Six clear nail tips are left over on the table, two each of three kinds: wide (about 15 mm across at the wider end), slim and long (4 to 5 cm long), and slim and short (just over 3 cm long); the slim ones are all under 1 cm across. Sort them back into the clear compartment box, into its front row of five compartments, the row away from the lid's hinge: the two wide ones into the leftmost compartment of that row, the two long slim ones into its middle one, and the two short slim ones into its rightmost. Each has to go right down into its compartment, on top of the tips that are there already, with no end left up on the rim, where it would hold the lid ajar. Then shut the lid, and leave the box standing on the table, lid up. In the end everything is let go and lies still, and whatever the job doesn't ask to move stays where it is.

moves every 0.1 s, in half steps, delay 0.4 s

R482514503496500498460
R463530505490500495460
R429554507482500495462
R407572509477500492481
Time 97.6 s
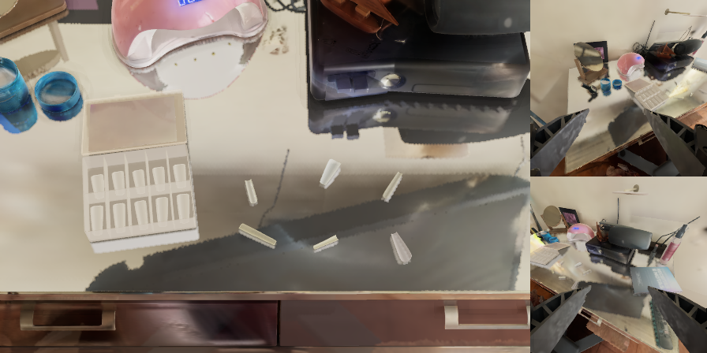C560 R596662343469557576592499539082e608628217 L397663342531557576593499463083e389640218

R387582509473496490492
R383584511473496490500
R381584513473496490500
R383584511471496490500
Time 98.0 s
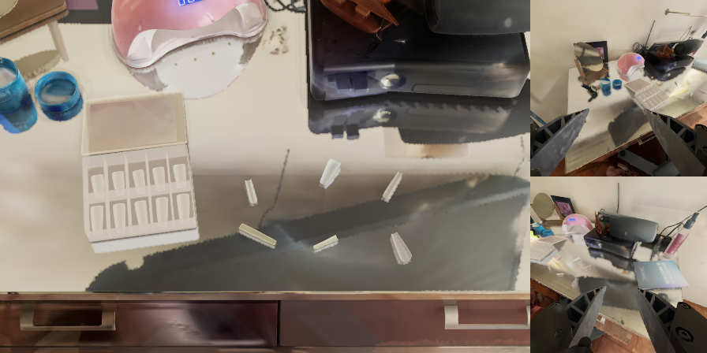C560 R588670344473565571593498536035e610627222 L397663342531557576593499463083e389640218

R381584511471494488500
R383586511471494488500
R389586509473494488500
R395582508475496488500
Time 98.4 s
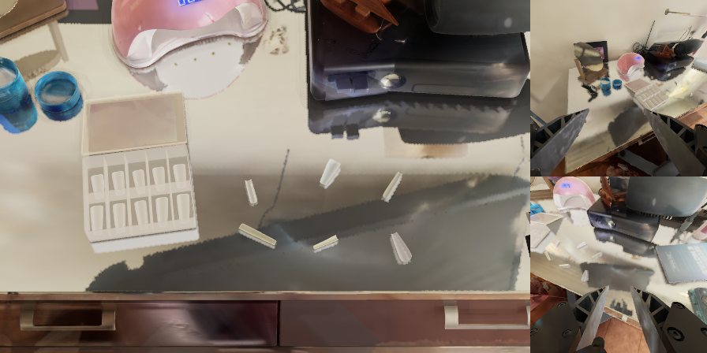C560 R567687347479580557594500534031e616624242 L397663342531557576593499463083e389640218

R421562504479496492500
R444542502486494495500
R474520504494498496500
R488508499
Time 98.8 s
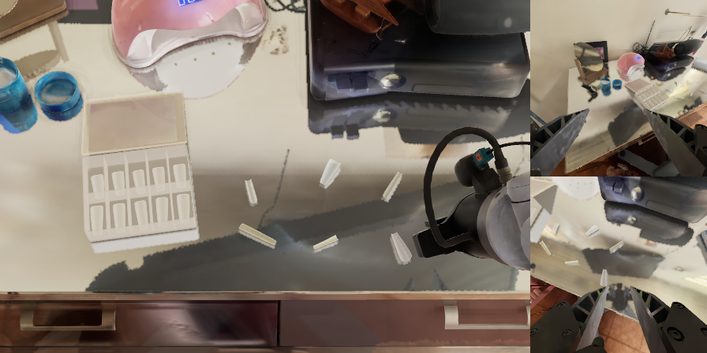C560 R546704350486590540594500533031e613618276 L397663342531557576593499463083e389640218

Re500510498
Re502510496
R502504498
hold
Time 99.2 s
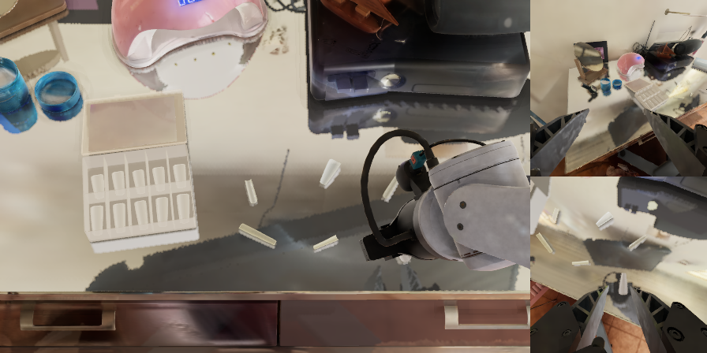C560 R536711350488594532594500535031e605617292 L397663342531557576593499463083e389640218

hold
hold
R502504502
R504508502
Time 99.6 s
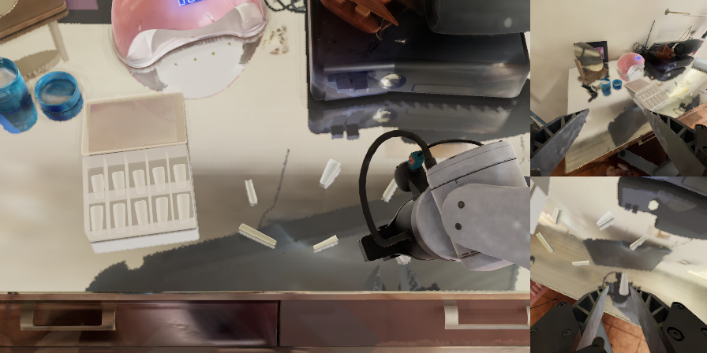C560 R536711350488594532594500535031e605618292 L397663342531557576593499463083e389640218

R502510500
R502508500
R502508500500502500500
R502510500
R502512498
R502510498
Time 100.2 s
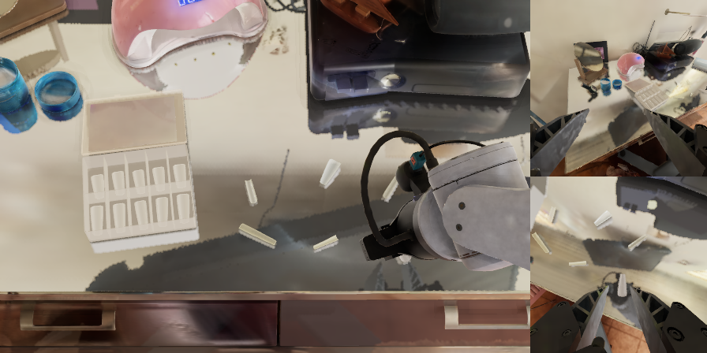C560 R537712351488594532594500535031e605619292 L397663342531557576593499463083e389640218

R500510498
R500512500500502500500
R502512498
R502510498
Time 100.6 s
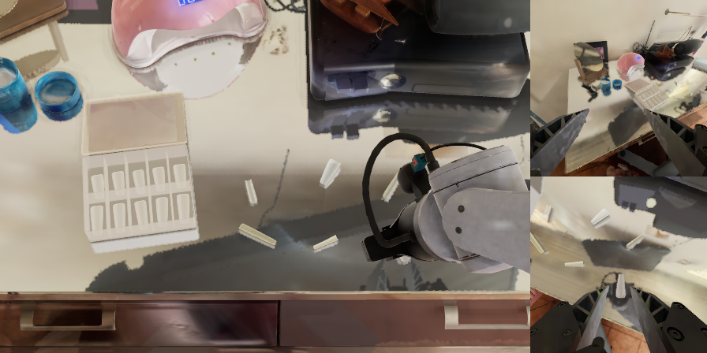C560 R537714351489594533594499534031e605619292 L397663342531557576593499463083e389640218

R500510498
R500512498
R500512498
R500510498
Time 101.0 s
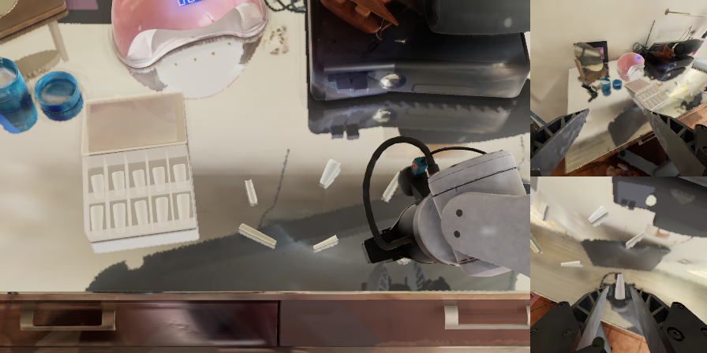C560 R538715351489594533594499533031e605620292 L397663342531557576593499463083e389640218

R498510498
R498510498
R498510498
R498510498
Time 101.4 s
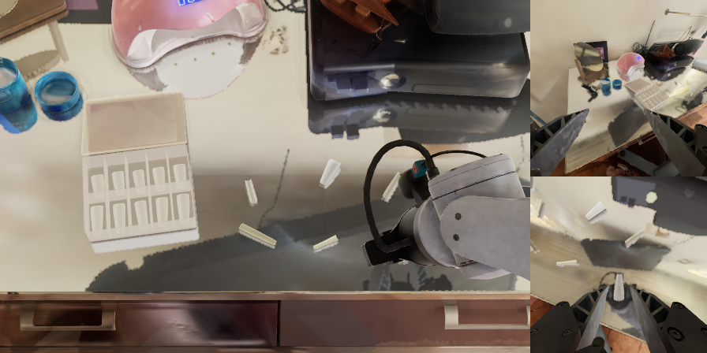C560 R538717351489594533594499533031e605621293 L397663342531557576593499463083e389640218

R500500500
R500500500500500500500
hold
hold
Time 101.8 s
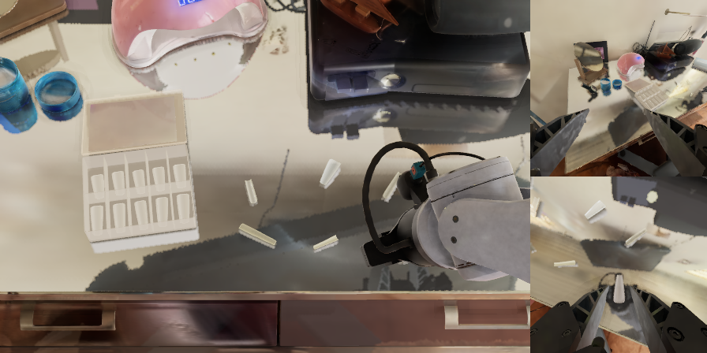C560 R538718352489594534594499533031e604621293 L397663342531557576593499463083e389640218

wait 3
R500504498
R500504498500500500478
R500502498500500500478
R498502496498500500488
R498502496
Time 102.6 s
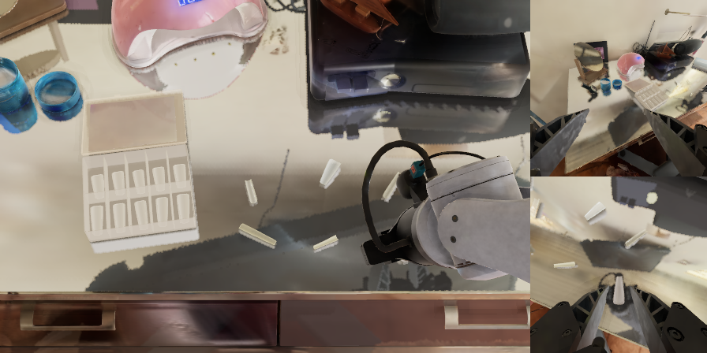C560 R538718352489593534594499533031e604621293 L397663342531557576593499463083e389640218

R498502496
R498502496
R492484497
R486464499
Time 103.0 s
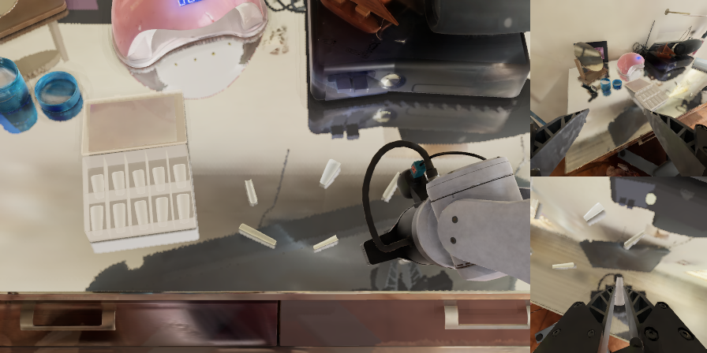C560 R538718352489593535594499533009e604621293 L397663342531557576593499463083e389640218

R443456510502502500500
R406460517504506502500
R375472514502502502500
R368482516500502500500
R363486513500502500500
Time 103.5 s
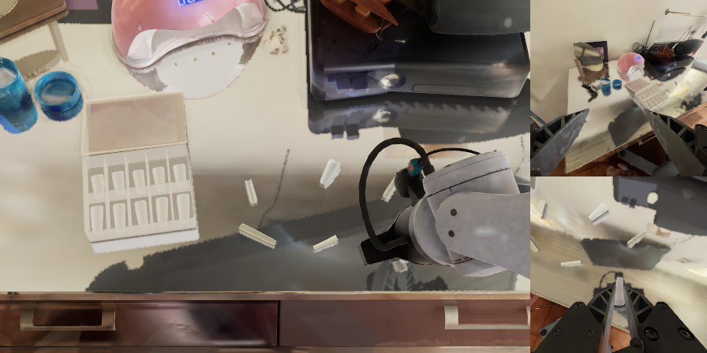C560 R536715351490594533595499531009e602620295 L397663342531557576593499463083e389640218

R361486513502502500500
R361488511502502502500
R361488509500504502500
R361490509500504500500
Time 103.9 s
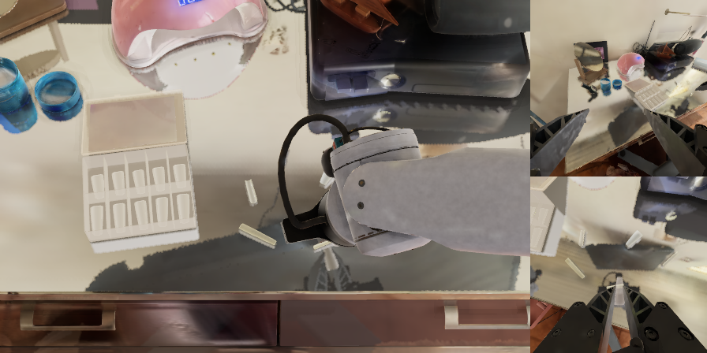C560 R514710354492594533597499526009e588620309 L397663342531557576593499463083e389640218

R359492511500504502500
R359496507500504502500
R361498507500506502500
R369498506500504502500
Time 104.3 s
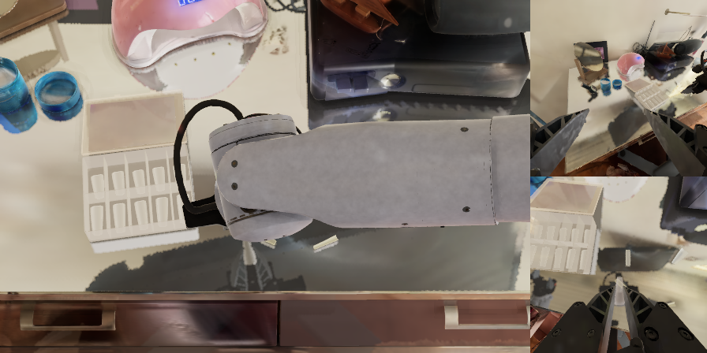C560 R488708357494594534598499522009e565623320 L397663342531557576593499463083e389640218

R379498505500504500500
R408498501
R432498497500502502500
R466498497
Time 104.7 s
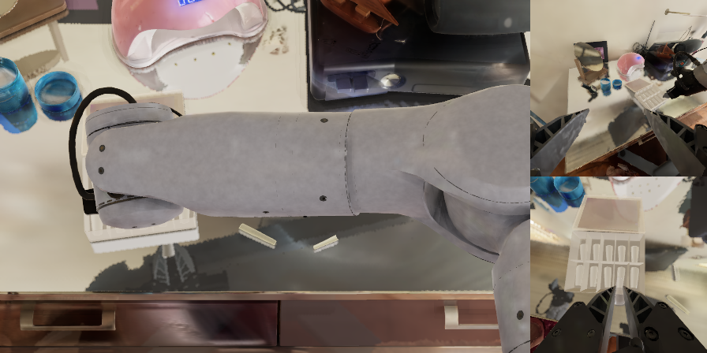C560 R462708360495594534599500517009e540627322 L397663342531557576593499463083e389640218

R486498497
R496498500
hold
hold
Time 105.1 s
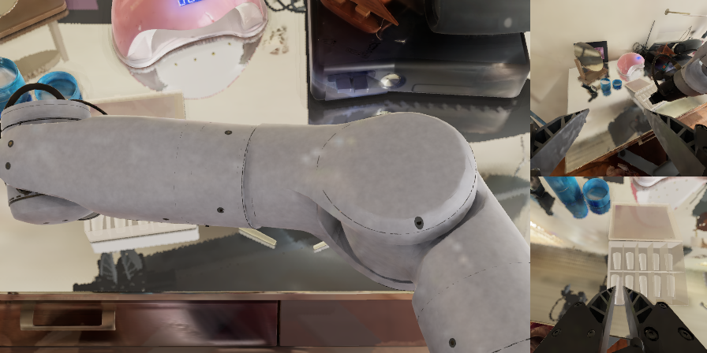C560 R447708361496594534599499515009e523629319 L397663342531557576593499463083e389640218

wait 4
R498510502
R498522504
R500528502
R502526500
R502514500500500500506
R502506500500500500506
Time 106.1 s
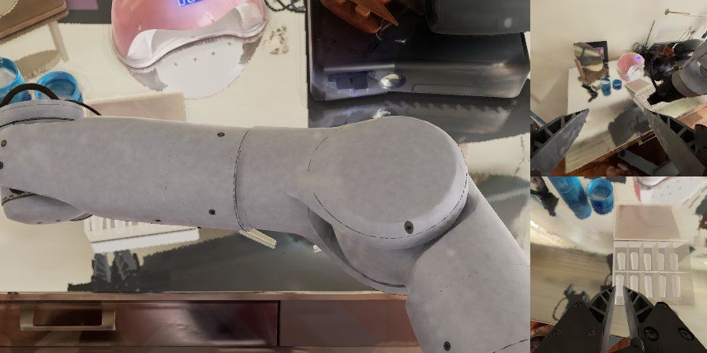C560 R444708361495594534599501514009e522629318 L397663342531557576593499463083e389640218

R502502502500500498505
hold
hold
hold
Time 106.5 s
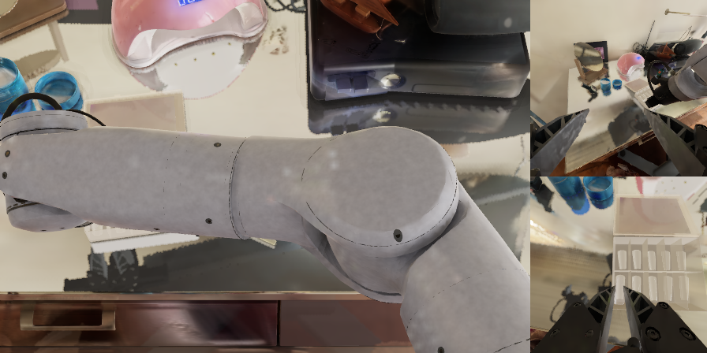C560 R444712361494594534599501515012e521631317 L397663342531557576593499463083e389640218

hold
R502490500
R500478500
R523470508500506502516
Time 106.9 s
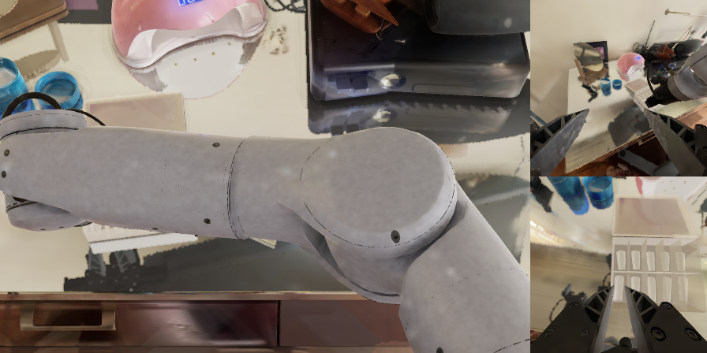C560 R444712361495594534599500514015e521631317 L397663342531557576593499463083e389640218

R549470514500514502516
R588482525502524500509
R612492531502528500500
R628498532500530500500
R632496534500532500500
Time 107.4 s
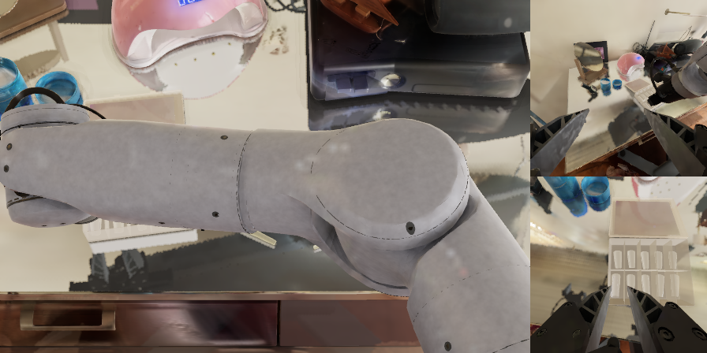C560 R446710361495594533599500513022e522630318 L397663342531557576593499463083e389640218

R632500532500532500500
R632502532500532500500
R632508532500532500500
R632514532500534500500
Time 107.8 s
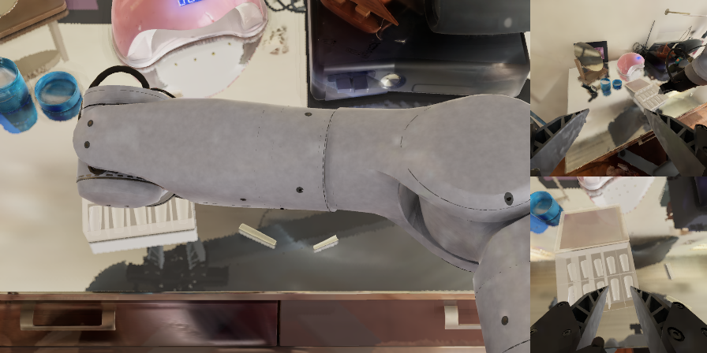C560 R469708366503594534600500492031e541628322 L397663342531557576593499463083e389640218

R624516528500532500500
R615518523498528500500e561492485
R585514517498520500500e543492487
R561504517502514500500
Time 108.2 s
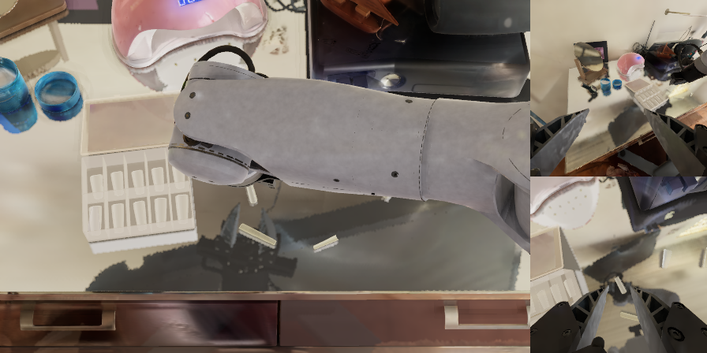C560 R495709372510594533595500470031e558628321 L397663342531557576593499463083e389640218

R527498510502508500500
R510498505
R500498504
hold
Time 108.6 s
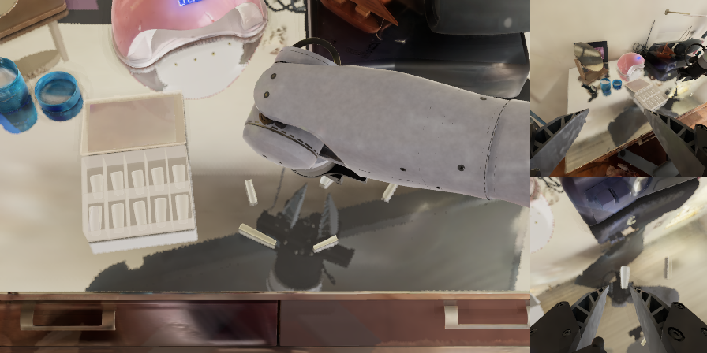C560 R515713376516594529589499454031e569627319 L397663342531557576593499463083e389640218

hold
hold
hold
R500512502
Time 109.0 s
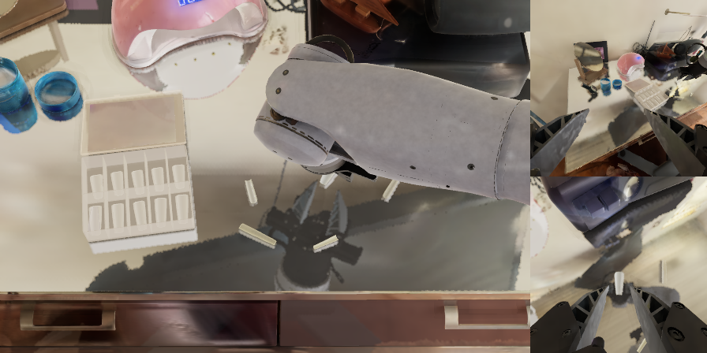C560 R517713377517594529587500452031e570627318 L397663342531557576593499463083e389640218

R500526504
R500530502
R500528500
R500518500
R500514498
R498508498500500502478
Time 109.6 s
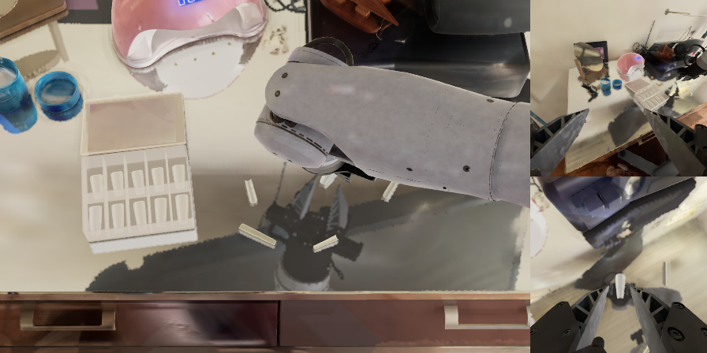C560 R517715378517594530587500451031e569628319 L397663342531557576593499463083e389640218

R500504498500500502478
R500502498500500500488
hold
hold
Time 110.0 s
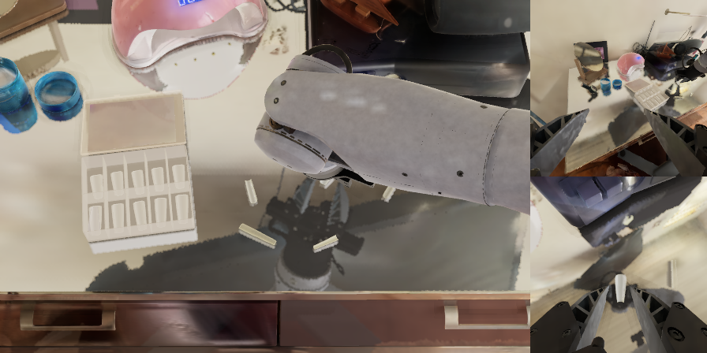C560 R517718378517594530587500451026e569630319 L397663342531557576593499463083e389640218

hold
R492482497500498500500
R484460495500496500500
R439450489502484502500
R399456482502474502500
R368468472500466500500
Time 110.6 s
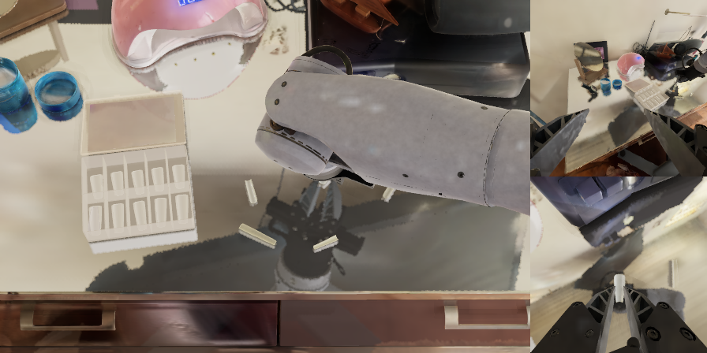C560 R517718378517594530588500452011e568630319 L397663342531557576593499463083e389640218

R360472471500466500500
R356478469502466502500
R358482469502466502500
R358488469502464500500
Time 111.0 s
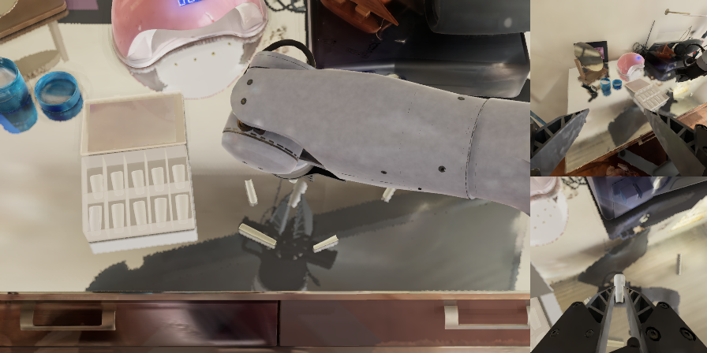C560 R504711374513594531593500463011e563627320 L397663342531557576593499463083e389640218

R356492469502464500500
R362496467500468502500
R370498466500470502500
R402498474500476500500
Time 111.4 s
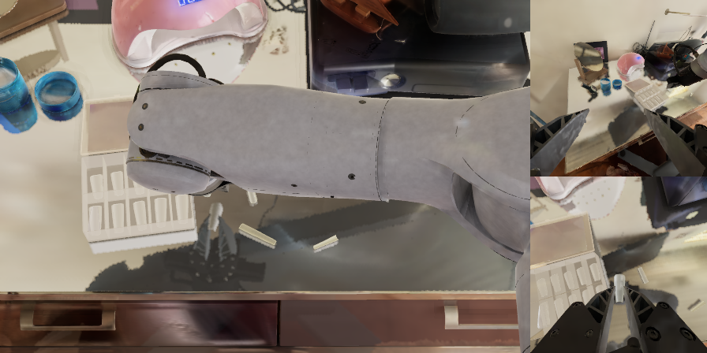C560 R480708369506594533599500484011e548627323 L397663342531557576593499463083e389640218

R431498481500484500500
R466498493500494500500
R488500497
hold
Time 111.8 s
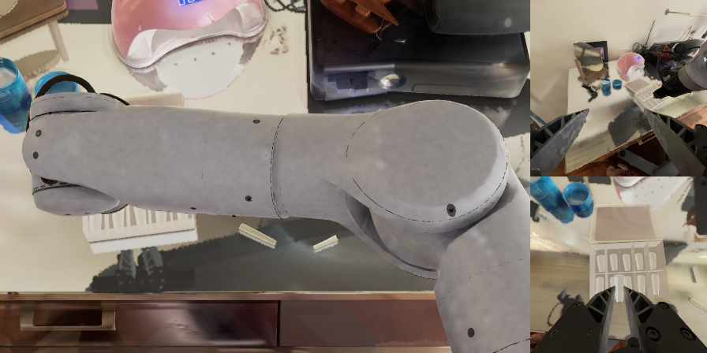C560 R451707362497594534600500509011e528628320 L397663342531557576593499463083e389640218

hold
hold
R500510500
R498522500
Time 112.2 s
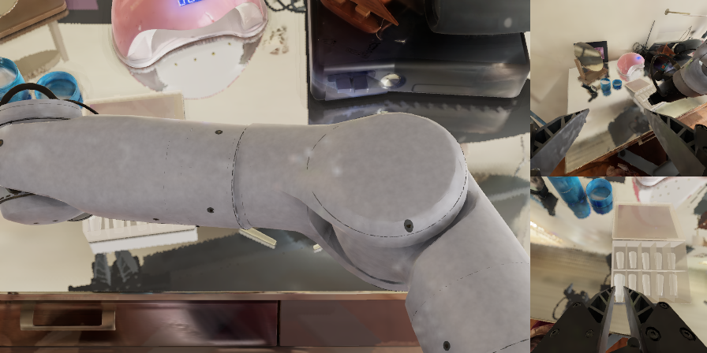C560 R445707360495594534599500514011e522628318 L397663342531557576593499463083e389640218

R498526500
R498524500500502502500
R500514500502502502506
R500506500500500500506
R500502500500500500505
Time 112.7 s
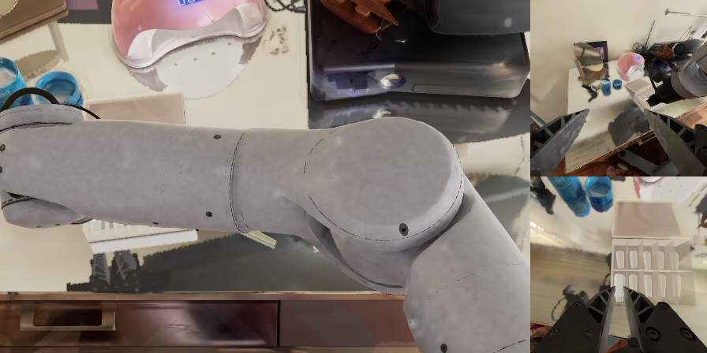C560 R444710361495594534599500514011e521629318 L397663342531557576593499463083e389640218

hold
hold
hold
hold
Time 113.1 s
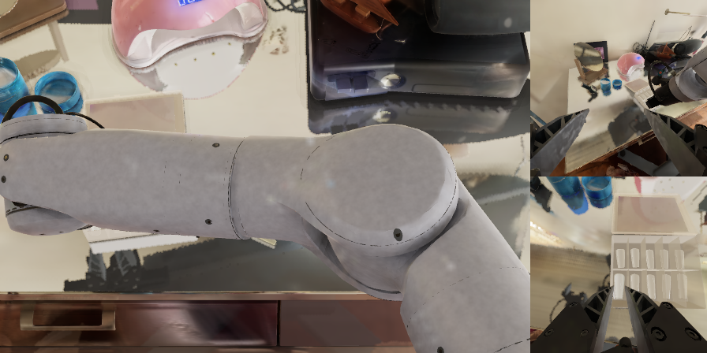C560 R444712361495594534599500513016e521631318 L397663342531557576593499463083e389640218

R500488500
R500476500
R526470500500486500507
R552472500500470500507
R596482503502454500500
R624490502502440500500
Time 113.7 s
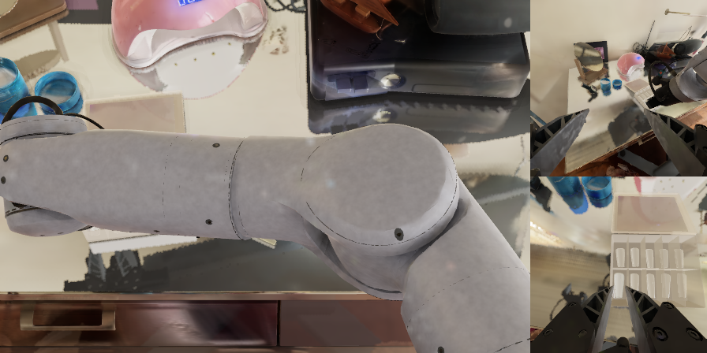C560 R444711360495594534599500513017e523630318 L397663342531557576593499463083e389640218

R646496501502436498500
R648494503502436498500e664472483
R640506501500442498500e641482471
R628518500500448500500
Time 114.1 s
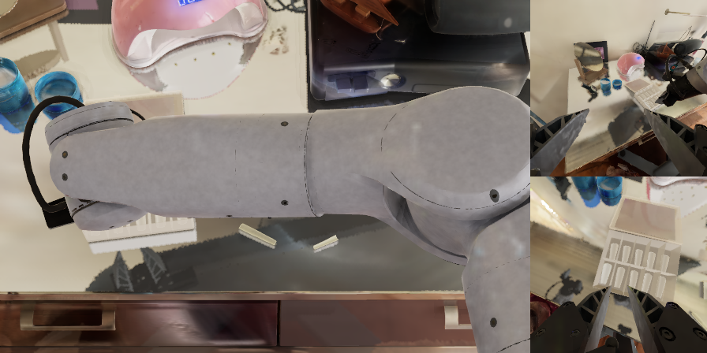C560 R455708358485594531591501542023e539625322 L397663342531557576593499463083e389640218

R594522499500464498500
R566522503498480498500
R528510502500490500500e508482495
R512502507e500484500
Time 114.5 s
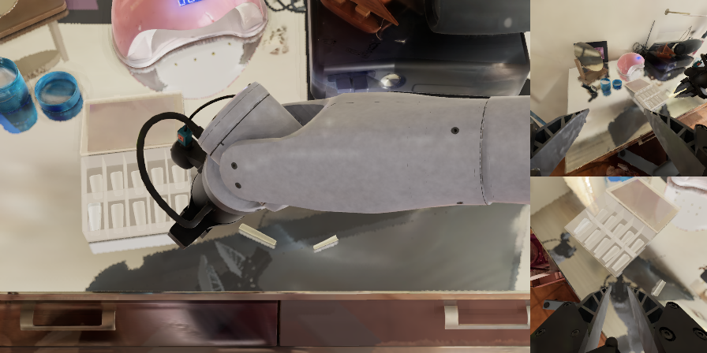C560 R481709356471594521560500580023e568620320 L397663342531557576593499463083e389640218

R502494506
R500496502
hold
R500498504
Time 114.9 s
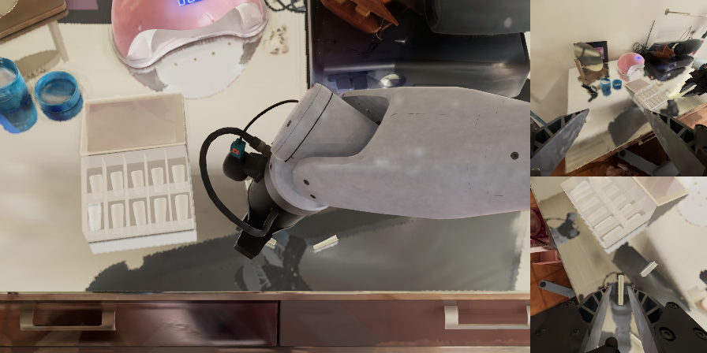C560 R493713356469594516548501588023e576618316 L397663342531557576593499463083e389640218

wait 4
R500514500
R500528500
R502532496
R502528494
R500520494e490498505
R500514494e490494505
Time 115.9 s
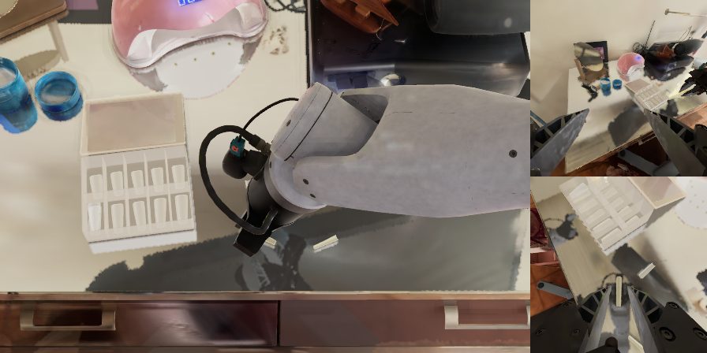C560 R492713357469594517548500588023e576617317 L397663342531557576593499463083e389640218

R500504498500498498483
R500502500500500500483
R500502498498500500492
hold
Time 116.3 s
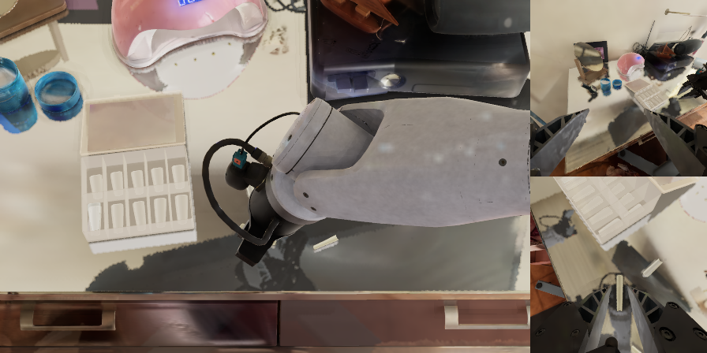C560 R493718356469594517548500588023e574619317 L397663342531557576593499463083e389640218

hold
hold
R498484500500502500500
R494464500
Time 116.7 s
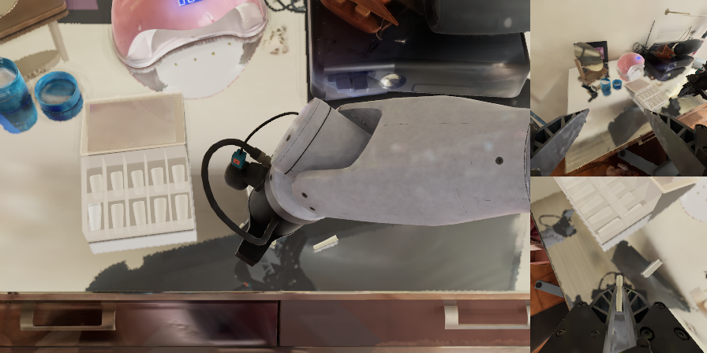C560 R493718356470594517548500588005e574618317 L397663342531557576593499463083e389640218

R467444509507522509500
R442436520511540515500
R421458514515550519500
R411478515519558519500
R403494505517560517500
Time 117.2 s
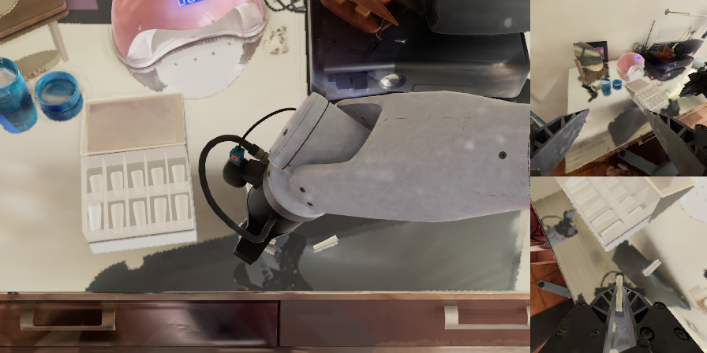C560 R492714357470594518552500585005e574618318 L397663342531557576593499463083e389640218

R399496506519560516500
R404500503519552512500
R410502499517546507500
R432500499514534505500
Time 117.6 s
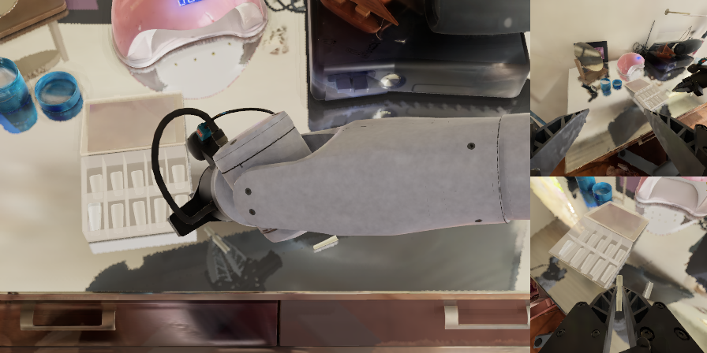C560 R478706363472586543583499556005e567622319 L397663342531557576593499463083e389640218

R446498496510520505500
R474500498504510502500
R488500497
hold
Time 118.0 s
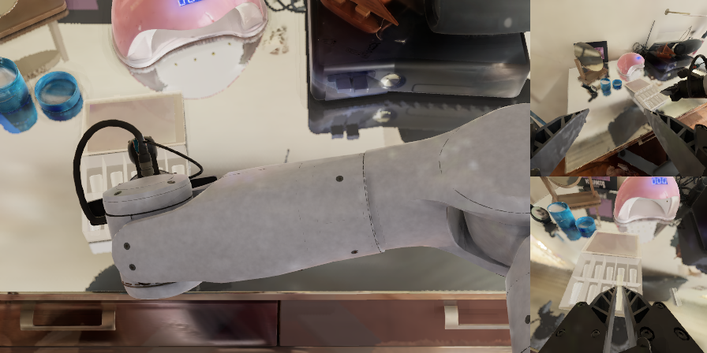C560 R464705366487577562597499522005e547631322 L397663342531557576593499463083e389640218

hold
hold
hold
hold
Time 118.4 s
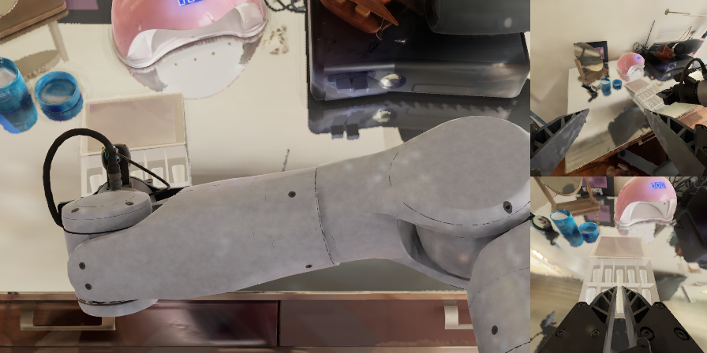C560 R457705365491574567599500514005e538634321 L397663342531557576593499463083e389640218

R498510498
R498518496
R498526494
R500530494
R501528492
R500522494e490498499
R500512496500500500506e492492501
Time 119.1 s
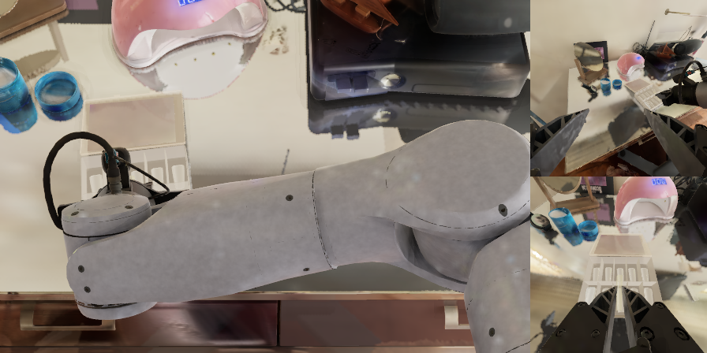C560 R457707365491574566599500513005e537635321 L397663342531557576593499463083e389640218

R500500502502500500506
R500498504
hold
hold
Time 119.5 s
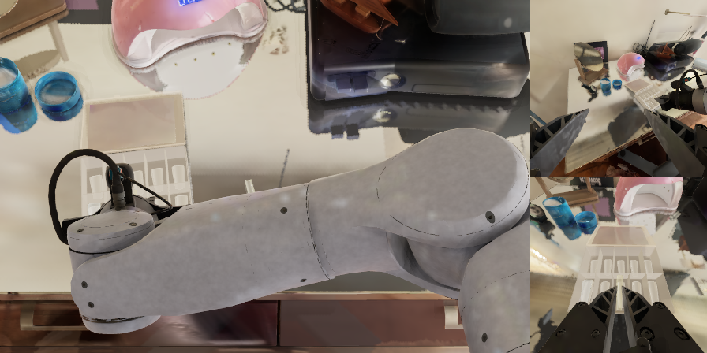C560 R457712363491575566599500513006e536637320 L397663342531557576593499463083e389640218

hold
R500486502
R500474502
R528470504496506500513
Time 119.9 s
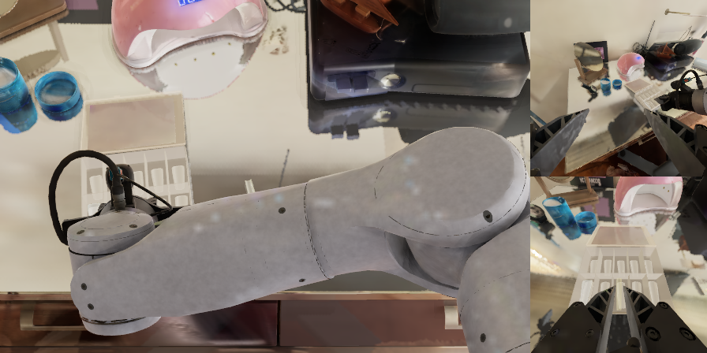C560 R457713363491574566599501513011e536636320 L397663342531557576593499463083e389640218

R556474506492512499513
R597484516488522499507
R625492518484528499500e582468506
R641500521484530501500e592466501
R643500523486530501500
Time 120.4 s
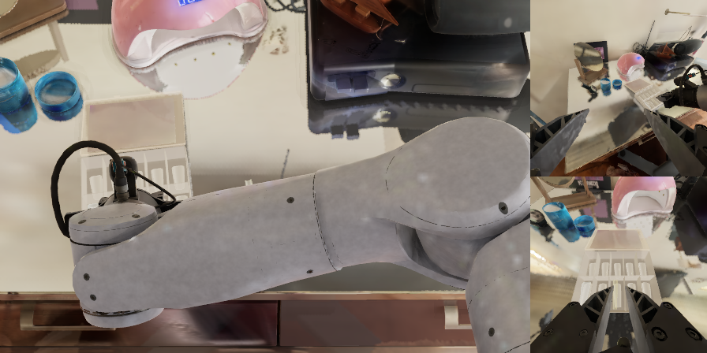C560 R460709364493576565599501510019e540634321 L397663342531557576593499463083e389640218

R645508521482532501500
R643510519482532503500
R643508519484532505500
R643510517484532505500e587480467
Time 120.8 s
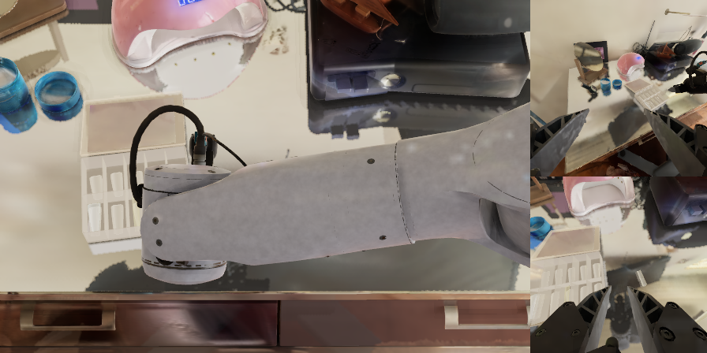C560 R481708366503582557600501494023e553629322 L397663342531557576593499463083e389640218

R635508518485530507500e577478466
R631506520488528505500
R601506516490522503500
R569504509494516504500
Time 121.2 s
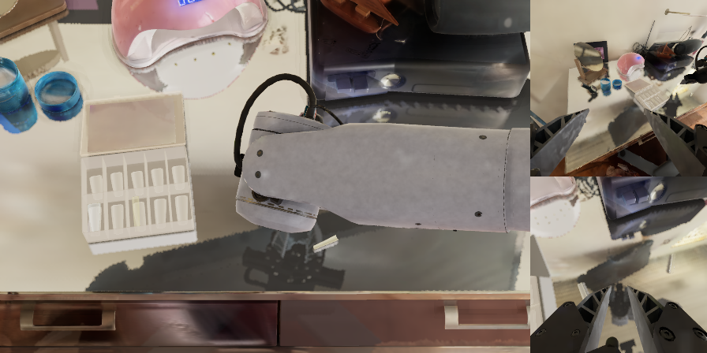C560 R512711369513590542595500470023e574627317 L397663342531557576593499463083e389640218

R532500504498508502500
R512500503
hold
hold
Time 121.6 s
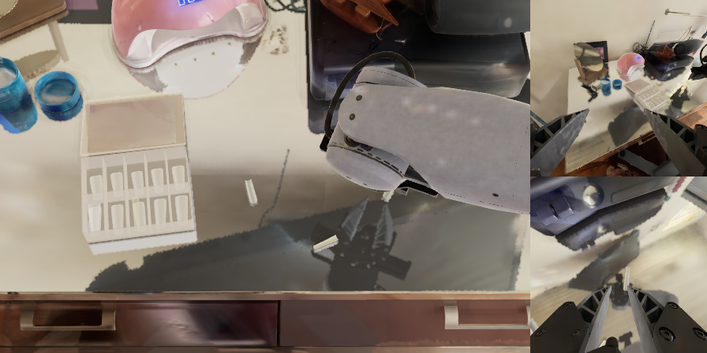C560 R535712372516594531589500454023e585624311 L397663342531557576593499463083e389640218

R500514502500506500500
R500528504500512500500
R498532502498508502500
R496528498
R500518498
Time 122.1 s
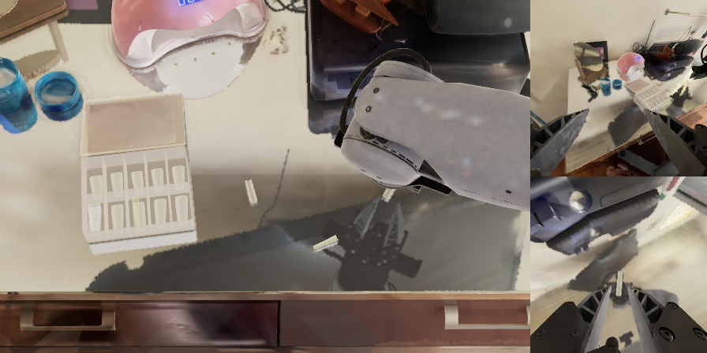C560 R538713372517594530587500451023e587625310 L397663342531557576593499463083e389640218

R500514496
R500508498500502498483
R500504498500502498483
R498504498500500500493
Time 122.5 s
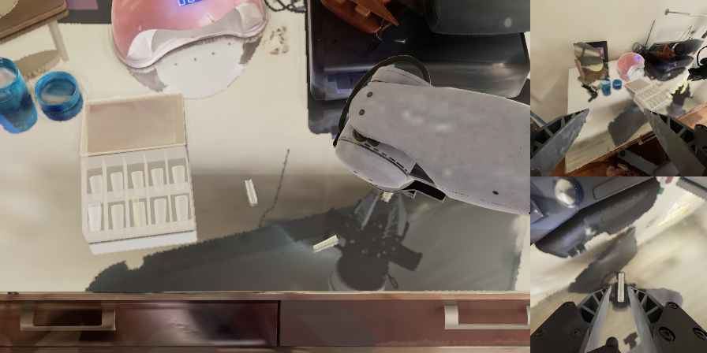C560 R537717373517594529585501447023e585627311 L397663342531557576593499463083e389640218

R500504498
hold
hold
R494484498498498500500
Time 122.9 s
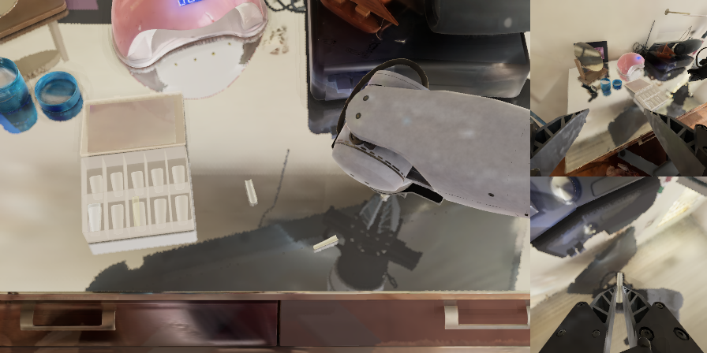C560 R537718373518594529585500447005e584628311 L397663342531557576593499463083e389640218

R488464495
R446456496502486500500
R408462493502476502500
R377474486502470502500
R369480486502470500500
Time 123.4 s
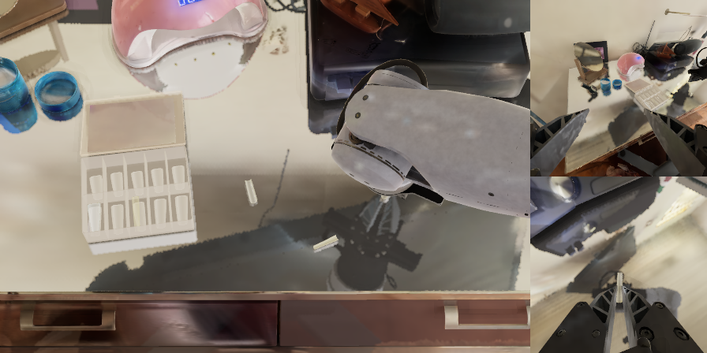C560 R537718372518594528585499447005e584627311 L397663342531557576593499463083e389640218

R365482484500468500500
R365482486500466500500
R365484484502468500500
R365484482502468502500
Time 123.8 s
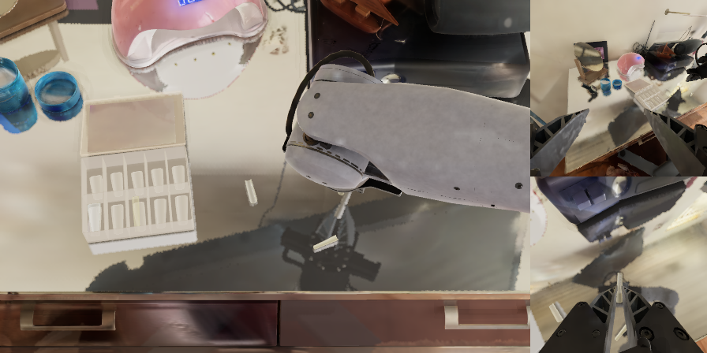C560 R522711371514594531591500458005e579625315 L397663342531557576593499463083e389640218

R365488482500468502500
R365492484500468500500e401496508
R373496480502470500500e404498503
R383496481502472500500
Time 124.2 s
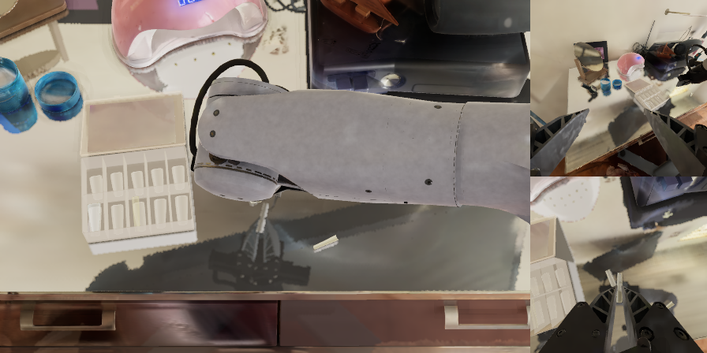C560 R493709367506594533599500483005e560625321 L397663342531557576593499463083e389640218

R415496487500480500500
R438498491500486500500
R468498496500494502500
R486500497
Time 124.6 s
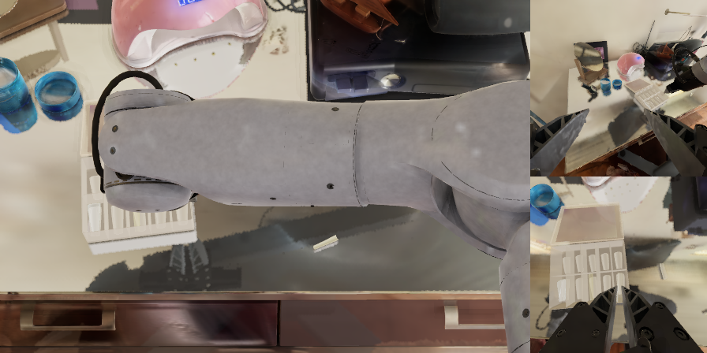C560 R467707363498594534600500505005e543625323 L397663342531557576593499463083e389640218

hold
hold
hold
hold
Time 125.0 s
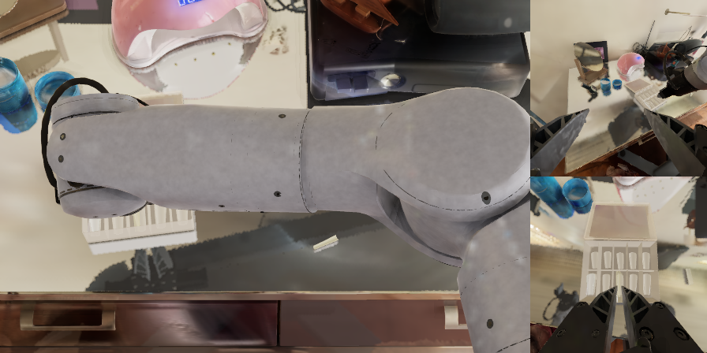C560 R457707362495594534599500513005e534626322 L397663342531557576593499463083e389640218

R498512500
R498526500
R502534498
R502532498
R502518498500500498506
R500508498500500498506
hold
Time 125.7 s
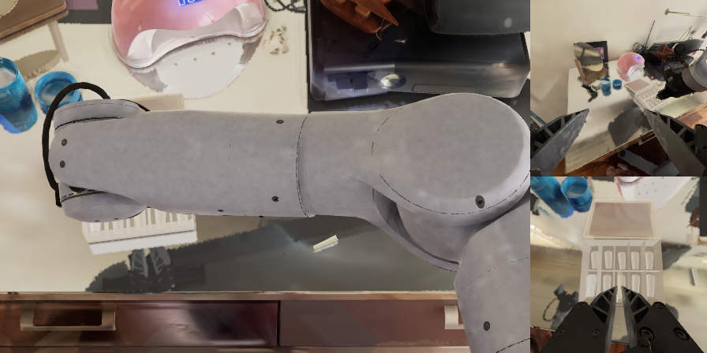C560 R457710362495594534599501513005e533627322 L397663342531557576593499463083e389640218

hold
hold
hold
R502484500
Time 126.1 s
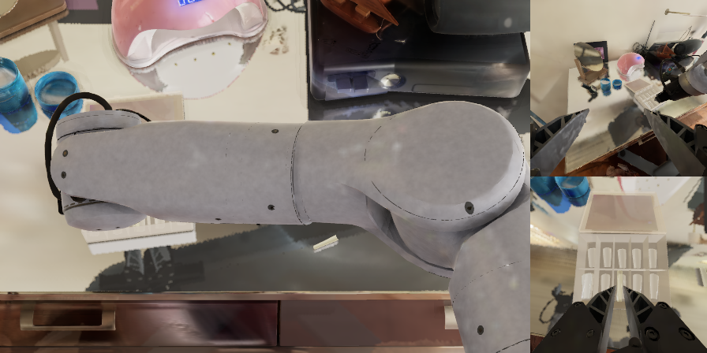C560 R456713362495594534599501513010e533629321 L397663342531557576593499463083e389640218

R502466500
R524462498500514502511
R548470498502530502511
R583484492500550500507
R605492486500564500500
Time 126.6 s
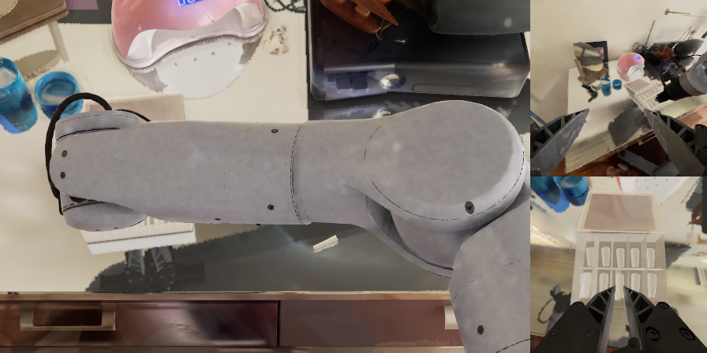C560 R457712362496594534599500513010e533628321 L397663342531557576593499463083e389640218

R620500485500568500500
R624504483498570502500
R624512481498572502500
R624518481498572500500
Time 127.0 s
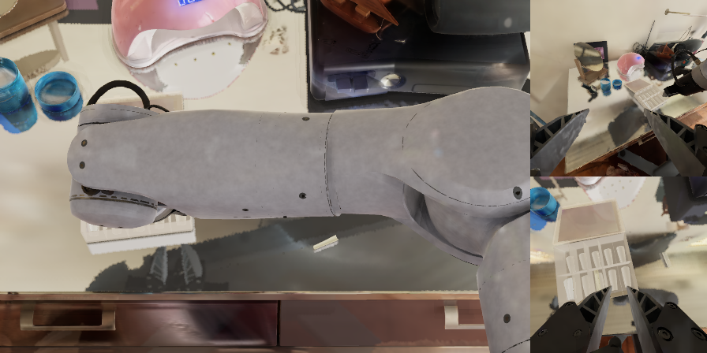C560 R469707360505594534599500484021e541626322 L397663342531557576593499463083e389640218

R616520481498566500500e563496491
R610518484498562500500e561494489
R581508494502544498500
R554506496500530500500
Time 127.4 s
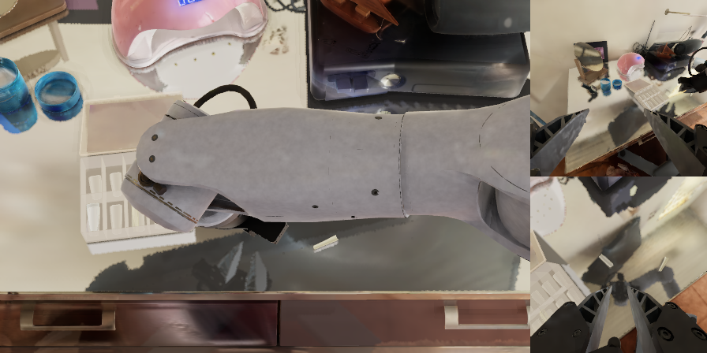C560 R494709357521594527577501436022e554627322 L397663342531557576593499463083e389640218

R526502496500514500500
R510502499
hold
hold
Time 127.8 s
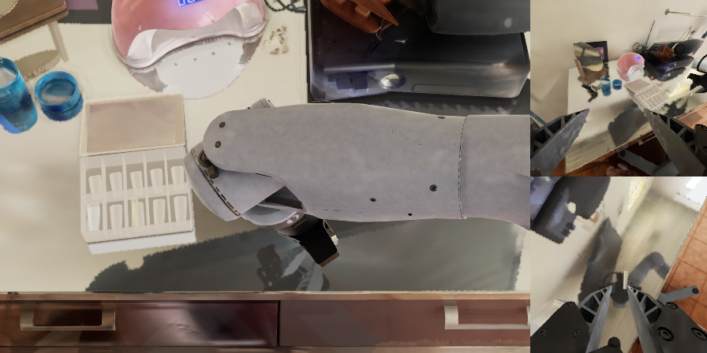C560 R513712354530594517547500412022e564627320 L397663342531557576593499463083e389640218

hold
R500514498
R500528496500504500500
R500530496
R498526498500504500500
R498516500
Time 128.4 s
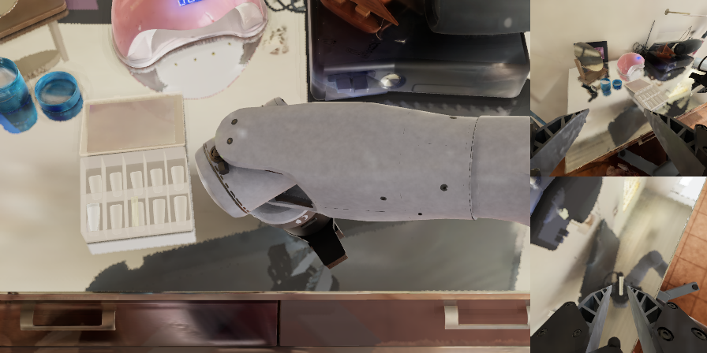C560 R515713353531594515544500410022e566627320 L397663342531557576593499463083e389640218

R500510498
R500504500500500500484
R500502500500500500484
R500502502500500500493
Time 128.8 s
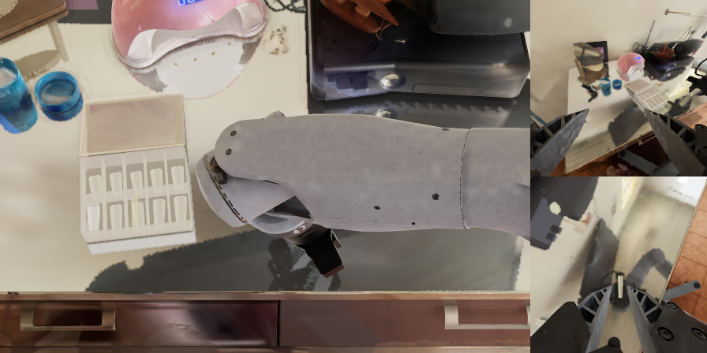C560 R515718353531594514541500409022e565630320 L397663342531557576593499463083e389640218

hold
hold
hold
R492482503500492500500
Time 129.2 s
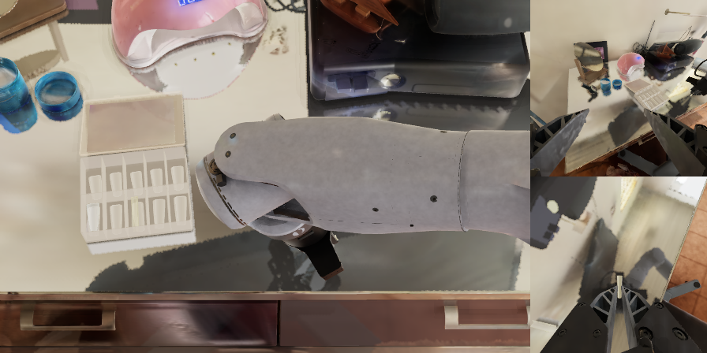C560 R515718353531594514541500409004e565631320 L397663342531557576593499463083e389640218

R486460505500486500500
R451454514502460502500
R418460524502438502500
R400468524502426500500
R394474528502422500500
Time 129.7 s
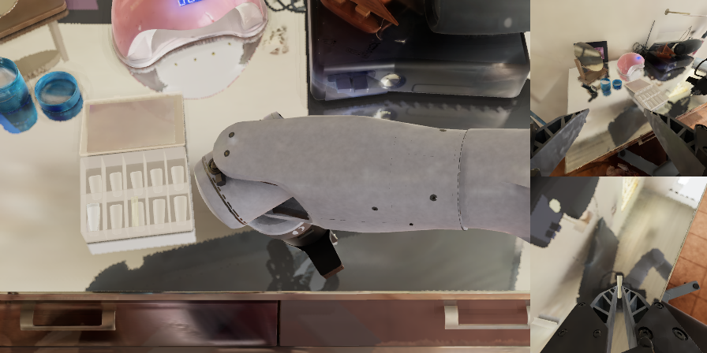C560 R515717353531594515544499410004e564630320 L397663342531557576593499463083e389640218

R394480526502422502500
R396482526502422502500
R404486525502426500500
R410490523502432500500
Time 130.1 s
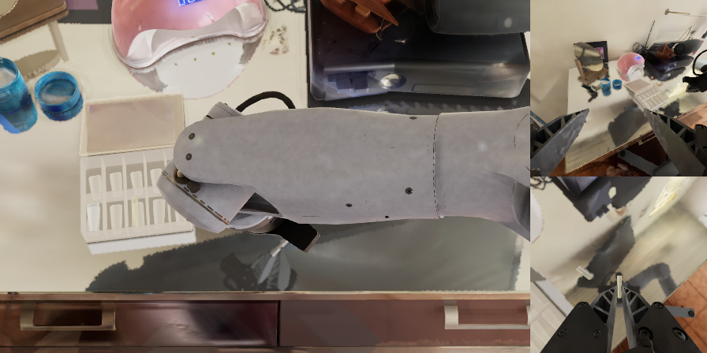C560 R499710357521594527580499440004e558626322 L397663342531557576593499463083e389640218

R434494517500452500500
R455496515500468500500
R477496510502484500500
R494496504
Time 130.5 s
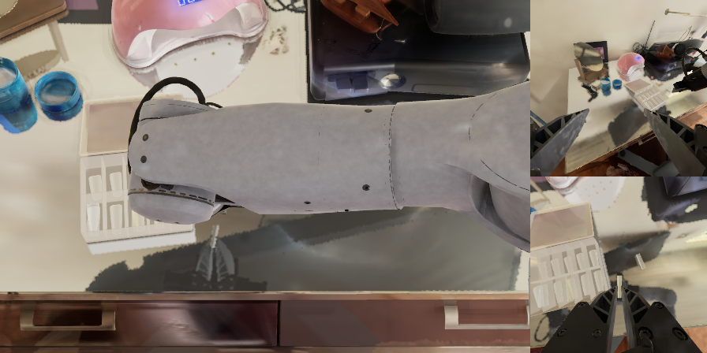C560 R478708361502594534600500493004e550624323 L397663342531557576593499463083e389640218

hold
hold
hold
hold
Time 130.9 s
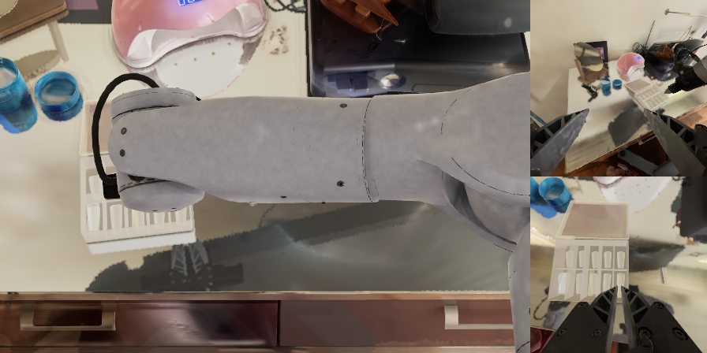C560 R470707363495594534599500513004e546623323 L397663342531557576593499463083e389640218

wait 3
R500514500
R500526500
R500534496
R498532496
R498520496498502500506
R500508496498502500506
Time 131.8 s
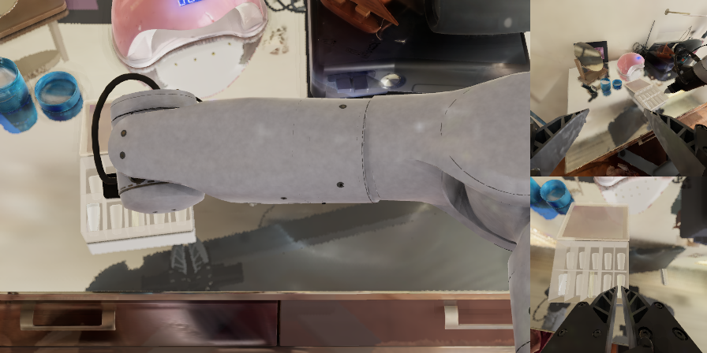C560 R470708364495594535599500513004e545623323 L397663342531557576593499463083e389640218

R500502498500500500505
hold
hold
hold
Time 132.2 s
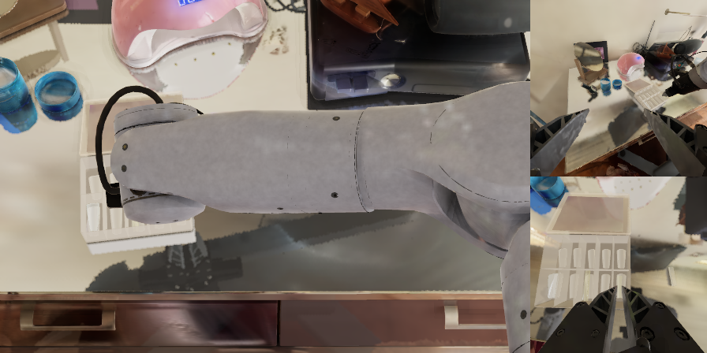C560 R470713364495594534599500513007e544625323 L397663342531557576593499463083e389640218

hold
R500486498
R500468498
R525464512500496500514
R554472522500492500514
R545486520502498500508
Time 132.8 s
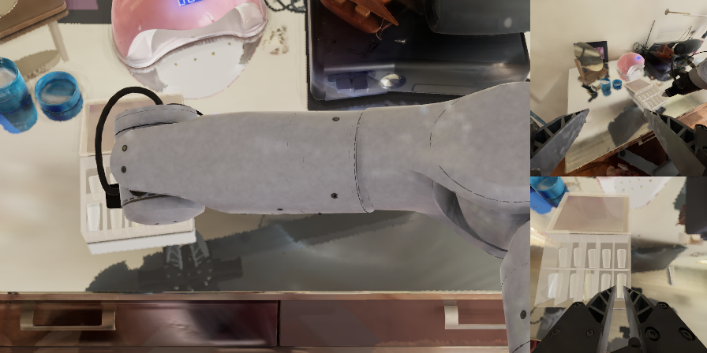C560 R470713363496594534599500513010e545625323 L397663342531557576593499463083e389640218

R543500517502498500500
R545508516500492500500
R553508520500494500500
R541506515
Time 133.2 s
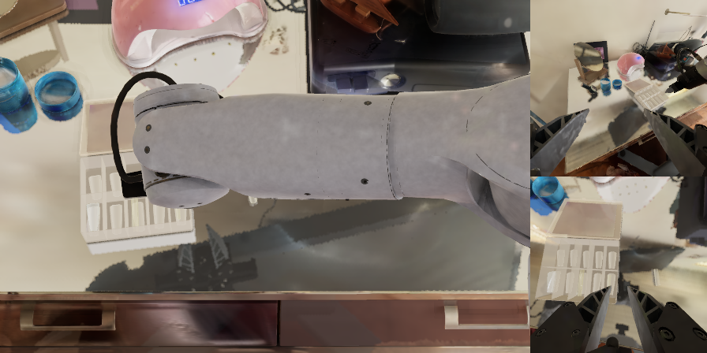C560 R476708365495594534599500516023e551622323 L397663342531557576593499463083e389640218

R533504511500498500500
R521502508
R515502507502498500500
R513504507
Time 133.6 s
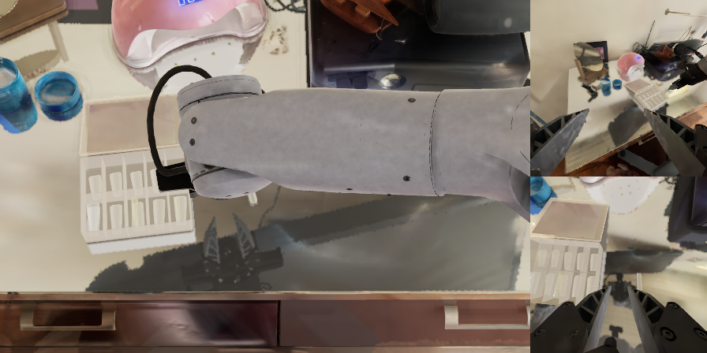C560 R484709368493594533598500520024e558621322 L397663342531557576593499463083e389640218

R514506505500498500500
R512504505
R510504503
R508504503500498500500
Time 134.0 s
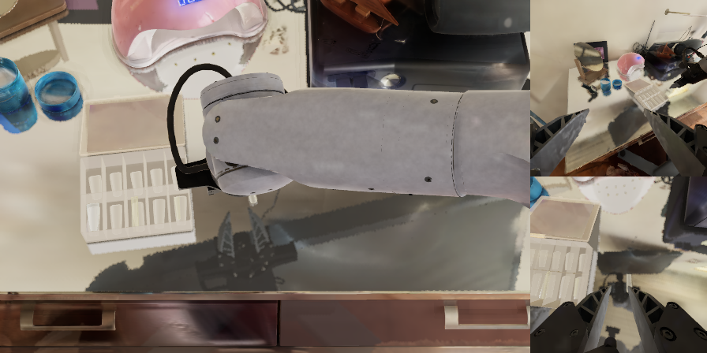C560 R488710369493594534598500521024e562621321 L397663342531557576593499463083e389640218

R508506503
R510506503
R506504500
hold
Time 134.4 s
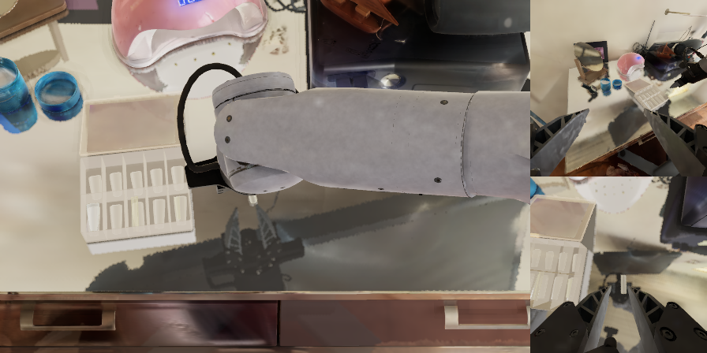C560 R491711370492594534598500522024e563621321 L397663342531557576593499463083e389640218

hold
hold
hold
R500514500
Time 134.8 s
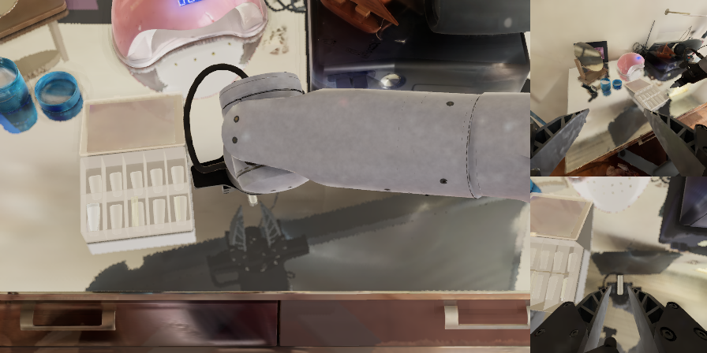C560 R492712371492594534598500522024e564621321 L397663342531557576593499463083e389640218

R500528500500498500500
R500532500
R500526500
R500516500
R500510500
R498504500500498500483
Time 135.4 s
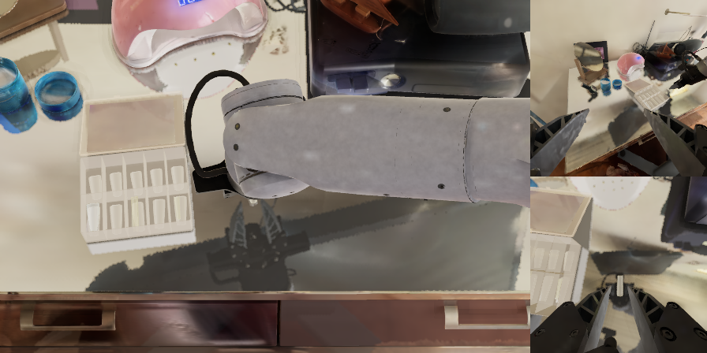C560 R492715371492594534597500523024e564623321 L397663342531557576593499463083e389640218

R498502500500498500483
R500502500500500500492
hold
hold
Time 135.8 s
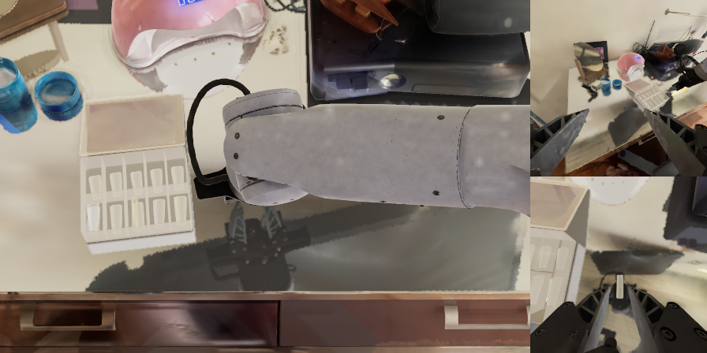C560 R492718371492594533597500523020e563625321 L397663342531557576593499463083e389640218

hold
R496482500500500500507
R494462498
R461442491502506500500
R433434485502510500500
R404454474502508502500
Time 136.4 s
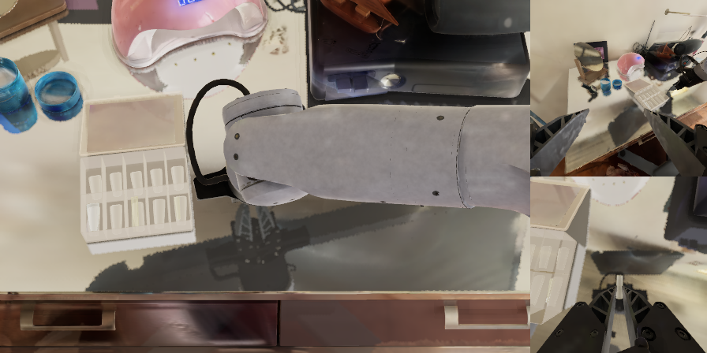C560 R492718371492594533597500524006e563624321 L397663342531557576593499463083e389640218

R400476472502510502500
R422492474500508500500
R441496479
R471498492
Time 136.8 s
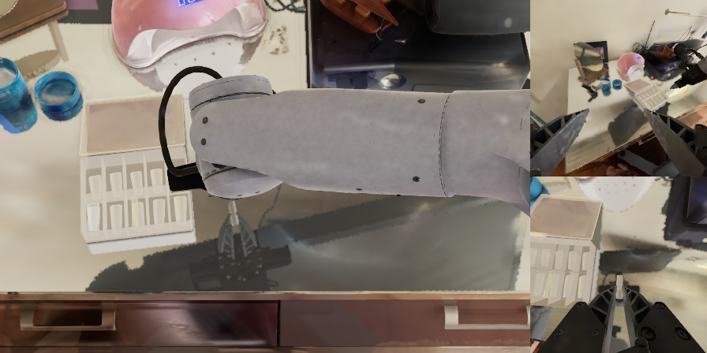C560 R484709368494594533598500518006e558621322 L397663342531557576593499463083e389640218

R488498497
hold
hold
R500510500500502502500
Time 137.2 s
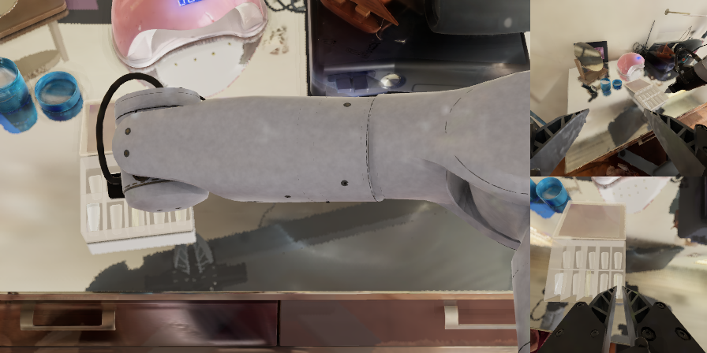C560 R470707364496594534599499513006e546622323 L397663342531557576593499463083e389640218

R500524500
R500530500
R500530500
R500518498500500500514
R500506498500500500506
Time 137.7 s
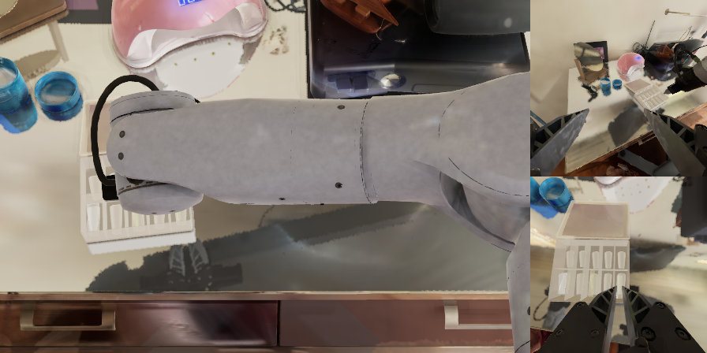C560 R470708363495594534599500513006e545623323 L397663342531557576593499463083e389640218

hold
hold
hold
hold
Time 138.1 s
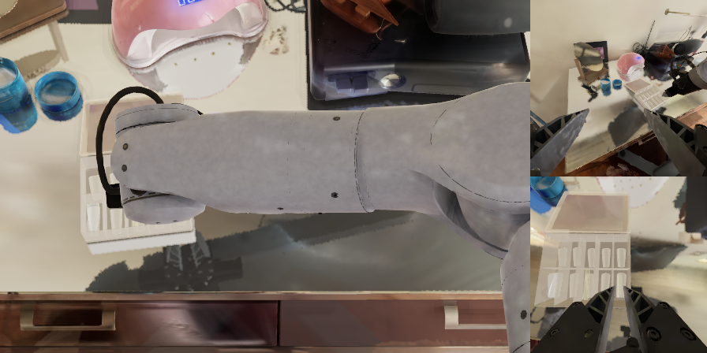C560 R470713363495594534599501512013e545626323 L397663342531557576593499463083e389640218

hold
R500484500
R500466500
R499458512495502508540
R500460522491506517540
R505466542485514537540
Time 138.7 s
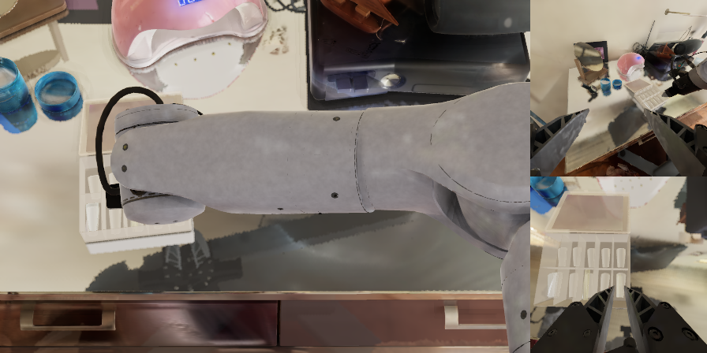C560 R470713363495594534599501512013e545625323 L397663342531557576593499463083e389640218

R505470559478518552538
R515480569477522560525e584554482
R515484571479522567511e576568476
R515498567478520573500
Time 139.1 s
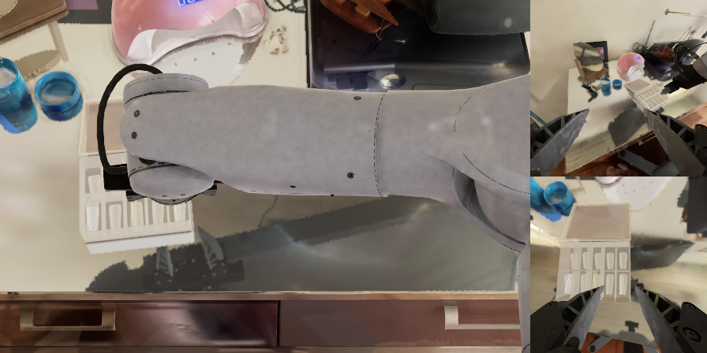C560 R468706365486595529599511511051e550624323 L397663342531557576593499463083e389640218

R517502571480518575500
R516518577485516567500
R513532585487518561500
R503542562491512535500
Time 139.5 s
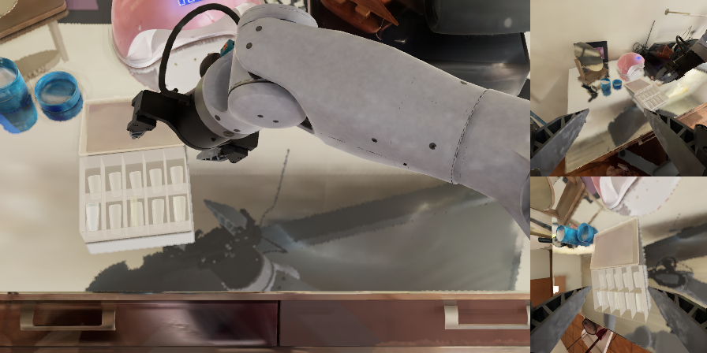C560 R467700378446582518583556496082e563633320 L397663342531557576593499463083e389640218

R497546542495506510500
R488520519
R494508506
hold
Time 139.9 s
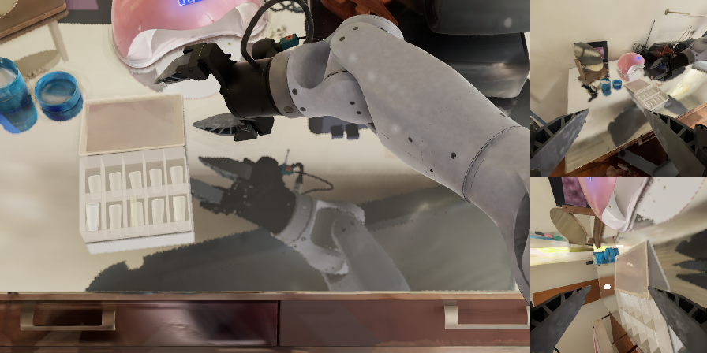C560 R469700392416551519549586484082e563645316 L397663342531557576593499463083e389640218

hold
hold
R494508502
R486514503
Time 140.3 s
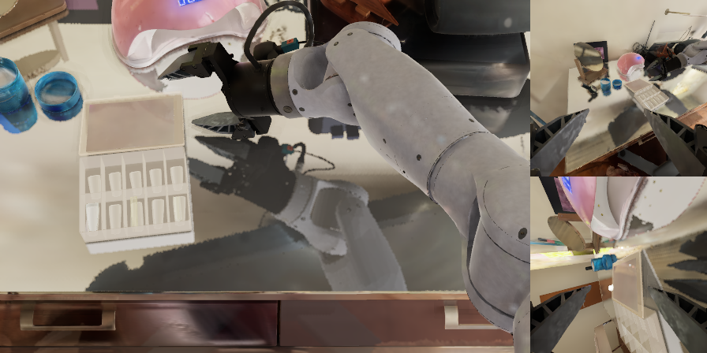C560 R468705397415548520545587481082e552648317 L397663342531557576593499463083e389640218

R476512502
R472510504
R470506504
R470502504
R476500502
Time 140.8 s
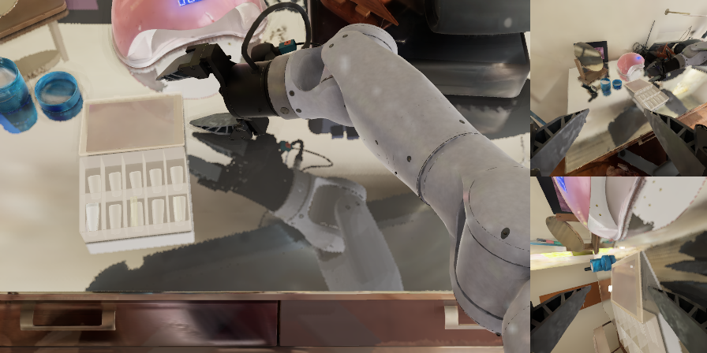C560 R467707398415548520545587481082e549648317 L397663342531557576593499463083e389640218

R482498503
R488490501512492497500
R492482497527484494500e531488508
R496478498533482492500e553484514
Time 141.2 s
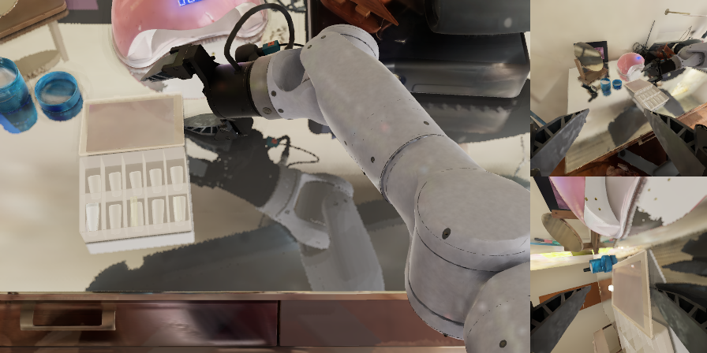C560 R462708399415548520545587480082e539648317 L397663342531557576593499463083e389640218

R504480496535480491500
R508480497539480491486
R510480495541478491486
R515480493541476489479
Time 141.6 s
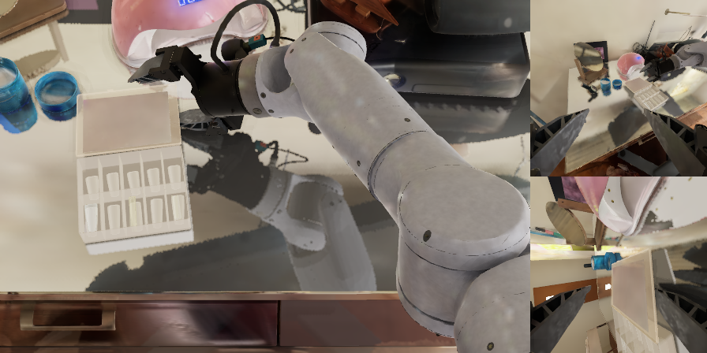C560 R459707398414548519548588495082e538647317 L397663342531557576593499463083e389640218

R515478493543476489486
R515478489547474490479
R519480485549472490485
R519480481549472488477
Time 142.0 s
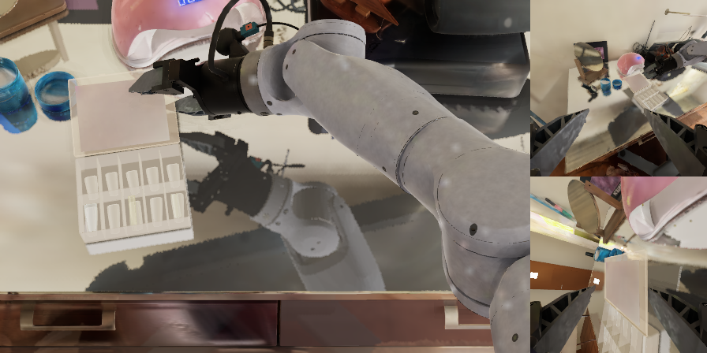C560 R460704397415548519552581527066e547643319 L397663342531557576593499463083e389640218

R519482481551472488483
R516482475551470490485
R516484471551470488492
R513480465553470488500
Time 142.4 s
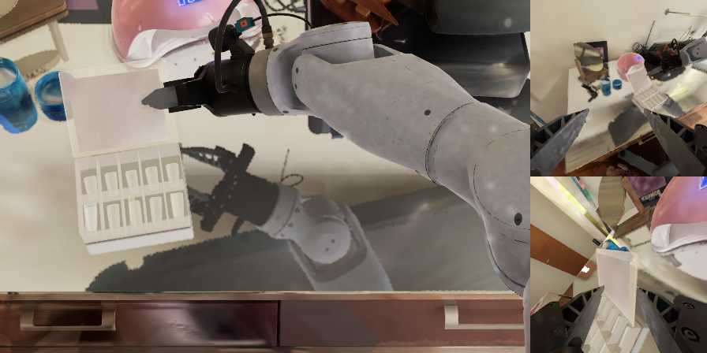C560 R462700394415548519549560563040e554637320 L397663342531557576593499463083e389640218

R511478465553470488500
R513482465553470488500
R514484469553472488500
R512488471551472488500
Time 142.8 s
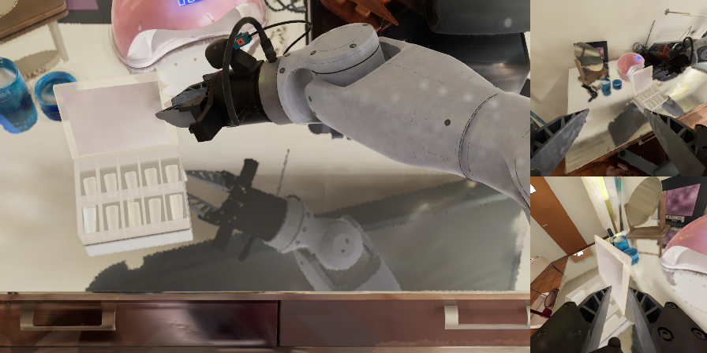C560 R465698388415548519535526590021e561631320 L397663342531557576593499463083e389640218

R510488471551472490500
R508498469549472490500
R507506464549472490500
R505514464547474490500e512492497
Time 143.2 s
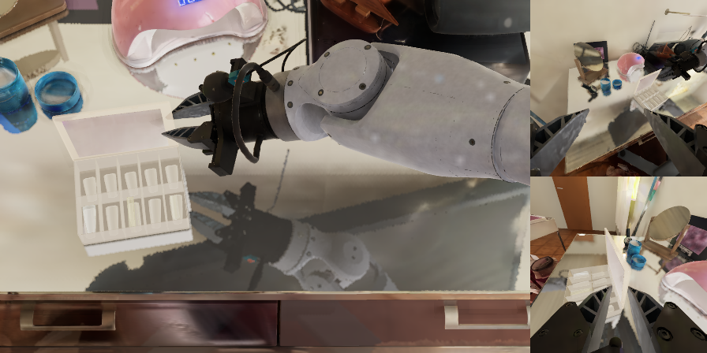C560 R467696380415549519514485598021e567624320 L397663342531557576593499463083e389640218

R505520466543476489500e508498497
R502524472541478491500
R502528472539476491500
R500526478535478493500
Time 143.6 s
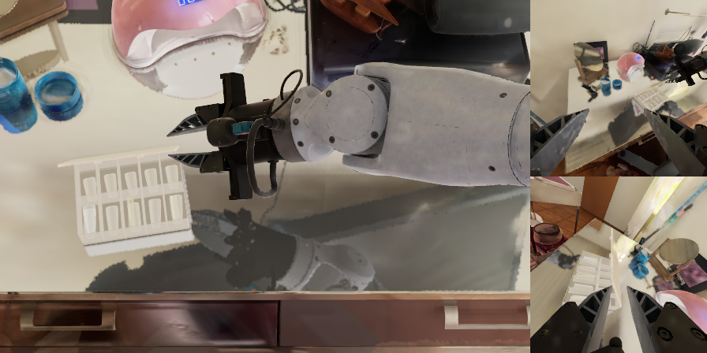C560 R468697373415548520491449586021e569619319 L397663342531557576593499463083e389640218

R499526482533480492500
R499528484531482492500
R499528486529484494500
R507516490516490497500
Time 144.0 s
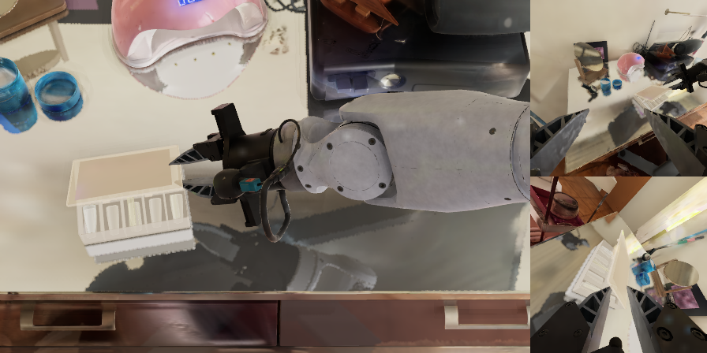C560 R469702368415549520473427563021e570619319 L397663342531557576593499463083e389640218

R515506493
R524498496
R533496494
R545484493500502502530
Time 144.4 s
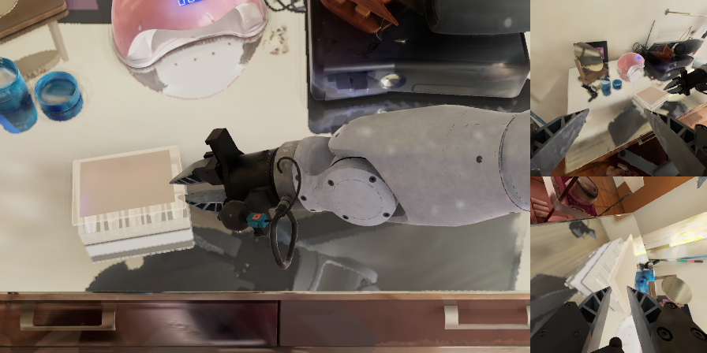C560 R470707365415548520463417542021e568620320 L397663342531557576593499463083e389640218

R555472490500502502530
R563448491500502500517
R567428493
R552434498e559462460
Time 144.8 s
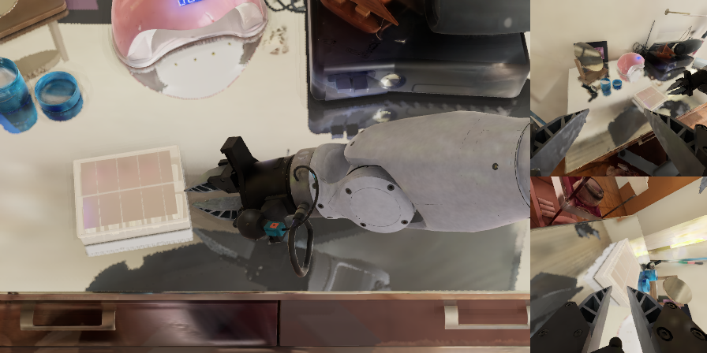C560 R475708363415549519462417541027e572618318 L397663342531557576593499463083e389640218

R538452501e545478467
R516472499
R504486502
R500496502
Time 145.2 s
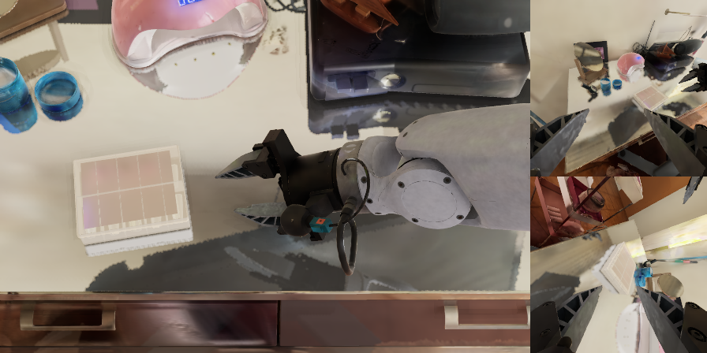C560 R487699360415549519462418542050e582611313 L397663342531557576593499463083e389640218

R500496502
R500496502
hold
hold
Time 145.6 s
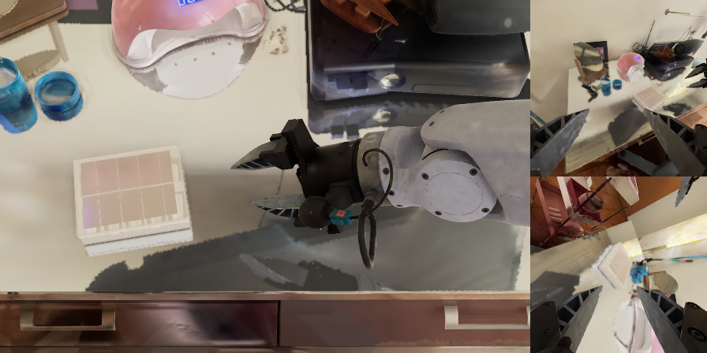C560 R490694360415549520462417542050e586609310 L397663342531557576593499463083e389640218

hold
hold
hold
hold
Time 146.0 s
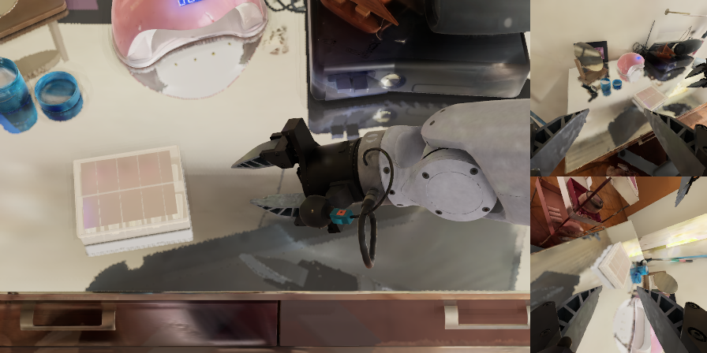C560 R490694360415549520462417542050e587609310 L397663342531557576593499463083e389640218

hold
hold
hold
hold
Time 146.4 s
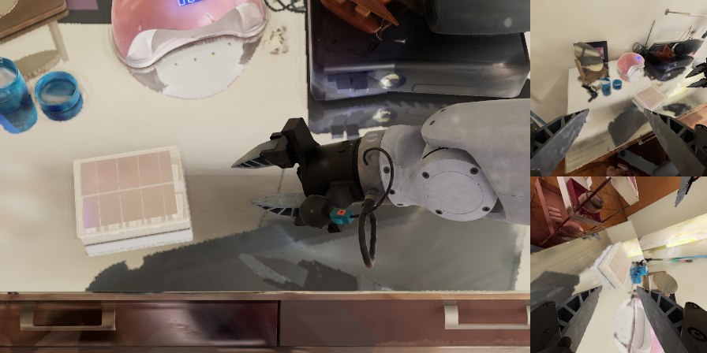C560 R490694360415549520462417542050e587609310 L397663342531557576593499463083e389640218

hold
hold
hold
hold
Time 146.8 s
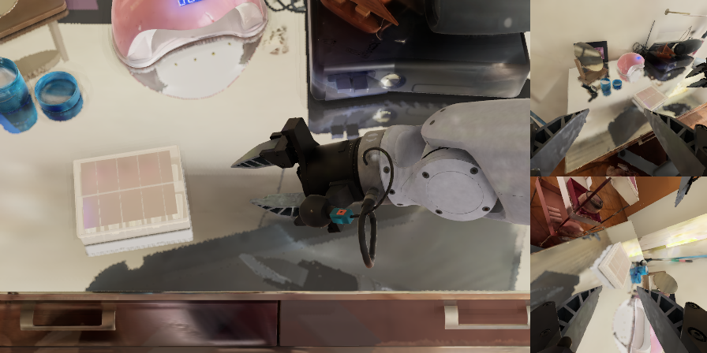C560 R490694360415549520462417541050e587609310 L397663342531557576593499463083e389640218

done
